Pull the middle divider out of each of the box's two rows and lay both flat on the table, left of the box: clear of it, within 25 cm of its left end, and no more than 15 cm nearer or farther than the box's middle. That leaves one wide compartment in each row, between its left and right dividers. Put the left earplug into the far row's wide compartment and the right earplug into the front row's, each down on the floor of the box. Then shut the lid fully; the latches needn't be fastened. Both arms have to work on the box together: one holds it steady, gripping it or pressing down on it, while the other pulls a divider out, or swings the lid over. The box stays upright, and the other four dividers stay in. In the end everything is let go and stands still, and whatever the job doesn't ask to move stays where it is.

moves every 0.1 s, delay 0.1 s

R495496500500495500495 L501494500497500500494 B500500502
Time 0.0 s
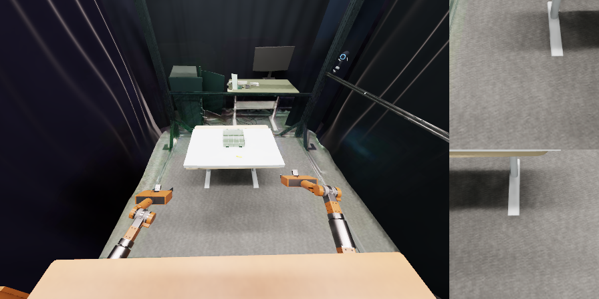C543 R603690391501567574600500499088e609652259 L407699373499565576600502500088e403655239 E500543

R487491501500491500495 L501486501494499499494
R485487501499487499490 L502478504492499499486
R481484501499483499491 L502475504491499500488
R481483502500482499487 L503471505491499500483
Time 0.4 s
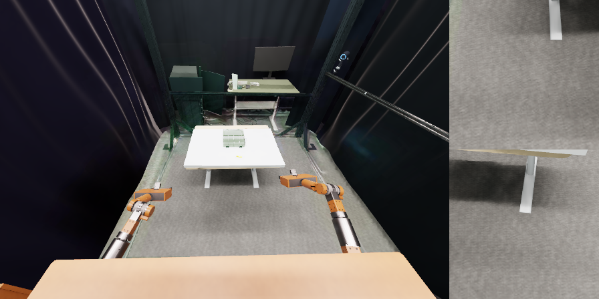C543 R597686391488568572598499518079e615651261 L408693372499575566600501501075e402654247 E500543

R481483502500483499490 L503471504490499499487
R481483502499483499487 L503471505490499499483
R481483502499483499490 L502471505490499500488
R484484502500486499490 L502475505492499500487
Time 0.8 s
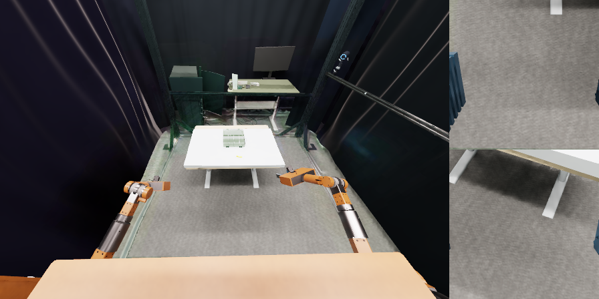C543 R590681390473570566592498540065e622648266 L408684371498584554600501502057e401652259 E500543

R486487501500488499493 L502479506494499499491
R491492501500493500500 L502488505498499499495
R497496502 L501495504
R498497501 L501499502
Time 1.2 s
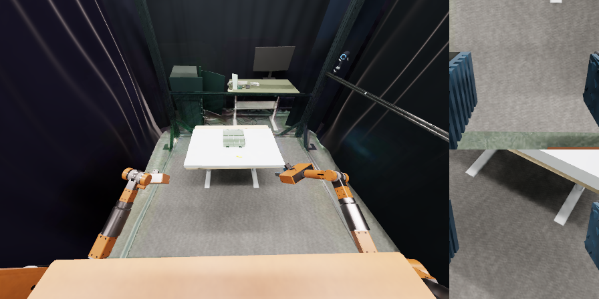C543 R587677391465570562586497552058e625646270 L409677373499588548600500502048e401649269 E500543

R497497501 L501499502
R497497501 L500499503
R497497501 L500499503
R498498500
hold
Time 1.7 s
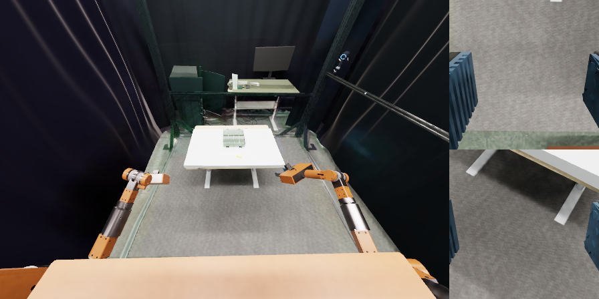C543 R586677391465570562585497552058e625646271 L409677373499588548600500502047e402649269 E500543

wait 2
B505498500
B509497500
B514495500
B517494500
B518493500
B518493500
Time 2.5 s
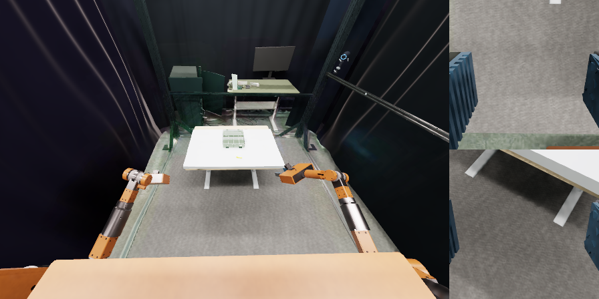C544 R580681386465570562586497552058e618649265 L403680368499588548600500502047e394652264 E500543

B518493500
B518493500
B518493500
B518493500
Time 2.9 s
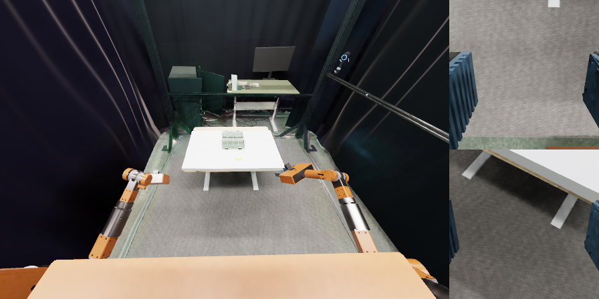C544 R584681391465570562586497552058e622649271 L407681373499588548600500502047e399653269 E500543

B517493500
B517493500
B517493500
B518493500
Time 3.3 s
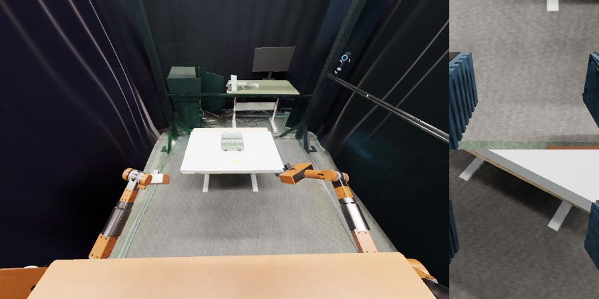C544 R582679387466570562586497551058e619647266 L405678371499588548600500501047e395651268 E500543

B518493500
B518493500
B518493500
B518493500
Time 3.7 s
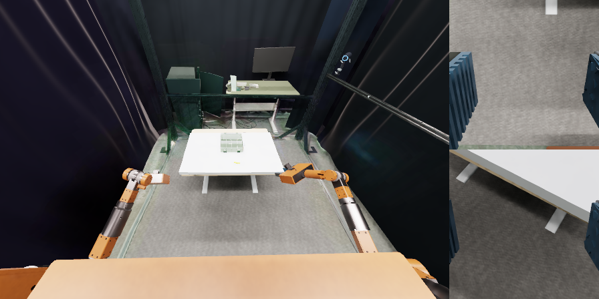C544 R583677389466570562586497550058e620645268 L406676374500588548600500500047e396648270 E500543

B518493500
B518493500
B517493500
B517493500
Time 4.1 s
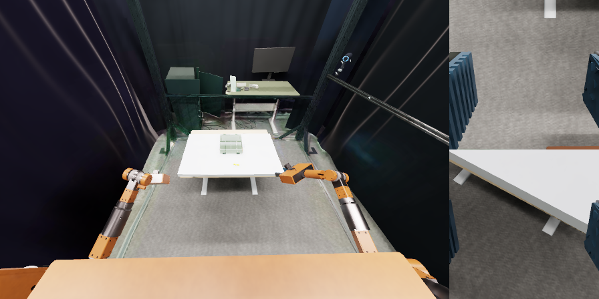C544 R582682383466570562586497550058e619650263 L405682369500588548600500500047e395654265 E500543

B517493500
B518493500
B518493500
B518493500
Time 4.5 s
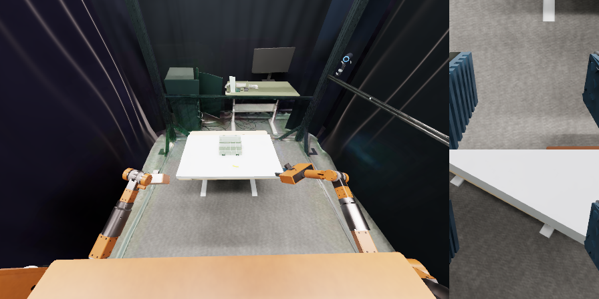C543 R583678390466570562586497551058e621647269 L406678374499588548600500501047e397650270 E500543

B518493500
B518493500
B518493500
B518493500
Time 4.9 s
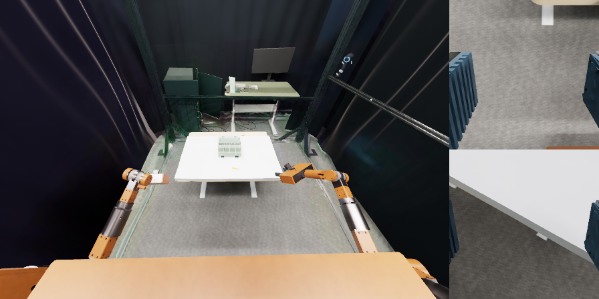C543 R582677389465570562586497551058e619645268 L405677373499588548600500501047e396649269 E500543

B518493500
B517493500
B517493500
B517493500
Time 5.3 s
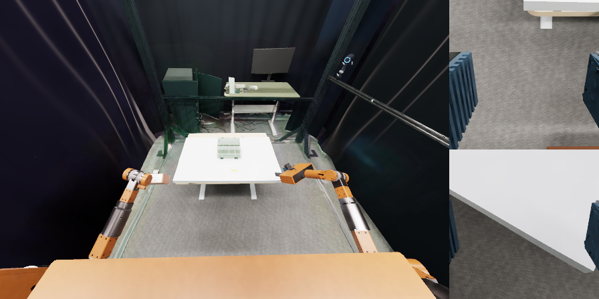C543 R584679389466570562586497551058e622647268 L407678373499588548600500501047e398651269 E500543

B518493500
B518493500
B518493500
B518493500
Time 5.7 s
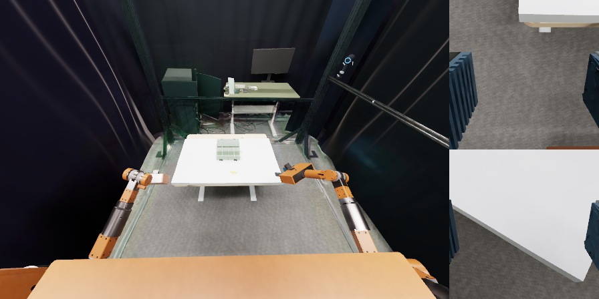C543 R585678390465570561585497552058e624646270 L408678372499588548600500502047e401650268 E500543

B518494500
B518494500
B518493500
B517493500
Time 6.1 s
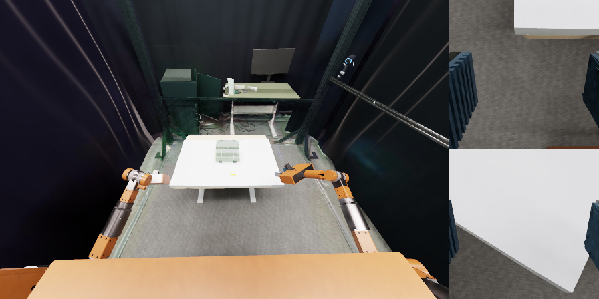C544 R578680388465570562586497552058e617648268 L401679371499588548600500502047e393652267 E500543

B517493500
B517493500
B518493500
B518493500
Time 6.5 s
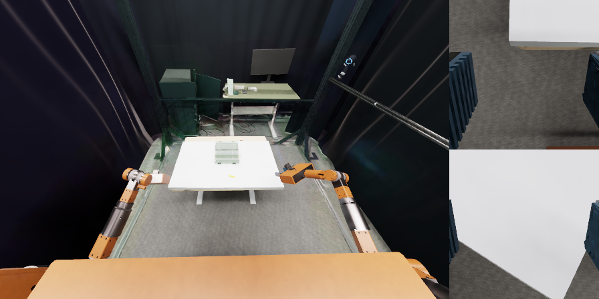C543 R584679388466570562586497550058e621648267 L407679373500588548600500500047e397651269 E500543

B518493500
B518493500
B518493500
B518493500
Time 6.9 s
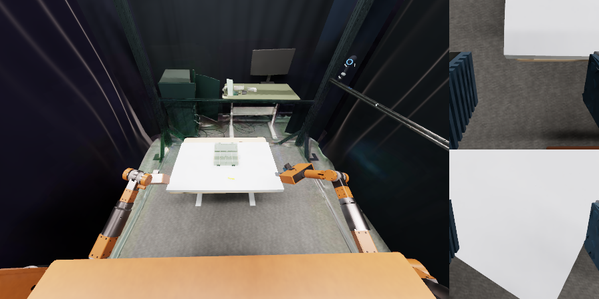C543 R584677387465570561585497552058e623645267 L407677368499588548600500502047e399649264 E500543

B518493500
B517493500
B517493500
B517493500
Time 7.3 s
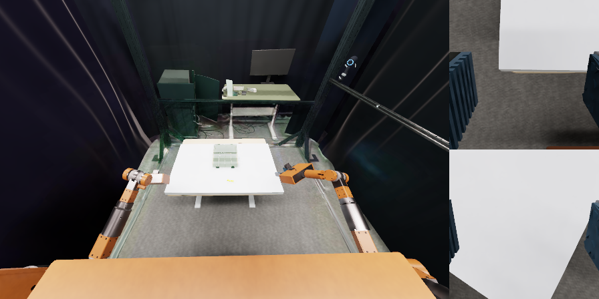C543 R581678387465570562586497551058e619647266 L404678369499588548600500502047e395650266 E500543

B518493500
B518493501
B518493501
B518493500
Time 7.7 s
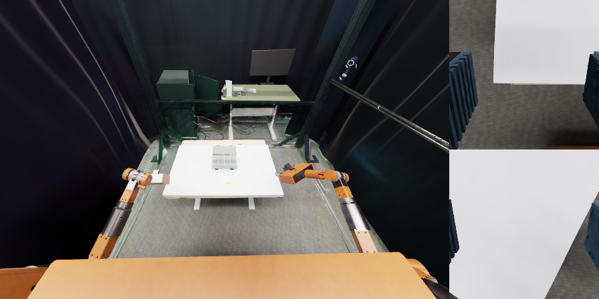C543 R583676387465570562586497551058e622644267 L406676370499588548600500501047e398648266 E500543

B518493500
B518493500
B517493500
B517493500
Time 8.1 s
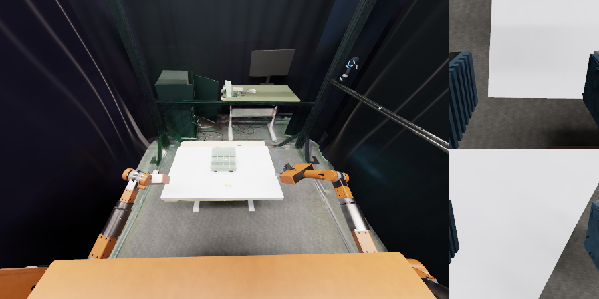C543 R582674383465570561585497552058e621643263 L405674364499588548600500502047e398646260 E500543

B517493500
B518493500
B518493500
B518493500
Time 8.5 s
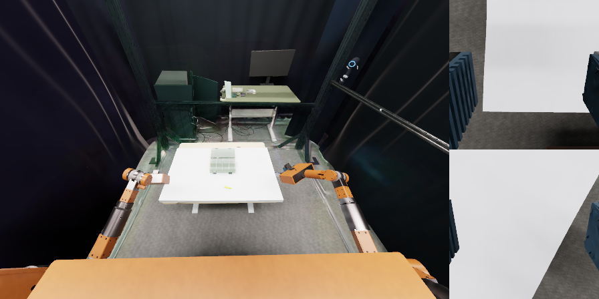C543 R582681393465570562586497552058e620649273 L405681376499588548600500502047e397653272 E500543

B518493500
B518493500
B518493500
B518493500
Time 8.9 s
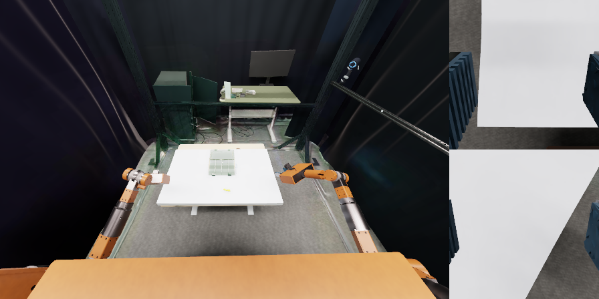C543 R579680390465570562585497552058e618648270 L402679372499588548600500502047e395651268 E500543

B517493500
B517493500
B517493500
B518493500
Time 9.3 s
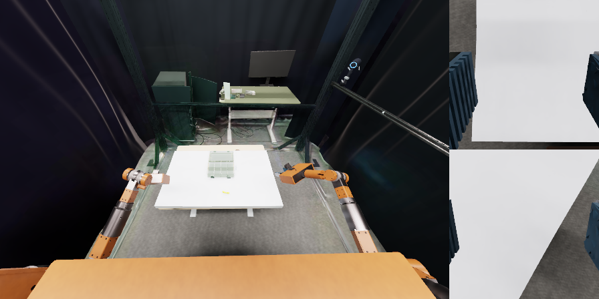C543 R578678390465570562586497551058e616646269 L401677373499588548600500501047e392650270 E500543

B518493500
B518493500
B518493500
B518494500
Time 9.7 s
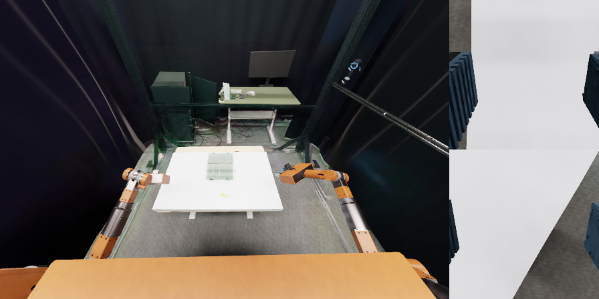C543 R584679386465570562586497551058e622647265 L407678369499588548600500501047e398651266 E500543

B518494500
B518493500
B518493500
B517493500
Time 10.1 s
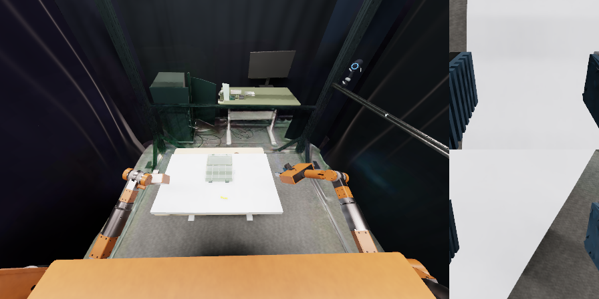C543 R582677388466570562586497551058e619645267 L405677372500588548600500500047e395649269 E500543

B517493500
B517493500
B518493500
B518493500
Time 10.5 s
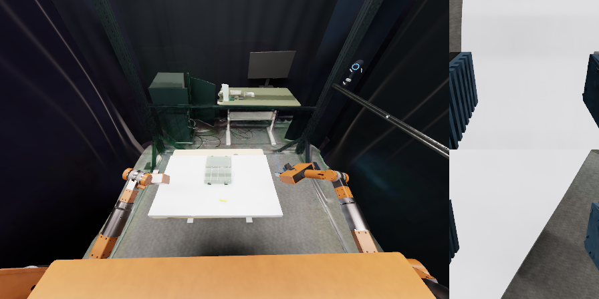C544 R585678388465570562586497552058e624647267 L408678370499588548600500502047e400650266 E500543

B518493500
B518493500
B518493500
B518493500
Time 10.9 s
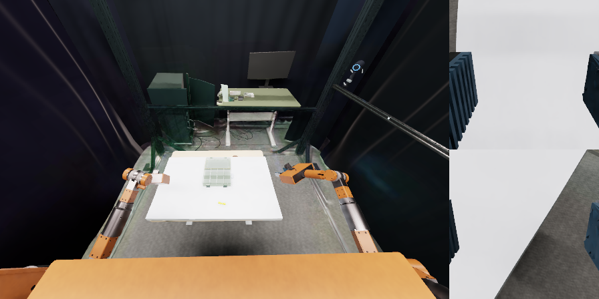C543 R584678387465570562586497551058e622646266 L407677369499588548600500502047e398649266 E500543

B518493500
B518493500
B517493500
B517493500
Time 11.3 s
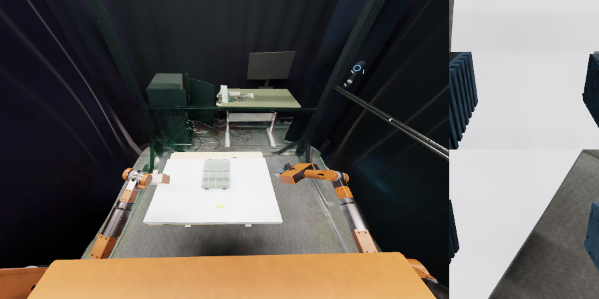C543 R581675389465570562586497551058e620644268 L404675372499588548600500501047e396647268 E500543

B517493500
B518493500
B518493500
B518493500
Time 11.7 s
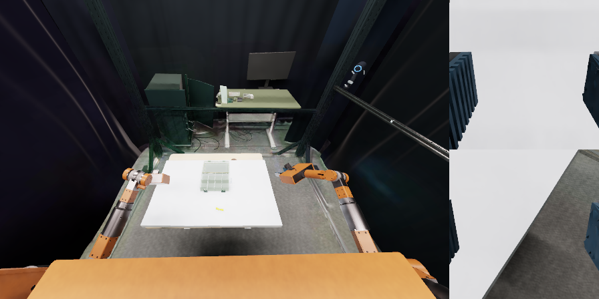C543 R586677390465570562586497551058e624645270 L409677373499588548600500501047e400649270 E500543

B518493500
B518493500
B518493500
B518493500
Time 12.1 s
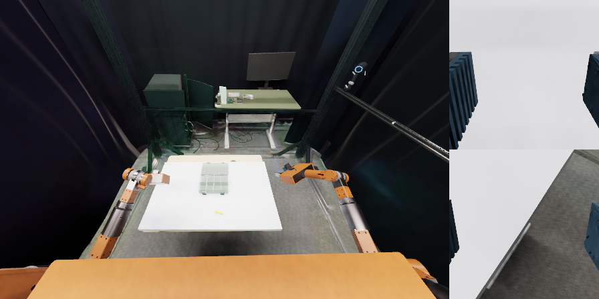C543 R581678386465570562586497551058e619647266 L404678369499588548600500501047e395650266 E500543

B517493500
B517493500
B517493500
B518493500
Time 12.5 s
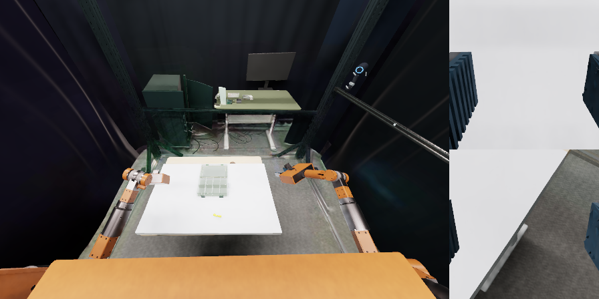C543 R584677390465570562586497551058e622646270 L407677374499588548600500501047e399649270 E500543

B518493500
B518493500
B518493500
B518493500
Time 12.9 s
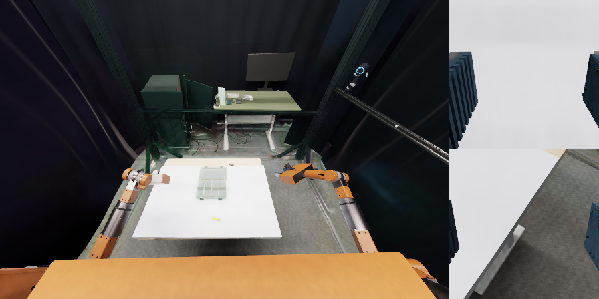C543 R582676388465570562586497551058e620645268 L405676371499588548600500501047e397648268 E500543

B518493500
B518493500
B518493500
B517493500
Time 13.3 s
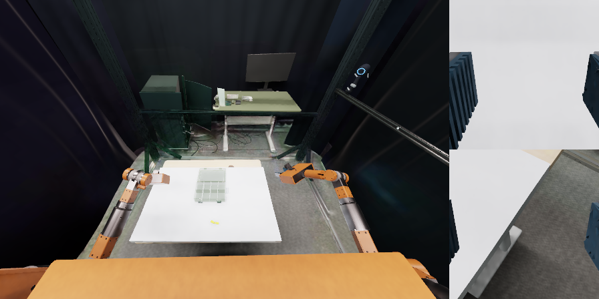C543 R581678390465570562586497551058e619646269 L404677373499588548600500501047e395650269 E500543

B517493500
B517493500
B518494500
B518494500
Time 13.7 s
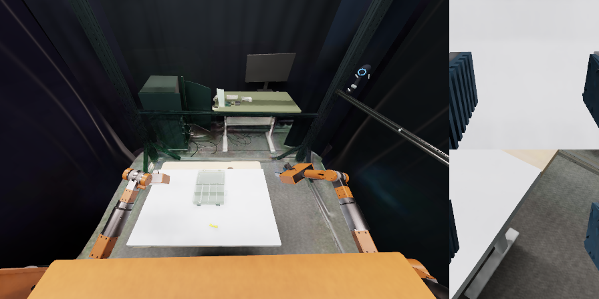C543 R584677384465570562586497552058e622645264 L407677367499588548600500502047e398649263 E500543

B518493500
B518493500
B518493500
B518493500
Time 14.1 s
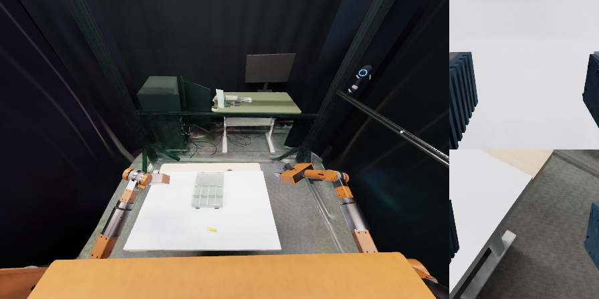C543 R584676388465570562586497551058e622644267 L407676372499588548600500501047e398648268 E500543

B518493500
B517493500
B517493500
B517493500
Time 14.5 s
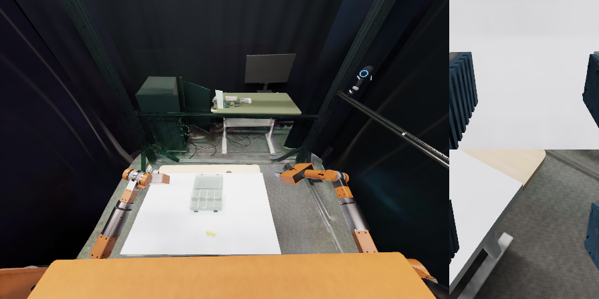C544 R584675387465570562586497551058e622644267 L407675371499588548600500501047e398647267 E500543

B518493500
B518493500
B518493500
B513495500
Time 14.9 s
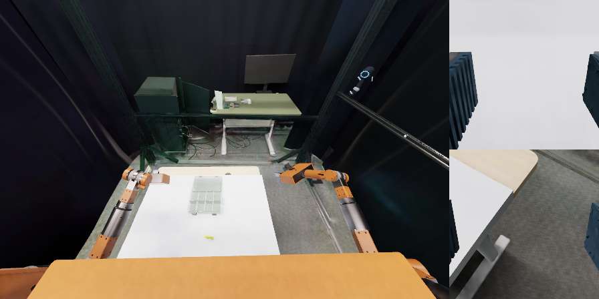C543 R581677387466570562586497550058e617645266 L403677372500588548600500500047e394649268 E500543

B508497500
hold
hold
hold
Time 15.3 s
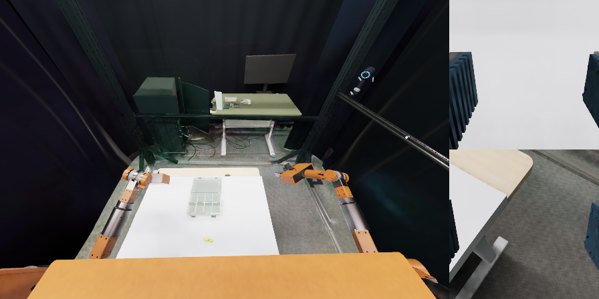C543 R584677388465570562586497551058e621645269 L407676371499588548600500501047e399649267 E500543

hold
R485505499499496500500e495501503
R444516492497486500500e484501512
R397525481495473500500e470501522
R365528466495462500500e458499531
R355524453497457499500e452495534
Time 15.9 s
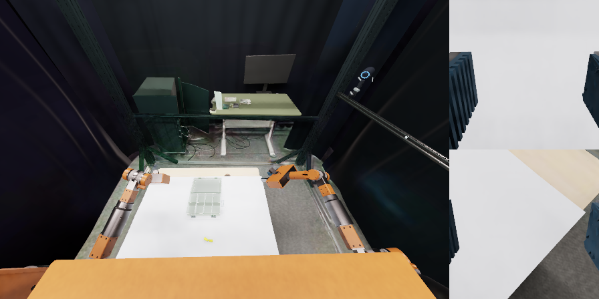C543 R547686379446574541561501579058e611645276 L407676371499588548600500501047e399649267 E500543

R366520443499456498500e451492534
R390514442500459497500e455489531
R421510452501468497500e464489525
R455504471501481499500e478492515
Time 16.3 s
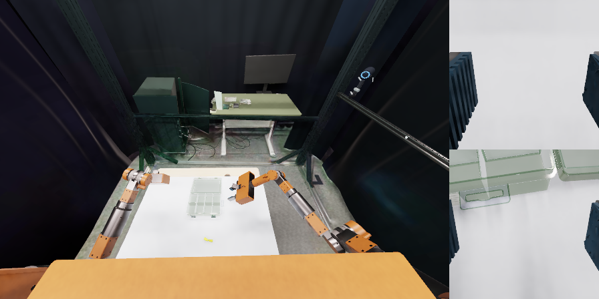C543 R503693357436576507512501599058e596642286 L407676371499588548600500501047e399649267 E500543

R484500490501493500500e491497505
R497501499
R499500500
hold
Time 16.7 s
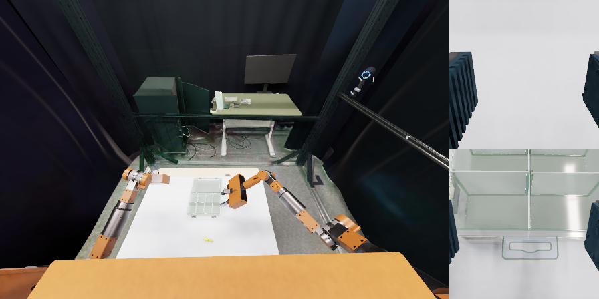C543 R495693352435576500500500600058e590641289 L407676371499588548600500501047e400649267 E500543

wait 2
L513509494497500500500e507501499
L548530480492500499500e527505493
L589547462488501499500e550508485
L616549448487502499500e566507479
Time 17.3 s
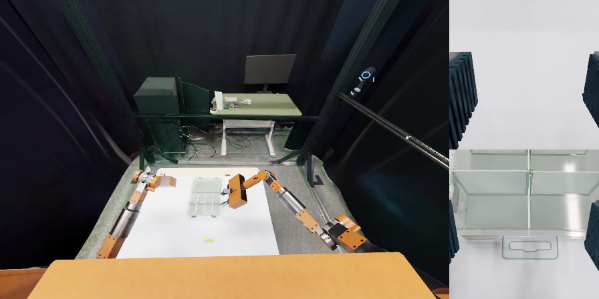C543 R495693352435576500500500600058e590641289 L420684366499591541600500502047e407649266 E500543

L621535445490502499500e569502477
L604517452494502500500e560498480
L567504470497502500500e539496487
L526500488e515498495
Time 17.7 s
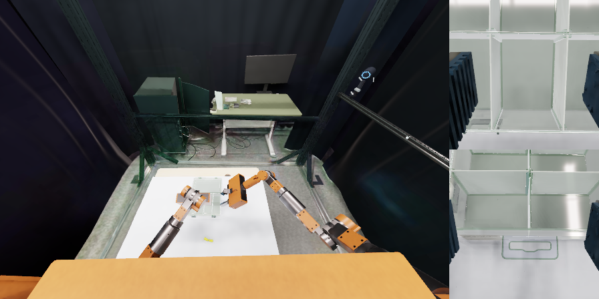C543 R495693352435576500500500600058e590641289 L468697346500596529600500499047e432650258 E500543

L505500498
hold
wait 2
R502505501 L500504500500500500493
R503511502 L499509501500500500493
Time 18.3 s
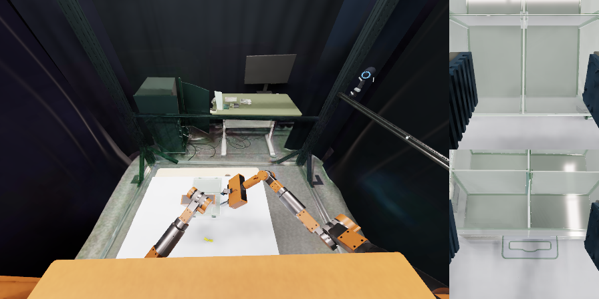C543 R496694352435576500500500600058e590641289 L469697345501596529600500499044e434650257 E500543

R503512502 L499511502500500500491
R503511502 L499510501500500500493
R502507501 L499506500
R501507500 L499506501500500500492
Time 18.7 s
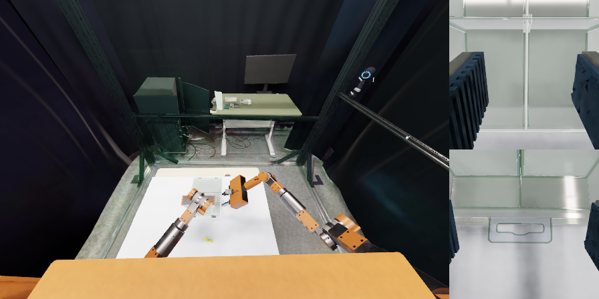C543 R498698354436577501500499600058e590641289 L468700346501595530600500499037e434650257 E500543

R501509501 L499507501500500500493
R501508501 L499507501
R501507501 L500506501500500500493
R500507500 L500506500500500500493
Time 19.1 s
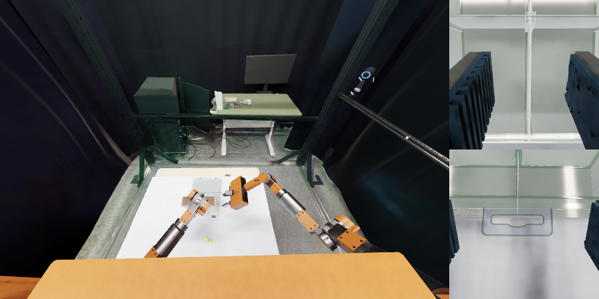C543 R498702354436577501501499600058e590641289 L468703347501596530600500499030e433651257 E500543

R500507500 L499506500
R500505500 L499505500
R500505500 L500504500500500500495
R499505500 L500504500500500500495
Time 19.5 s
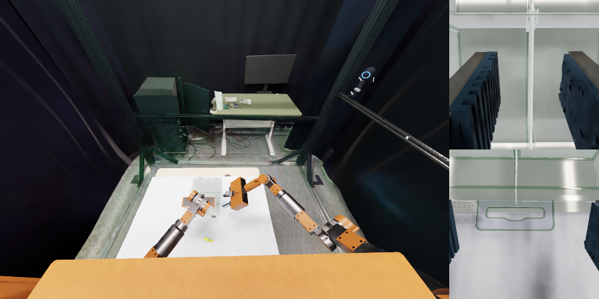C543 R498704354436577501501499600058e589641289 L468705347501595530600500499025e432651257 E500543

R499505500 L500504500
R499504500 L500504500
R499504500 L500503500
R499504500 L500503500
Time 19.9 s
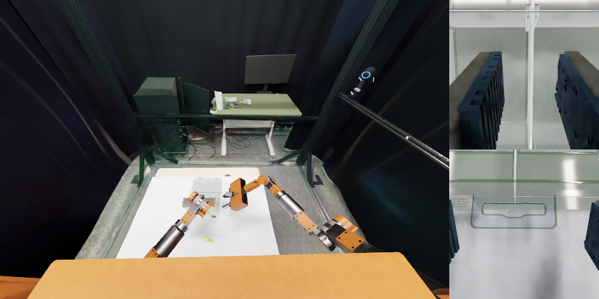C543 R498706354436577501501499600058e589641289 L468706347501595530600500499023e432651257 E500543

R499502499 L500502500
R499502499 L499502500500500500494
R500503500 L500503500500500500494
R499504500 L500504500
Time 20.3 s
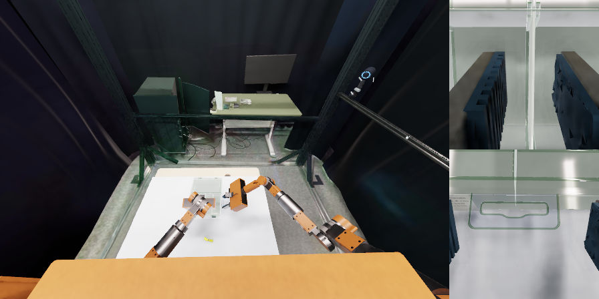C543 R498707354436577501500499600058e588641289 L468707347501595530600500499019e432651256 E500543

R499504500 L500503500
R499504500 L500503500
R500504500 L500503500
R500503500 L500503500
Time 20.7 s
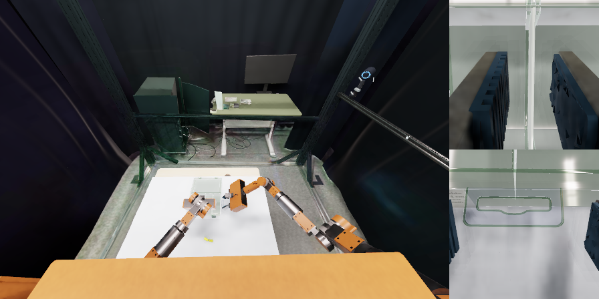C543 R497709354436577501500499600058e587641289 L468709347501595530600500499018e432651256 E500543

R499502500499500500473 L500502500500500500483
R499500500499500500473 L499501500500500500483
R500500499500500500482 L500500500500500500492
R500500500500500500490
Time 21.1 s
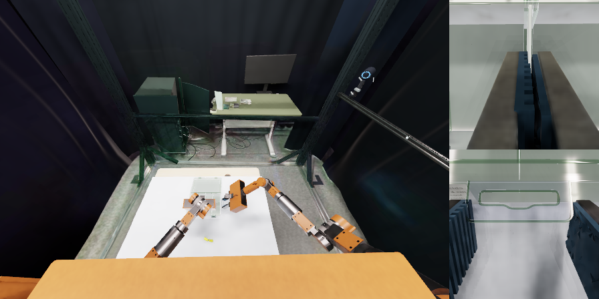C543 R497710354436577500501500600041e587641289 L468709347501595530600500499000e432651256 E500543

R500500500500500500490
R500500500500500500490
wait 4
L500487500
L500473500
L500466501
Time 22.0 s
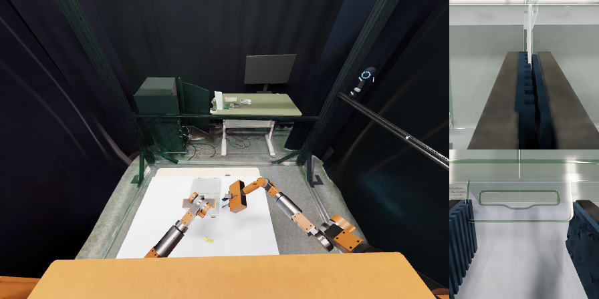C543 R496710353435576499500501600041e587641289 L467705346500596529600500500000e432651257 E500543

L500464501
L484468499502495494500
L468470498504490489500
L459473496504489487500
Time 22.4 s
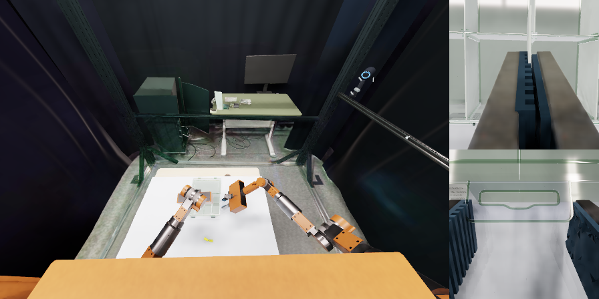C543 R497710353436577500500501600041e586641289 L461690346506594532599491507000e431651256 E500543

L458471496504489486500
L463476497503490489500
L470480498503491491500
L484489499502495495500
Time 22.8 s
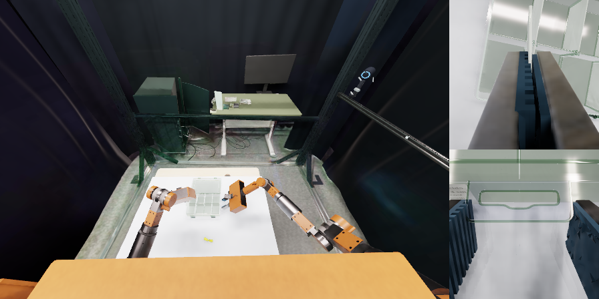C543 R497710353436577499500501600041e586641289 L447679345517590539594473520000e426653250 E500543

L495497500
L500501499
hold
hold
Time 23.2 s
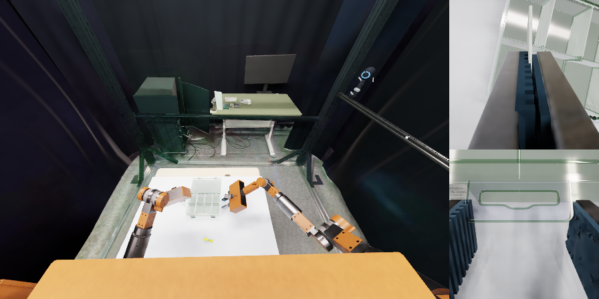C543 R497710353436577499500501600041e586641289 L444679344517590540594473521000e425653249 E500543

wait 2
L499504501499500498500e500500499
L497515501499500494500e500501493
L492527501499498490500e499502483
L486536500500494486500e500502476
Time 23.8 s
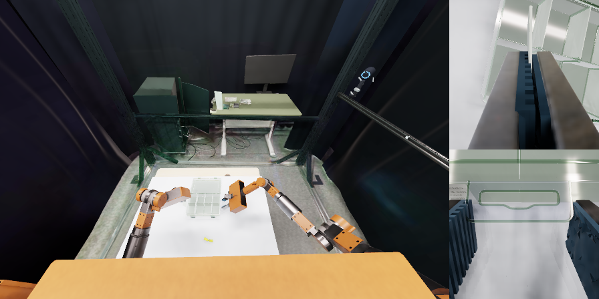C543 R497710353436577499500501600041e586641289 L444683345523589540592466521000e425654246 E500543

L476542499501490483500e501501470
L465543496502486484500e501500469
L457538494504483486500e502499469
L454532491504483489500e503498472
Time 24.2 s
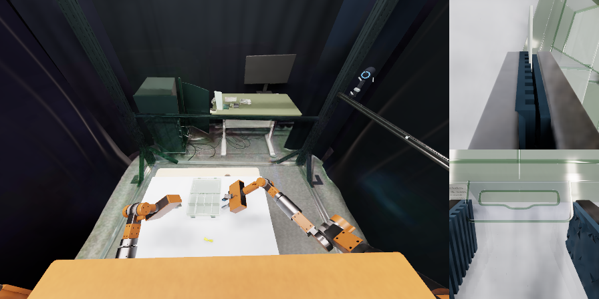C543 R497710353436577499500501600041e586641289 L433699345537580548577445533000e425654235 E500543

L457525490504485492500e502498479
L471515492503490496500e502499486
L488507495500496499500e501499495
L499502499
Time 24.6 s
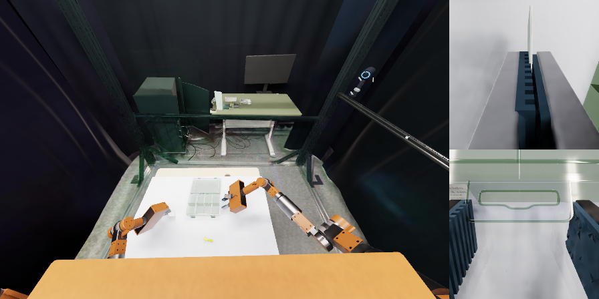C543 R497710353436577499500501600041e586641289 L418708341534574559564436543000e426653227 E500543

hold
hold
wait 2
L500506500
L500511500
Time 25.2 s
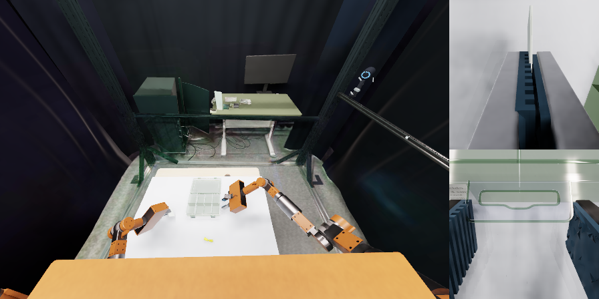C543 R497710353436577499500501600041e586641289 L419709342534574558564436543000e426653227 E500543

L500508500500500500514
L500502500500500500509
L500500500500500500505
hold
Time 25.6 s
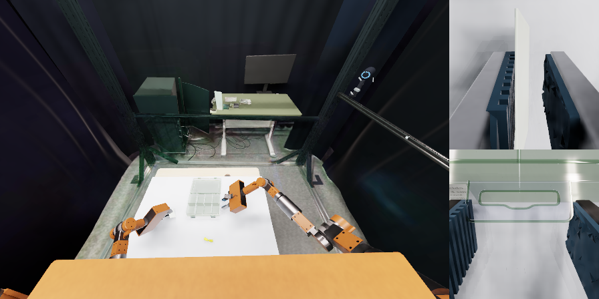C543 R497710353436577499500501600041e586641289 L419711342535573558564436543011e426653227 E500543

hold
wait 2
L492494495
L484487490
L486476491500500501519
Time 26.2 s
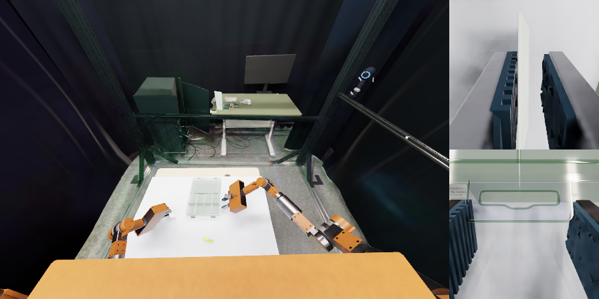C543 R497710353436577499500501600041e586641289 L416708340535573559564436542010e425653227 E500543

L492468494500500501519
L512465505499505506521
L530466513497510511511
L535469516498510510511
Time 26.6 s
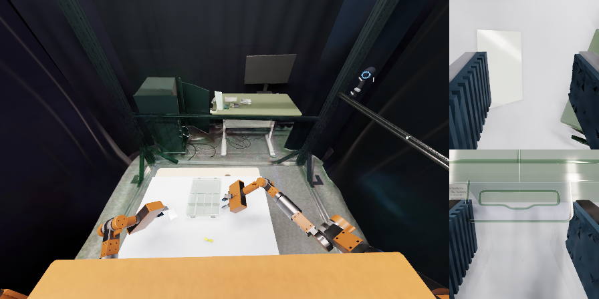C543 R497710353436577499500501600041e586641289 L420695340532579553573444540040e426653229 E500543

L529476514498508509506
L517487508499505505500
L506495504
hold
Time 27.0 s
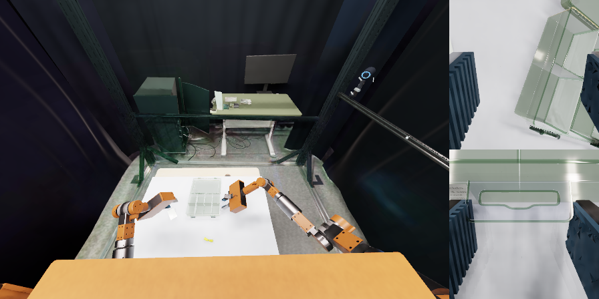C543 R497710353436577500500501600041e586641289 L428688344530581550579450534045e430653238 E500543

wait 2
L507503503499501500500e501500504
L526509511497506502500e501499515
L549515518494511505500e501498529
L564516522492515509500e501496541
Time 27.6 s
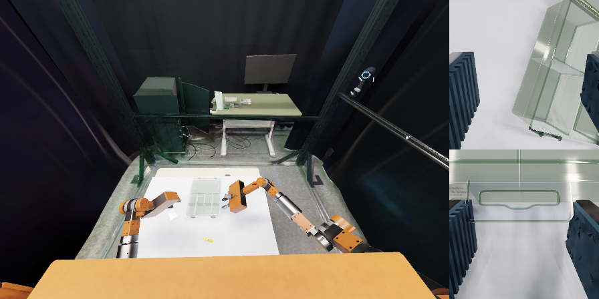C543 R497710353436577499500501600041e586641289 L434692347530584545583454532045e430653242 E500543

L568515523492518514500e502493548
L560513522495519519500e503490551
L547508520498518522500e503488547
L533504518501515522500e503487542
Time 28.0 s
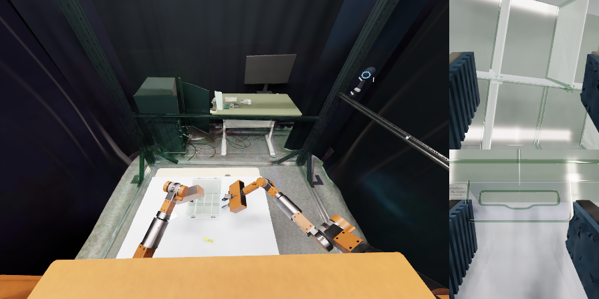C543 R497710353436577500500501600041e586641289 L460699356518594529597478513045e431650260 E500543

L519501517503511519500e503488532
L508500511502506512500e502492520
L503499504501502504500e501497508
hold
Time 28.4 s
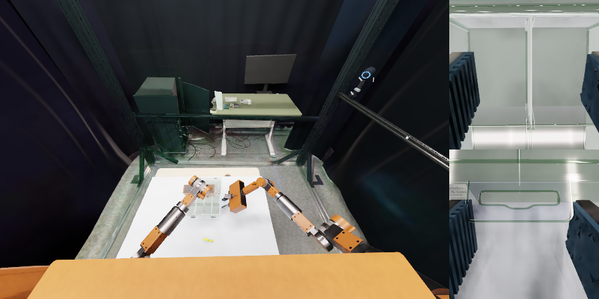C543 R497710353436577500500501600041e586641289 L467699362500596529600500499046e432646272 E500543

hold
hold
hold
L501505500499500500490
L501511500499500500490
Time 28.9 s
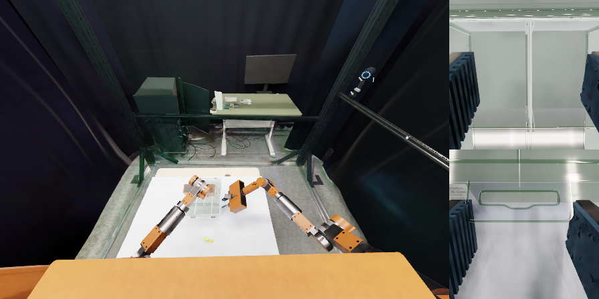C543 R497710353436577500500501600041e586641289 L467699362500596529600500499044e432646272 E500543

L500513500500500500485
L500512500500499501489
L501512500500499501489
L501512500500500500493
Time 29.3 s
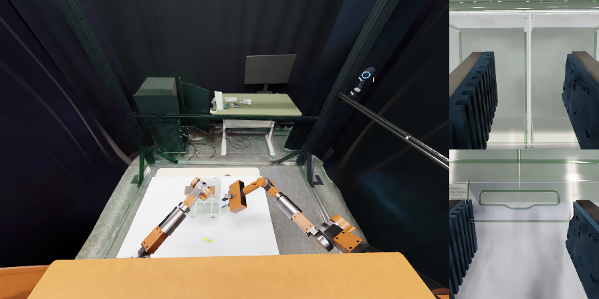C543 R497710353436577500500501600041e586641289 L468705362499596529600501500026e432646272 E500543

L500513500500500500491
L500513499500500500493
L499507499500500500480
L499502500500500500482
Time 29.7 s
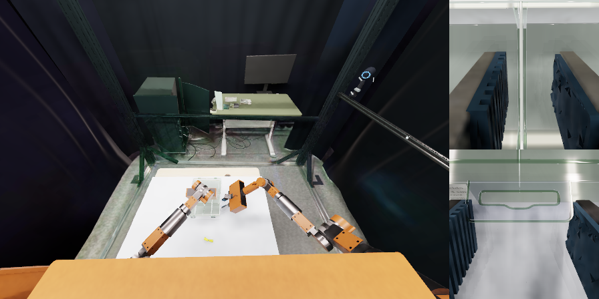C543 R497710353436577500500501600041e586641289 L468709362500596529600500500010e432646271 E500543

L500500500500500500491
hold
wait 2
L500487500
L500474500
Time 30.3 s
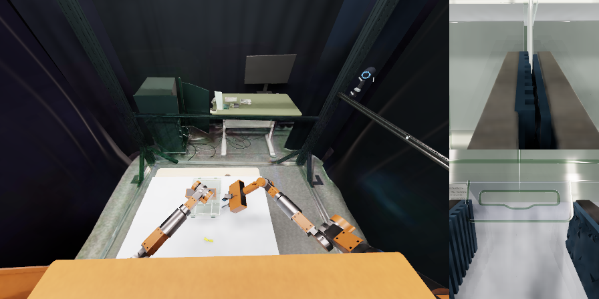C543 R497710353436577499500501600041e586641289 L468709361499596529600501500000e431646271 E500543

L500467501
L499464501
L484467501502495494500
L468470502503490488500
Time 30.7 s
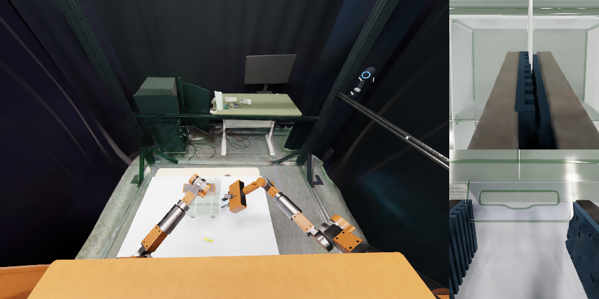C543 R497710353436577499500501600041e586641289 L466692362503595531600496503000e431646271 E500543

L458473500503488487500
L458473501504489487500
L464476501504490489500
L469479501503491491500
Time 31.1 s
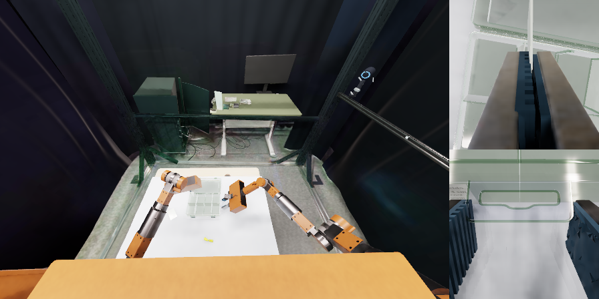C543 R497710353436577499500501600041e586641289 L451682362513592536596479517000e425649267 E500543

L484490500502496495500
L495498500
hold
hold
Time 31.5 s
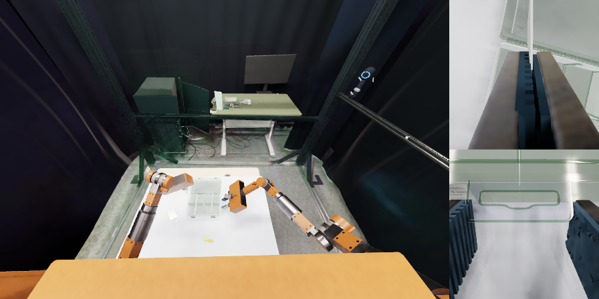C543 R497710353436577499500501600041e586641289 L444679362517590539594473522000e422650265 E500543

hold
L499504501499499498500e500500498
L496517502499498493500e499503491
L489532503501495487500e498506480
L479542502501491483500e498507472
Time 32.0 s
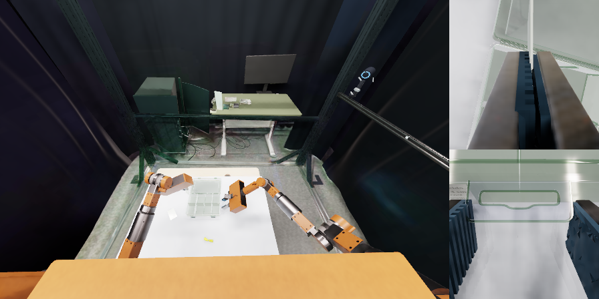C543 R497710353436577499500501600041e586641289 L444683363524588540591465523000e422650262 E500543

L467546500502487482500e499507469
L457544499504483483500e499506468
L451541494505482486500e499505469
L454532493505484490500e500503475
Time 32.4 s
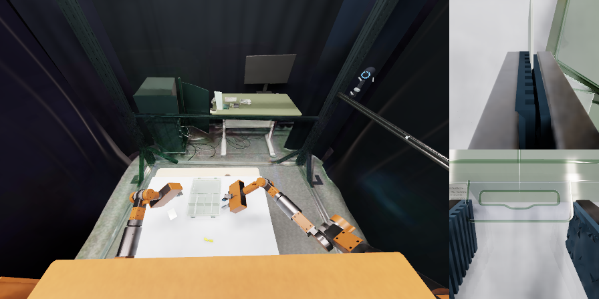C543 R497710353436577499500501600041e586641289 L427702364536576554570439538000e422653250 E500543

L470519493502490495500e500501486
L487508496500496499500e500501494
L497501499
hold
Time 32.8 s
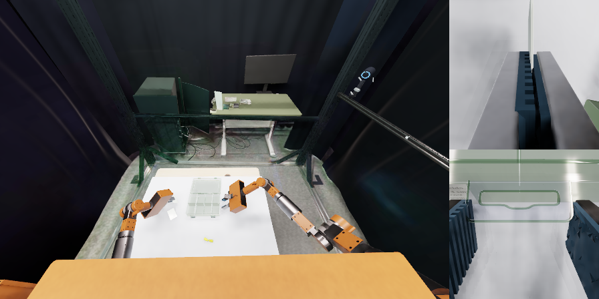C543 R497710353436577499500501600041e586641289 L419708361534574559563436543000e421654244 E500543

hold
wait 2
L500503500
L501506500
L501508500
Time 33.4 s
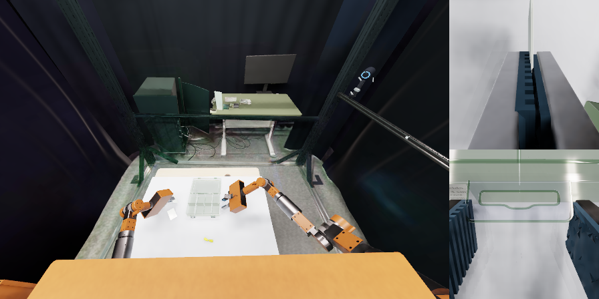C543 R497710353436577499500501600041e586641289 L419709362534574559563436544000e421654244 E500543

L501508500
L500504500500500500514
L500501500500500500509
hold
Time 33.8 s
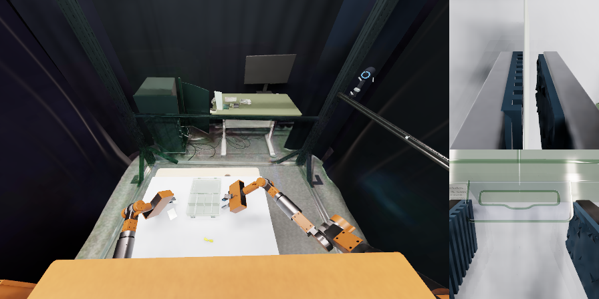C543 R497710353436577499500501600041e586641289 L419711362534574559563436544009e421654244 E500543

hold
hold
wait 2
L492494495500500500505
L485487490500500500505
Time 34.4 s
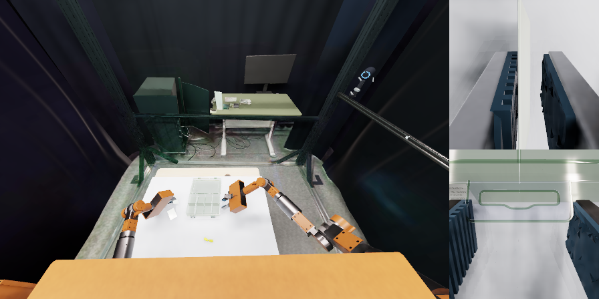C543 R497710353436577499500501600041e586641289 L419710361534573559563436543012e421654244 E500543

L486476490500500500517
L491468492500500500515
L510465486501507503520
L526465478502514506514
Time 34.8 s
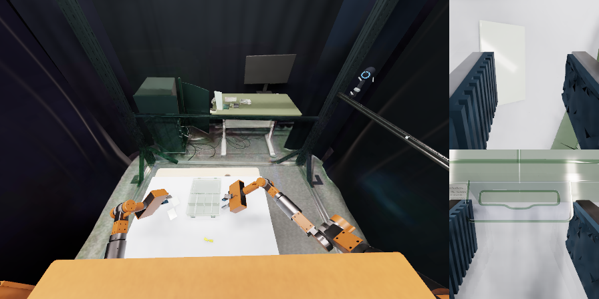C543 R497710353436577499500501600041e586641289 L416699357535574558565437542033e419654241 E500543

L527472478502514506514
L524479481502512505508
L513490489501507502500
L503497497
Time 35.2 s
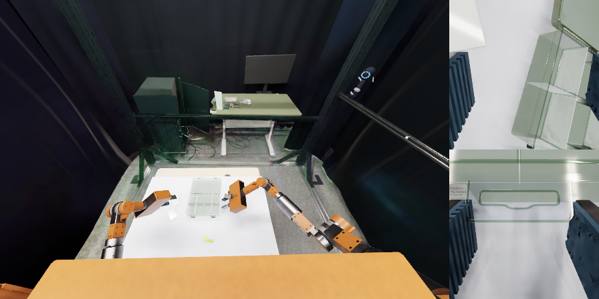C543 R497710353436577499500501600041e586641289 L426688349539575553576441527050e419654238 E500543

hold
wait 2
L505502499500502501500e500500501
L516504496500509504500e500500503
L531507491500518508500e499500506
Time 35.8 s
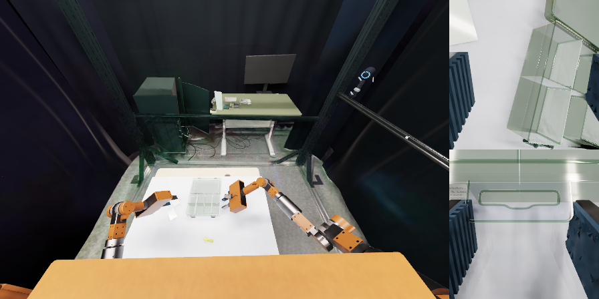C543 R497710353436577500500501600041e586641289 L429689348541576550579443522050e419655238 E500543

L543510486500526511500e499500509
L552512480501534514500e499500511
L555513473502539516500e498500511
L555513467503543517500e498500512
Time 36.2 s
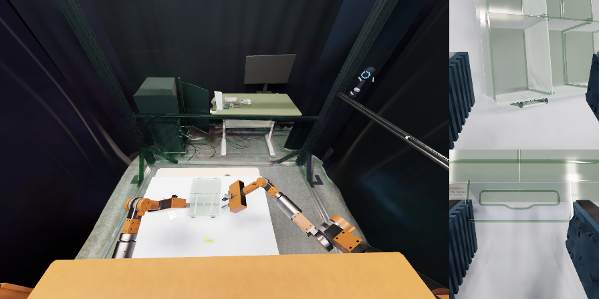C543 R497710353436577500500501600041e586641289 L450694339544585530590461480050e418655242 E500543

L551513462504546517500e500500512
L544513460505547517500e500500512
L536512458505547517500e500499512
L527509460505545517500e501499512
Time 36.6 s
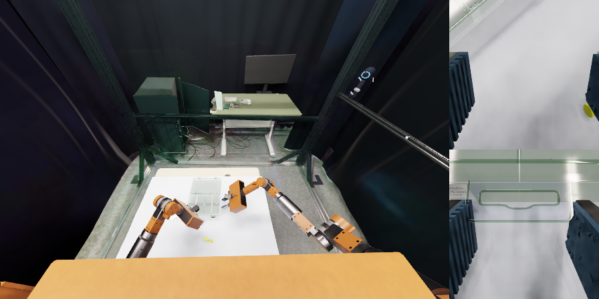C543 R497710353436577500500501600041e586641289 L469700322533594508561485422050e418654247 E500543

L520507464504542516500e502499511
L514506469504537513500e501499510
L509504475504530511500e500499507
L505503482502522509500e501499506
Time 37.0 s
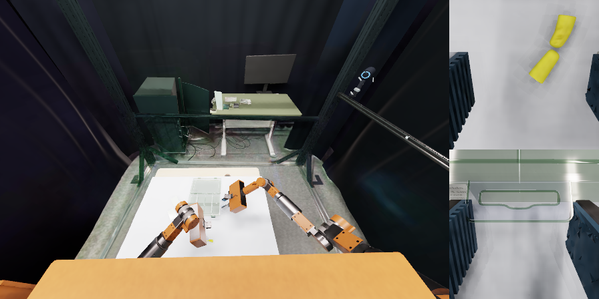C543 R497710353436577500500501600041e586641289 L476702309515599500512498401050e418654250 E500543

L503501490501513505500e502499504
L501500497501505501500e500500501
hold
hold
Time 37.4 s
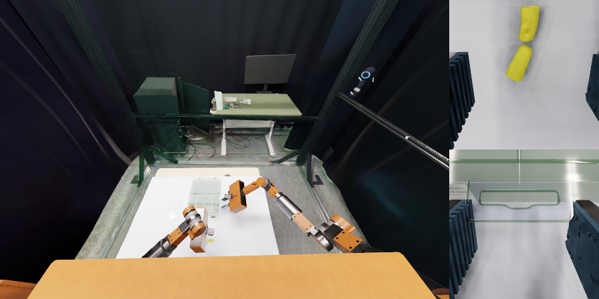C543 R497710353436577500500501600041e586641289 L476703306510599500500500400050e418654252 E500543

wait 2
L499503501500504500500
L499505501500508500500
L498508502500512501490
L497510502500515501490
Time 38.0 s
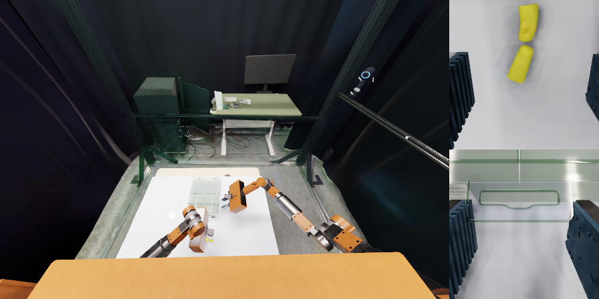C543 R497710353436577500500501600041e586641289 L476704306510599499492500400048e416654253 E500543

L496510503500516500488
L496510503500516500492e496499505
L497509503500513501491e501500501
L499508501500510500494
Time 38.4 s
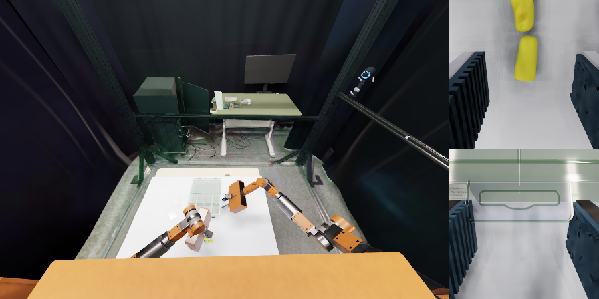C543 R497710353436577500500501600041e586641289 L474709307508600496467499406034e413653257 E500543

L499509501500507500494
L498511501500503500500
L499512500500501500495
L499512500e506502491
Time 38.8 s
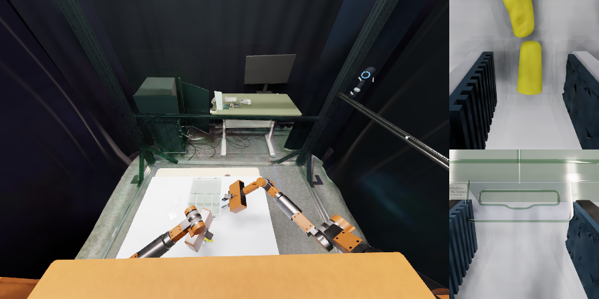C543 R497710353436577500500501600041e586641289 L474713308509600496461500408028e412653257 E500543

L500506500500500500479e507502492
L501501498499500500480
L500500499500500500489
hold
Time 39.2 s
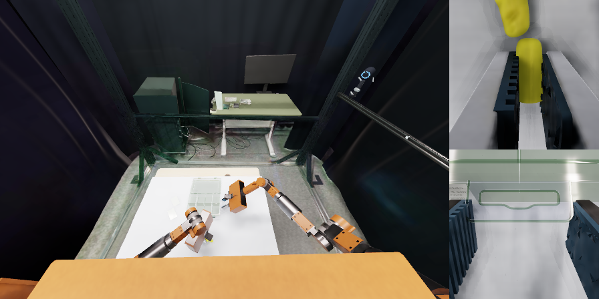C543 R497710353436577500500501600041e586641289 L474715307509600496460499408008e413653255 E500543

hold
hold
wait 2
L500486501
L500473502
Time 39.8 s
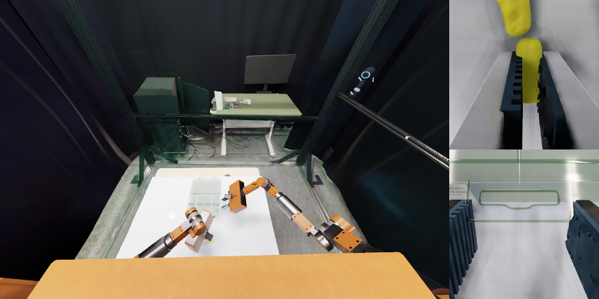C543 R497710353436577500500501600041e586641289 L474714307508600495460499408006e414653256 E500543

L498467517500492500500
L495466531500486500500
L495472533501486499500
L496479528501488499500
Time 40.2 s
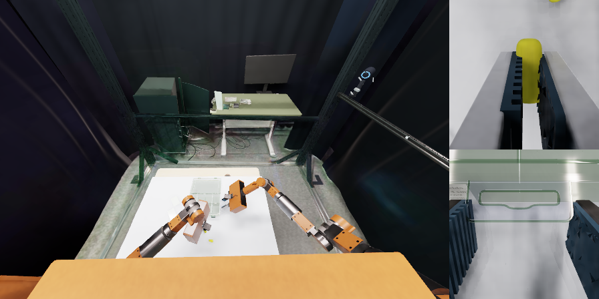C543 R497710353436577500500501600041e586641289 L472700318509600497475500403006e417652261 E500543

L498489515500494500500
L500497505
hold
hold
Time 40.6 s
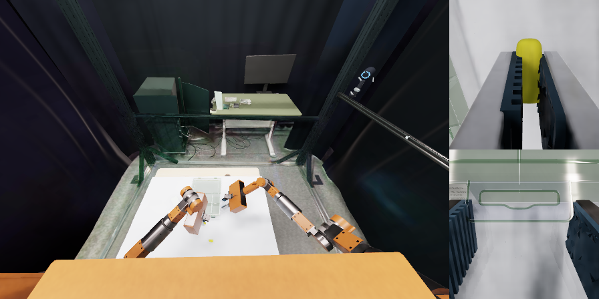C543 R497710353436577500500501600041e586641289 L471697321509600498480500402006e419650266 E500543

hold
L500502505e500499504
L498505520500499501500e500495515
L494508539500497501500e499489529
L490508554501496501500e498484539
L487506562501495501500e498479544
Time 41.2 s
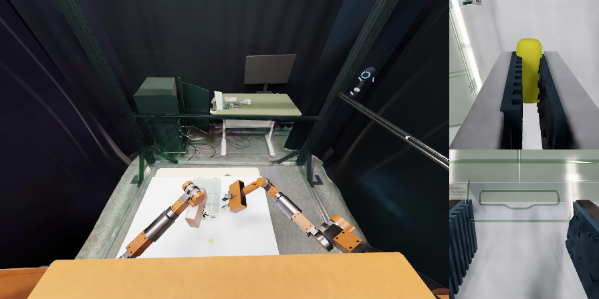C543 R497710353436577500500501600041e586641289 L470700332508600498483499402006e419647273 E500543

L486503563500494500500e498476545
L485499557500494499500e498476540
L487497545501494499500e498480531
L492497527501496500500e499487519
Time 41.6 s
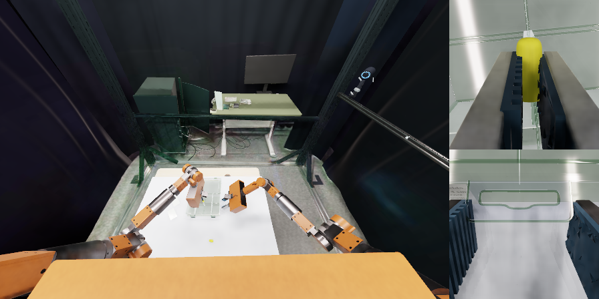C543 R497710353436577500500501600041e586641289 L464701356509600499491500400006e418639289 E500543

L497498511e500494508
L499500502
L500500500
hold
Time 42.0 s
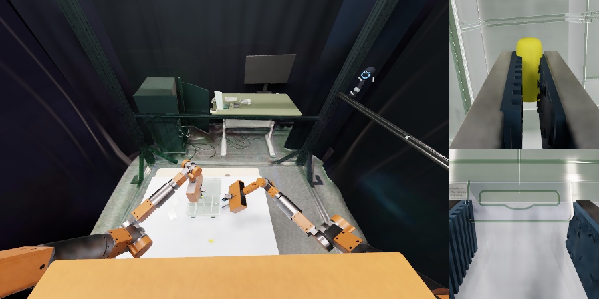C543 R497710353436577500500501600041e586641289 L462701361509600500493500400006e417636293 E500543

hold
L500505501
L500510502499500499500
L500512501
L499512501
L500512501
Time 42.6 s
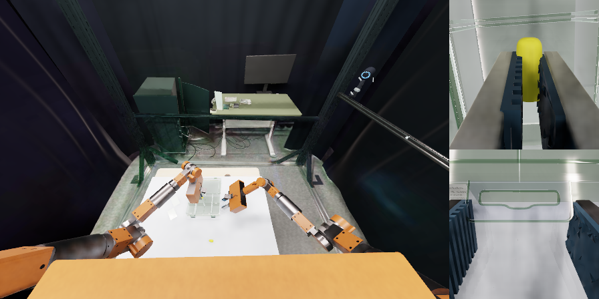C543 R497710353436577500500501600041e586641289 L462706361510599499493499400006e417636293 E500543

L500513500
L499513499
L500512499
L500512499
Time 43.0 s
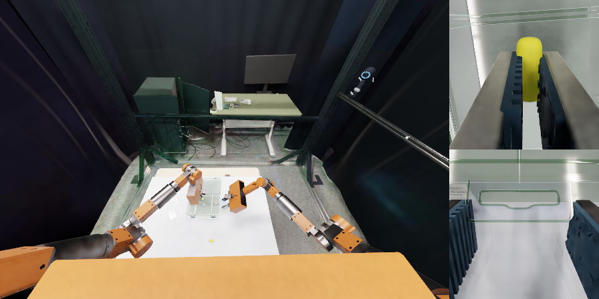C543 R497710353436577500500501600041e586641289 L462710362510599499494499400006e418636293 E500543

L500512500
L500507500500500500513
L500502500500500500513
L500500500500500500507
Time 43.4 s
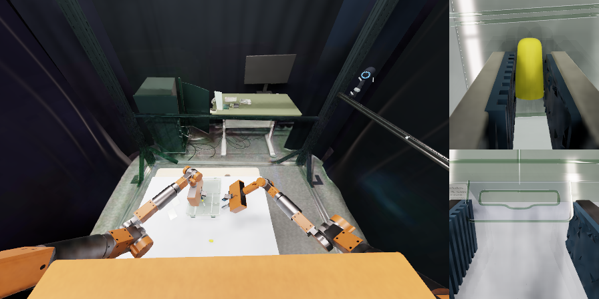C543 R497710353436577500500501600041e586641289 L462714362510599499494499400019e418636293 E500543

hold
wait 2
L500488500
L500476500
L502466495500502500500
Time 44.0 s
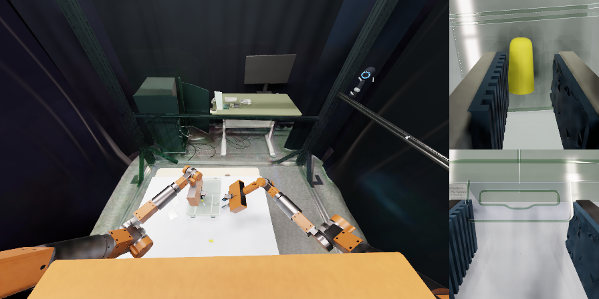C543 R497710353436577500500501600041e586641289 L462710361510600498493499400019e418636292 E500543

L504460490
L508465478501505500515
L511471467501508500515
L511479469500507499514
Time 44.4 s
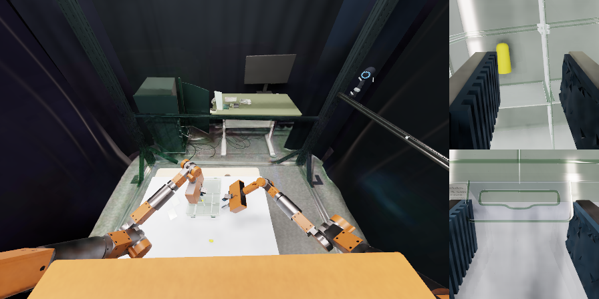C543 R497710353436577500500501600041e586641289 L465694352510600498485500401034e417638290 E500543

L509483476500505499507
L504491487
L501499496
hold
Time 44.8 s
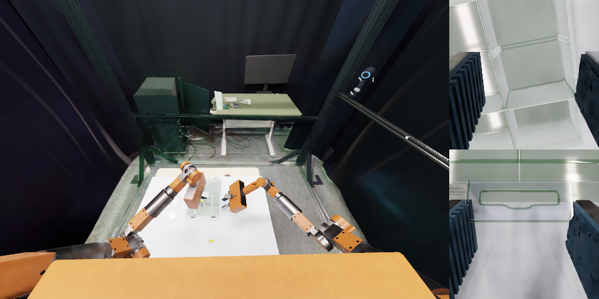C543 R497710353436577500500501600041e586641289 L468689346510599498481500402040e417641286 E500543

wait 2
L503507490500500501500e500504493
L511524462500500502500e500516473
L521538430500500502500e499527450
L529539409e498529437
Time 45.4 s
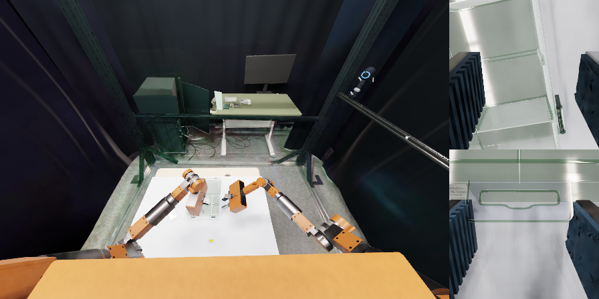C543 R497710353436577500500501600041e586641289 L472698332508600499482500402040e417645276 E500543

L530529410499501499500e499523439
L522516436499501498500e499514457
L509507471e499506481
L501502494
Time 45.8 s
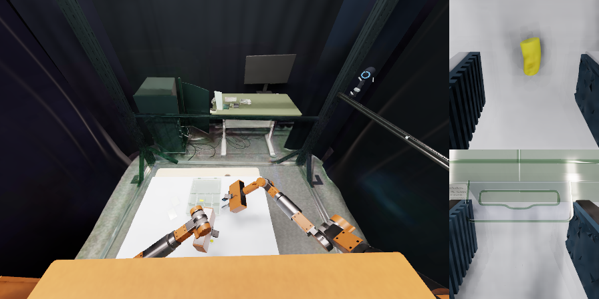C543 R497710353436577500500501600041e586641289 L482706305509600497481499402040e417653259 E500543

L500500500
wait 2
L500505501500500500494
L500509502500499500494
L500511501499499500491
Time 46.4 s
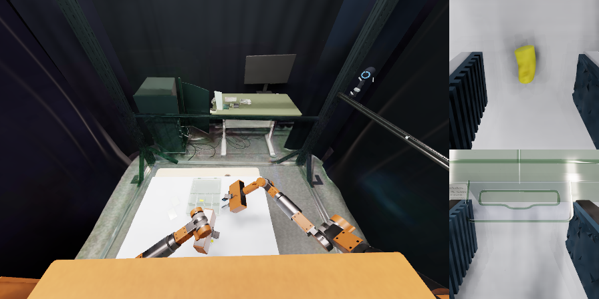C543 R497710353436577500500501600041e586641289 L482708306510599498481500402037e417653257 E500543

L500511501499500500493e509502488
L499511501500500500494e510502486
L502511499
L500511499
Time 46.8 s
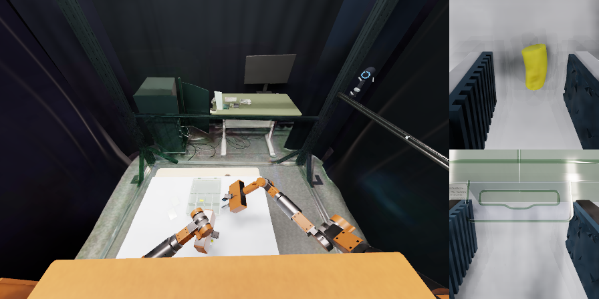C543 R497710353436577500500501600041e586641289 L482712307510599498482499402030e419653255 E500543

L500511500
L500506500500500500478e505501494
L500501500500500500478e505501494
L501500499500500500487
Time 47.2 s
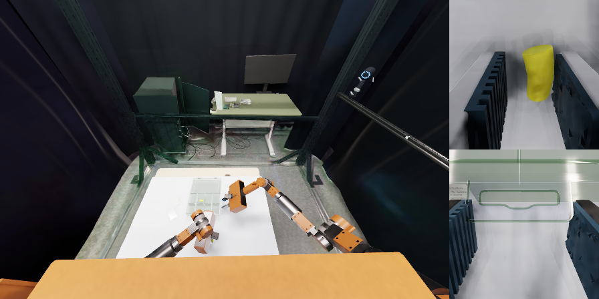C543 R497710353436577500500501600041e586641289 L481715307509600498482500402009e419654253 E500543

hold
hold
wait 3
L500487501
L499473501
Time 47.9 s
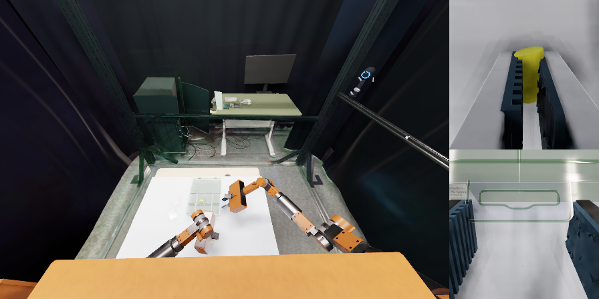C543 R497710353436577500500501600041e586641289 L481714306509600497482499402006e420653254 E500543

L494467515500496499500
L488466529500492499500
L487472531501492500500
L490479526501494500500
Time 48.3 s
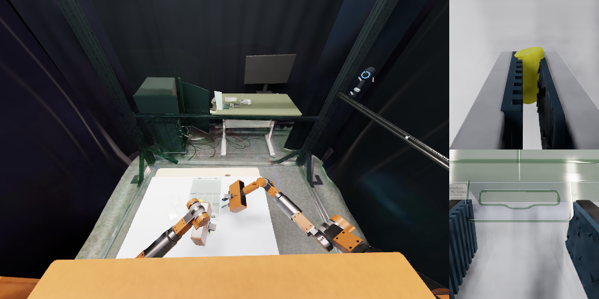C543 R497710353436577500500501600041e586641289 L477702314509600498489499401006e422652258 E500543

L495488515500496500500
L499497504
hold
hold
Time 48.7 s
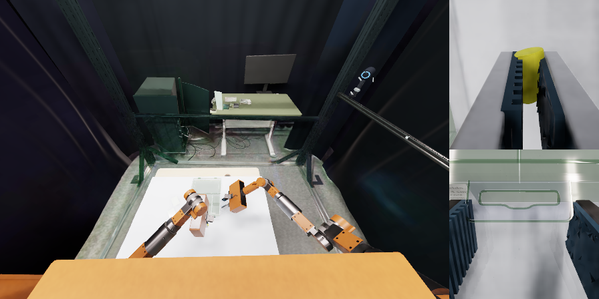C543 R497710353436577500500501600041e586641289 L475697319510600499493500400006e422650264 E500543

hold
L493504516500501500500e494497513
L477512552500502501500e481487540
L461511581e472477560
L463503571501498500500e476478550
L482498534e489489522
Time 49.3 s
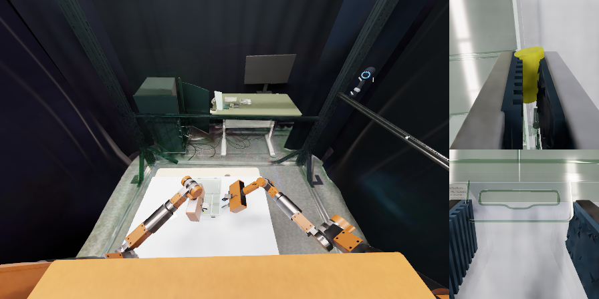C543 R497710353436577500500501600041e586641289 L465701340510600498492499400006e416646277 E500543

L495499508
hold
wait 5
L501505500
L501510499
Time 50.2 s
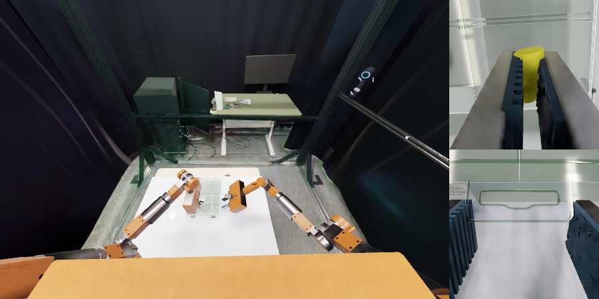C543 R497710353436577500500501600041e586641289 L462702346510600499494500400006e413643282 E500543

L500513499501500501500
L500513499
L501513498
L500512499
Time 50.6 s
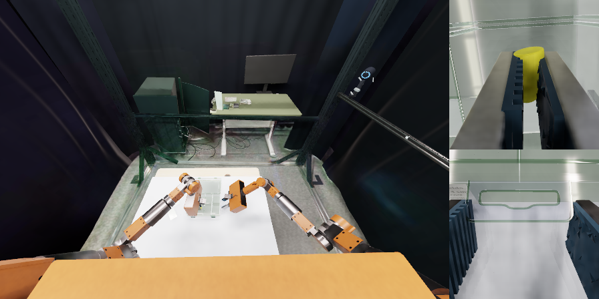C543 R497710353436577500500501600041e586641289 L462706345509600500494501400006e413644281 E500543

L500512500
L500512500
L499513499
L499513499
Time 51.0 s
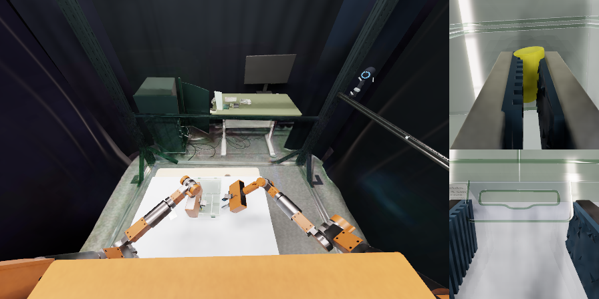C543 R497710353436577500500501600041e586641289 L463712345509600500494501400006e413644280 E500543

L500507499499500500514
L500501500499500500513
L500500501500500500507
hold
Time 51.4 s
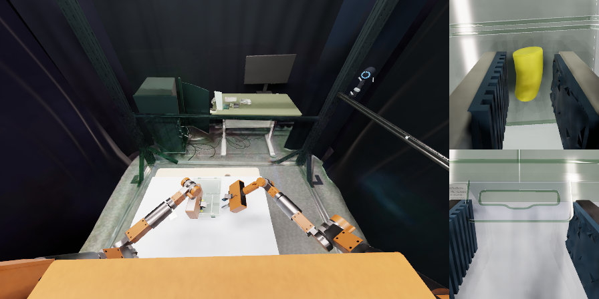C543 R497710353436577500500501600041e586641289 L462714345509600499493500400019e413645280 E500543

hold
hold
L500485500
L500470500
L496461510499496498512
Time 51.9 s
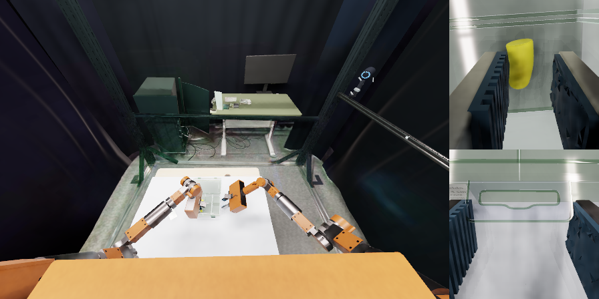C543 R497710353436577500500501600041e586641289 L462708344509600499493499400019e413643281 E500543

L490459518497493496512
L483462529496489493527
L479468534494486491522
L476470537493484492535
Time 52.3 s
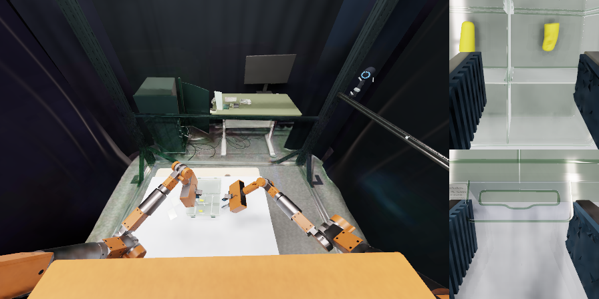C543 R497710353436577500500501600041e586641289 L456693354519598494507492401051e411638289 E500543

L477469537494484492523
L480473532495487493527
L483478527495490494516
L491487515498494497507
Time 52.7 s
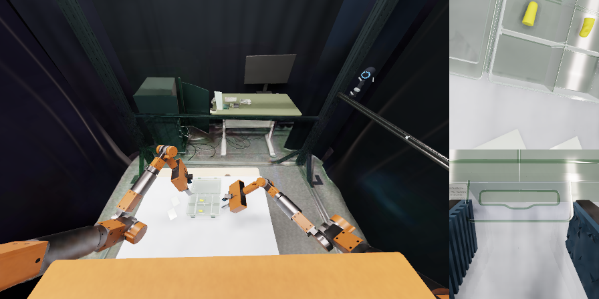C543 R497710353436577500500501600041e586641289 L448682367531594490525482405088e409631299 E500543

L497495505
hold
hold
hold
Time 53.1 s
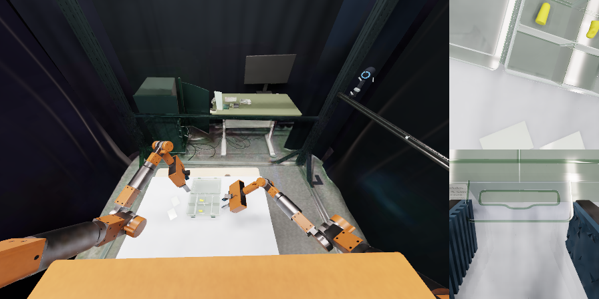C543 R497710353436577500500501600041e586641289 L446681369532594491527482405088e408629300 E500543

L501502500499497498500e500501499
L504507500496489493500e501504495
L508512501491478487500e502508490
L509516502487468481500e503512485
L508518505484461477500e503515481
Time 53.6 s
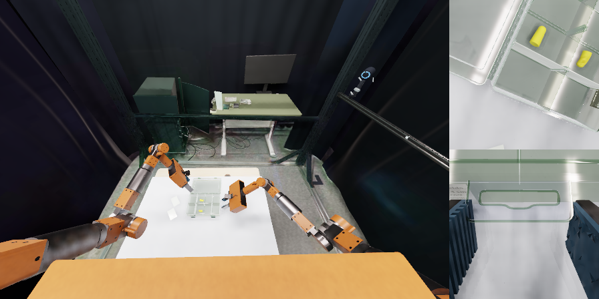C543 R497710353436577500500501600041e586641289 L449685370551586494549465420088e409632297 E500543

L504519507480457474500e504516478
L498519509478456473500e506515478
L491519510477456474500e506515477
L485519509477459475500e506513478
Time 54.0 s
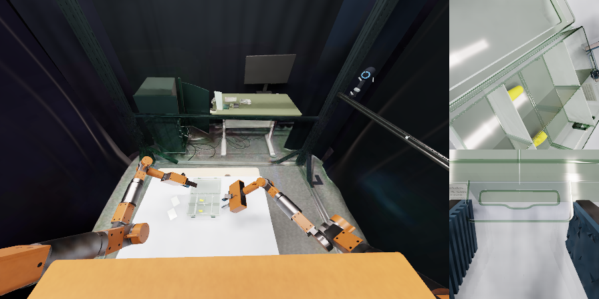C543 R497710353436577500500501600041e586641289 L449692375579560516562425478088e411638288 E500543

L481518507480466478500e505510482
L482515505485474483500e504508486
L489509503491484490500e503505491
L496504500497494496500e501502496
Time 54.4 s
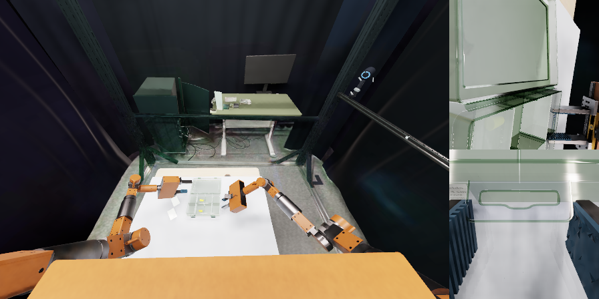C543 R497710353436577500500501600041e586641289 L442698376582545536541411517088e412642282 E500543

hold
hold
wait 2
L502505501
L505510503
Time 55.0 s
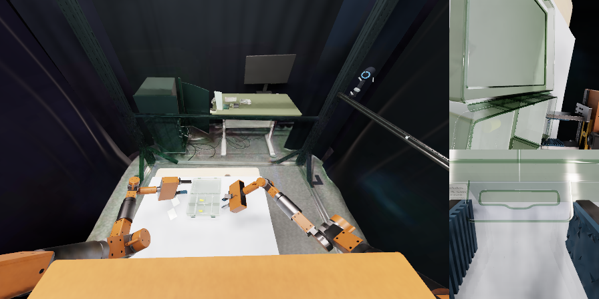C543 R497710353436577500500501600041e586641289 L443699377582544537540410518088e413642282 E500543

L507511504
L508510504
L510507504
L511504504
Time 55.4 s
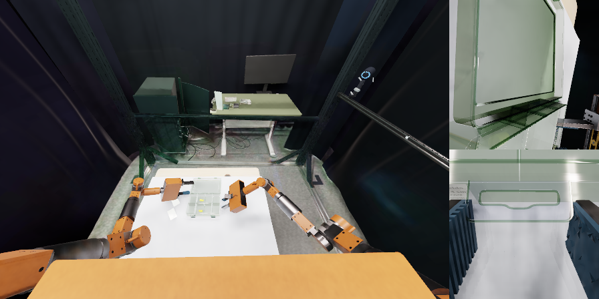C543 R497710353436577500500501600041e586641289 L445703378582544537540410518088e413641283 E500543

L511502504
L513501505
L511499506504502503500
L508499507507504505500
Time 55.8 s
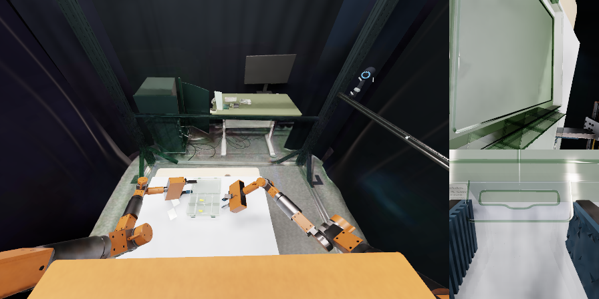C543 R497710353436577500500501600041e586641289 L450704380582544537541410517088e414640285 E500543

L507496509510506506500
L507494510512508508500
L506491509514508508500
L505488508515509508500
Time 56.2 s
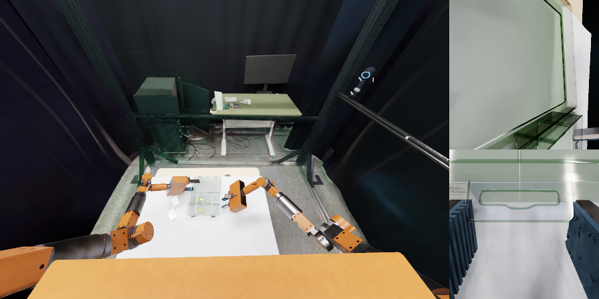C543 R497710354436577500501501600041e587641289 L453702384580547537552415496088e415639287 E500543

L504487504515509507500
L502485500515509507500
L502485497515509507500
L502486495515509506500
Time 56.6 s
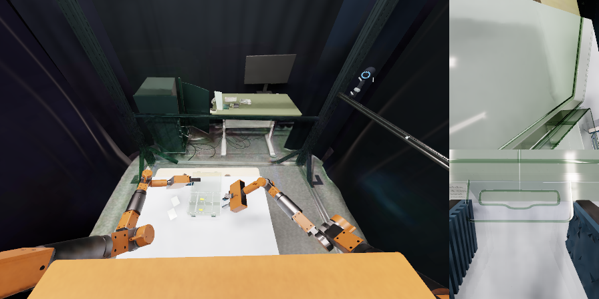C543 R498710354436577500501501600041e587641289 L454696385580548536559425470088e416640285 E500543

L501487492515509506500
L501487490515508507500
L500488488515508507500
L501489486515509506500
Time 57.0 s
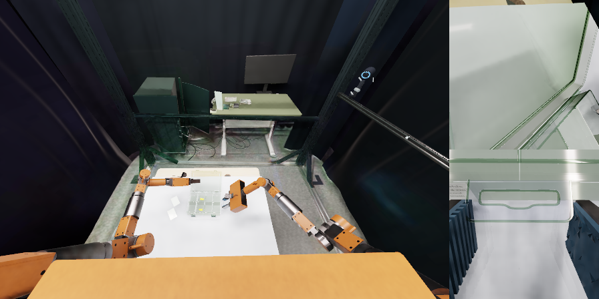C543 R498710354436577500501501600041e587641289 L454690382580548537560441447088e416643279 E500543

L500492486513508506500
L500494487511507506500
L499495487510506505500
L500496486510506505500
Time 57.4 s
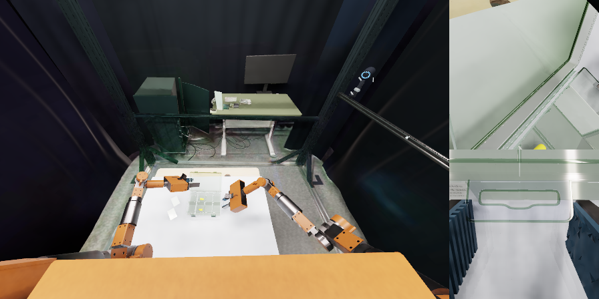C543 R498710354436577500501500600041e587641289 L455686376580548537558457431088e416646273 E500543

L500497486510506505500
L499498486509506505500
L499499486509506505500
L499499486509506505500
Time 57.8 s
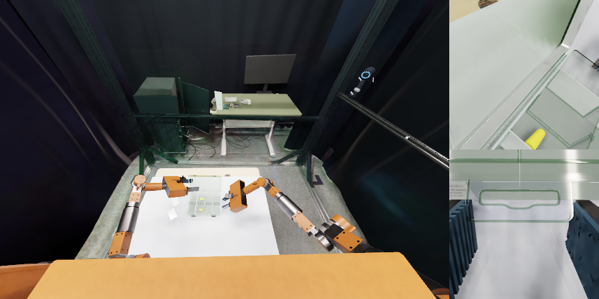C543 R498710354436577500501500600041e587641289 L455685371579549537554472420088e415649267 E500543

L499500486508505504500
L499500486508505504500
L499502485507505505500
L499503486507505505500
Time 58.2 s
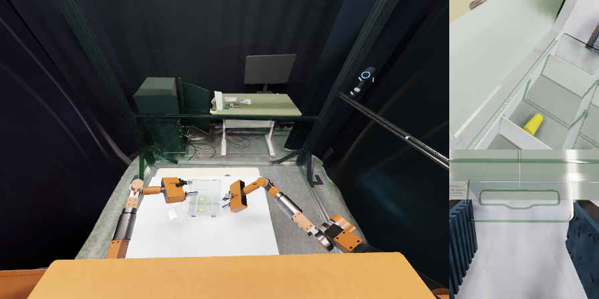C543 R498710354436577500500500600041e587641289 L455685365579550536549486414088e414651261 E500543

L499503486507505505500
L499503486506505505500
L499504486506505504500
L499504486506504504500
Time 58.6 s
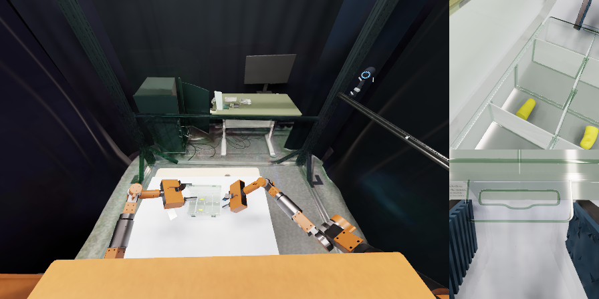C543 R498710354436577500501500600041e587641289 L455686360578552536544496410088e413652257 E500543

L498505486505504504500
L499506486505504504500
L498507487505504504500
L499507487505504504500
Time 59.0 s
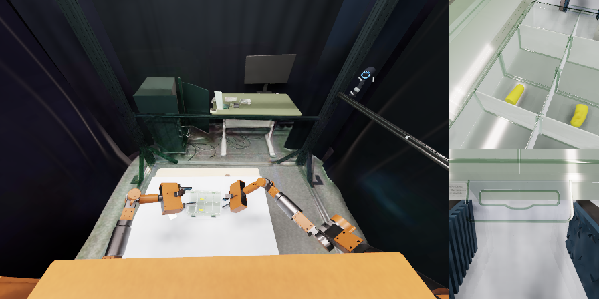C543 R498710354436577500501500600041e587641289 L454688353577554535537508407088e411653251 E500543

L499507488504504504500
L499507488504504504500
L499508488504503504500
L499509488503503504500
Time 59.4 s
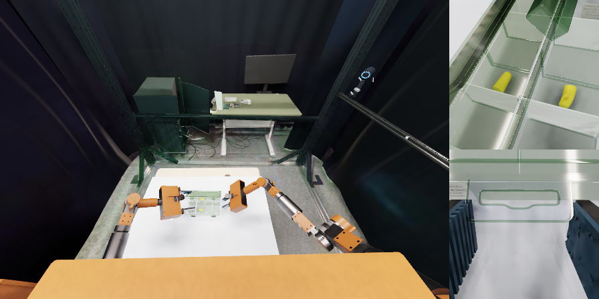C543 R498710354436577500501500600041e587641289 L454691349575556535531516406088e410654246 E500543

L499510488503503504500
L499510489503503504500
L499510489502503504500
L499510491502503503500
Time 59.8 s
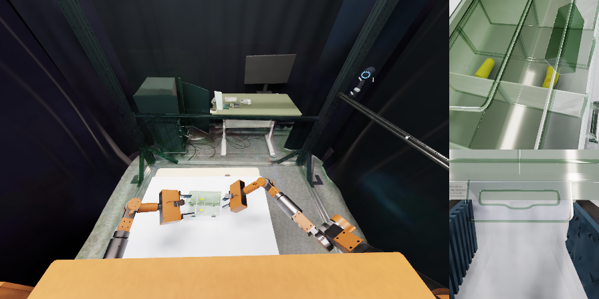C543 R498710354436577500501500600041e587641289 L453694345574559534527521406088e409655242 E500543

L500506494502502502500
L500506495
L500508494501501502500
L499507495
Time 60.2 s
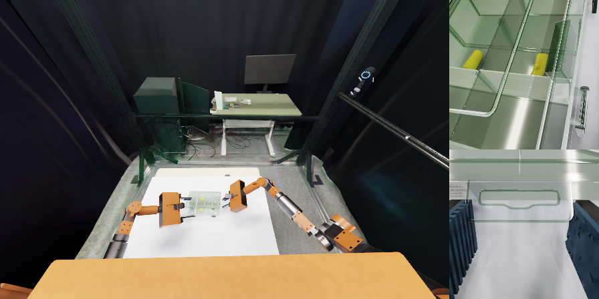C543 R498710354436577500501500600041e587641289 L453698342572561533523524406088e409655239 E500543

L500507496500501501500
L500507496501501501500
L500506496
L500506496500501501500
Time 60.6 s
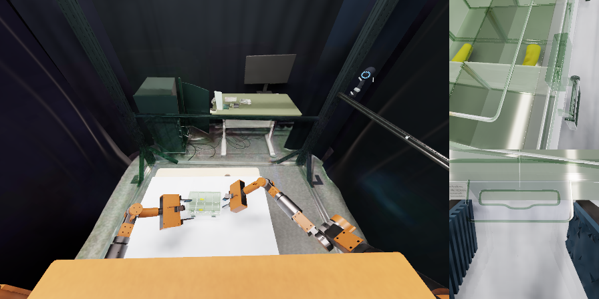C543 R498710354436577500501500600041e587641289 L453700340572561534522526406088e409655238 E500543

L500504498
L500503499
L500504498
L500504498
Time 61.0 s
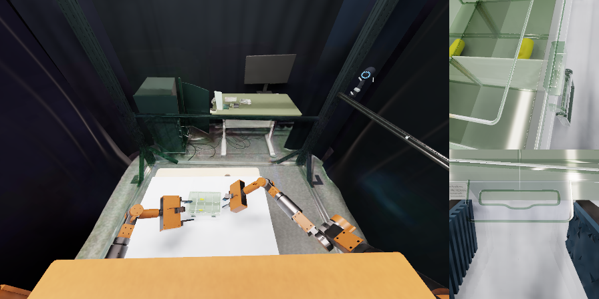C543 R498710354436577500501500600041e587641289 L453702340571562533521526406088e408655237 E500543

L500504498
L500504499
L500504499
L500503499
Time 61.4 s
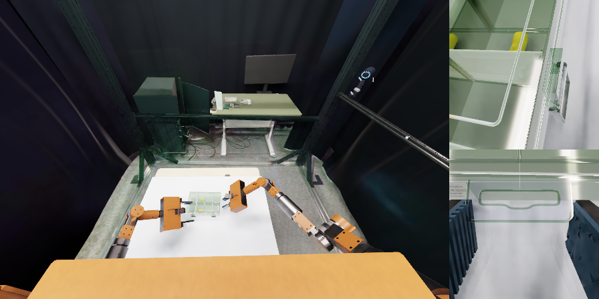C543 R498710354436577500501500600041e587641289 L453704339571562533521526406088e408655237 E500543

L500503499501501500500
L500503499
L500504499
L500504499
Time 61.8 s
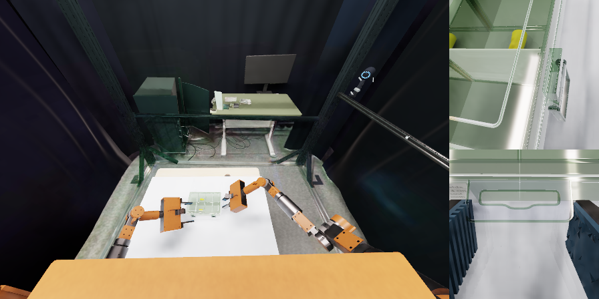C543 R498710354436577500501501600041e587641289 L453705339572561533520528406088e408655237 E500543

L500504499
L500504499
L500503499
L500502499
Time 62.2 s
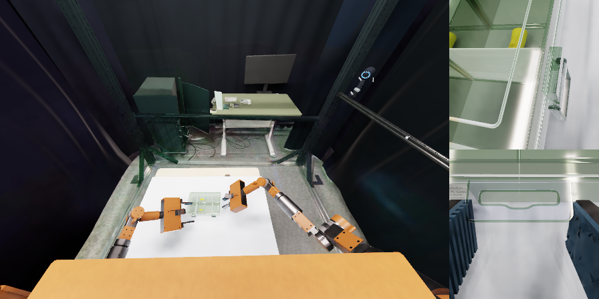C543 R498710354436577500501500600041e587641289 L453705339572561534520529406088e408655236 E500543

hold
hold
hold
R500500500500500500522
R500500500500500500522
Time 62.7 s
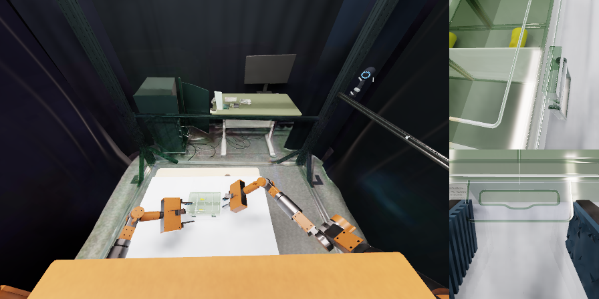C543 R498710354436577500501500600047e587641289 L453705339572561534520529406088e408655236 E500543

R500500500500500500515
hold
hold
hold
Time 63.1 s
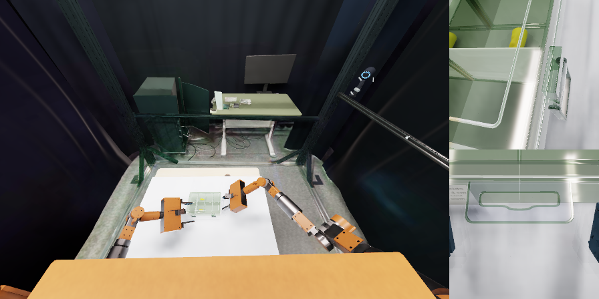C543 R498710354436577500501500600062e588641289 L453705339572561534520529406088e407655236 E500543

hold
R506492500 L497489499
R513484500 L494478499
R521477500 L481471501
R526472500 L469468501
R523476501 L469473502
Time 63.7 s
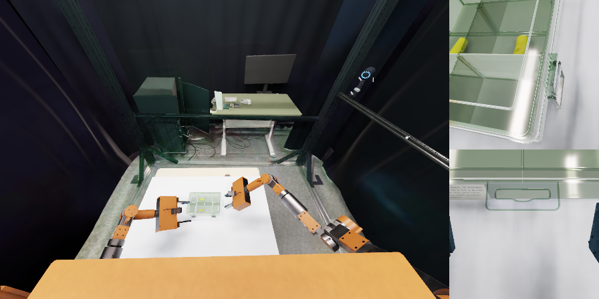C543 R504700354436577500500500600062e593641289 L446696338572562532520526406088e403654236 E500543

R518481501 L475479501
R510490500 L486489501
R503497501 L496497501
hold
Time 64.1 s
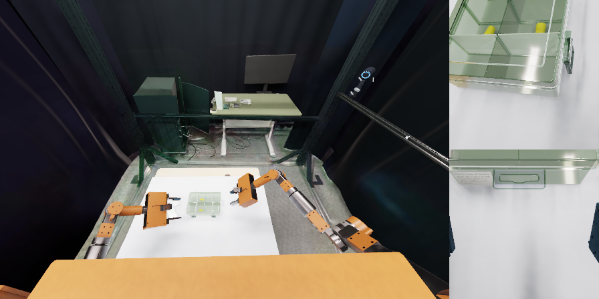C543 R509695354436577500501500600062e599641288 L439690338571562533520527406088e398654237 E500543

hold
hold
hold
hold
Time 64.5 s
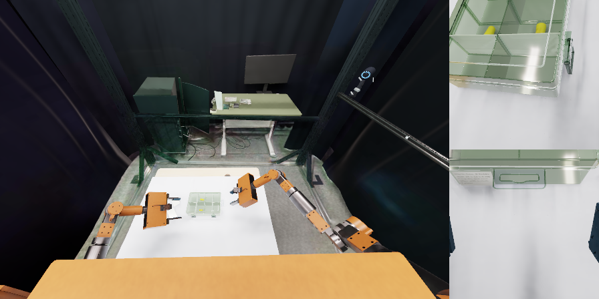C543 R509695354436577500501500600062e599641288 L439690338571562533520527406088e398654237 E500543

hold
hold
hold
hold
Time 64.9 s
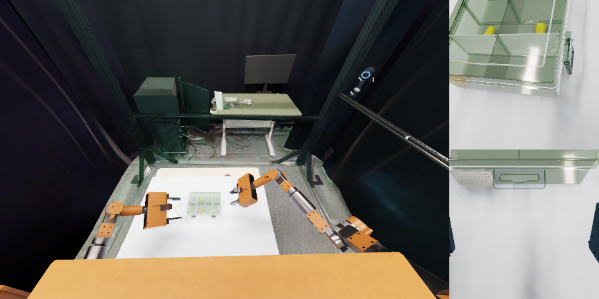C543 R509695354436577500501500600062e599641288 L439690338571562533520527406088e398654237 E500543

hold
hold
hold
hold
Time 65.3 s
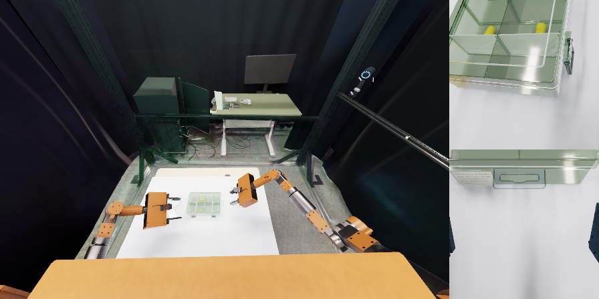C543 R509695354436577500501500600062e599641288 L439690338571562533520527406088e398654237 E500543

done
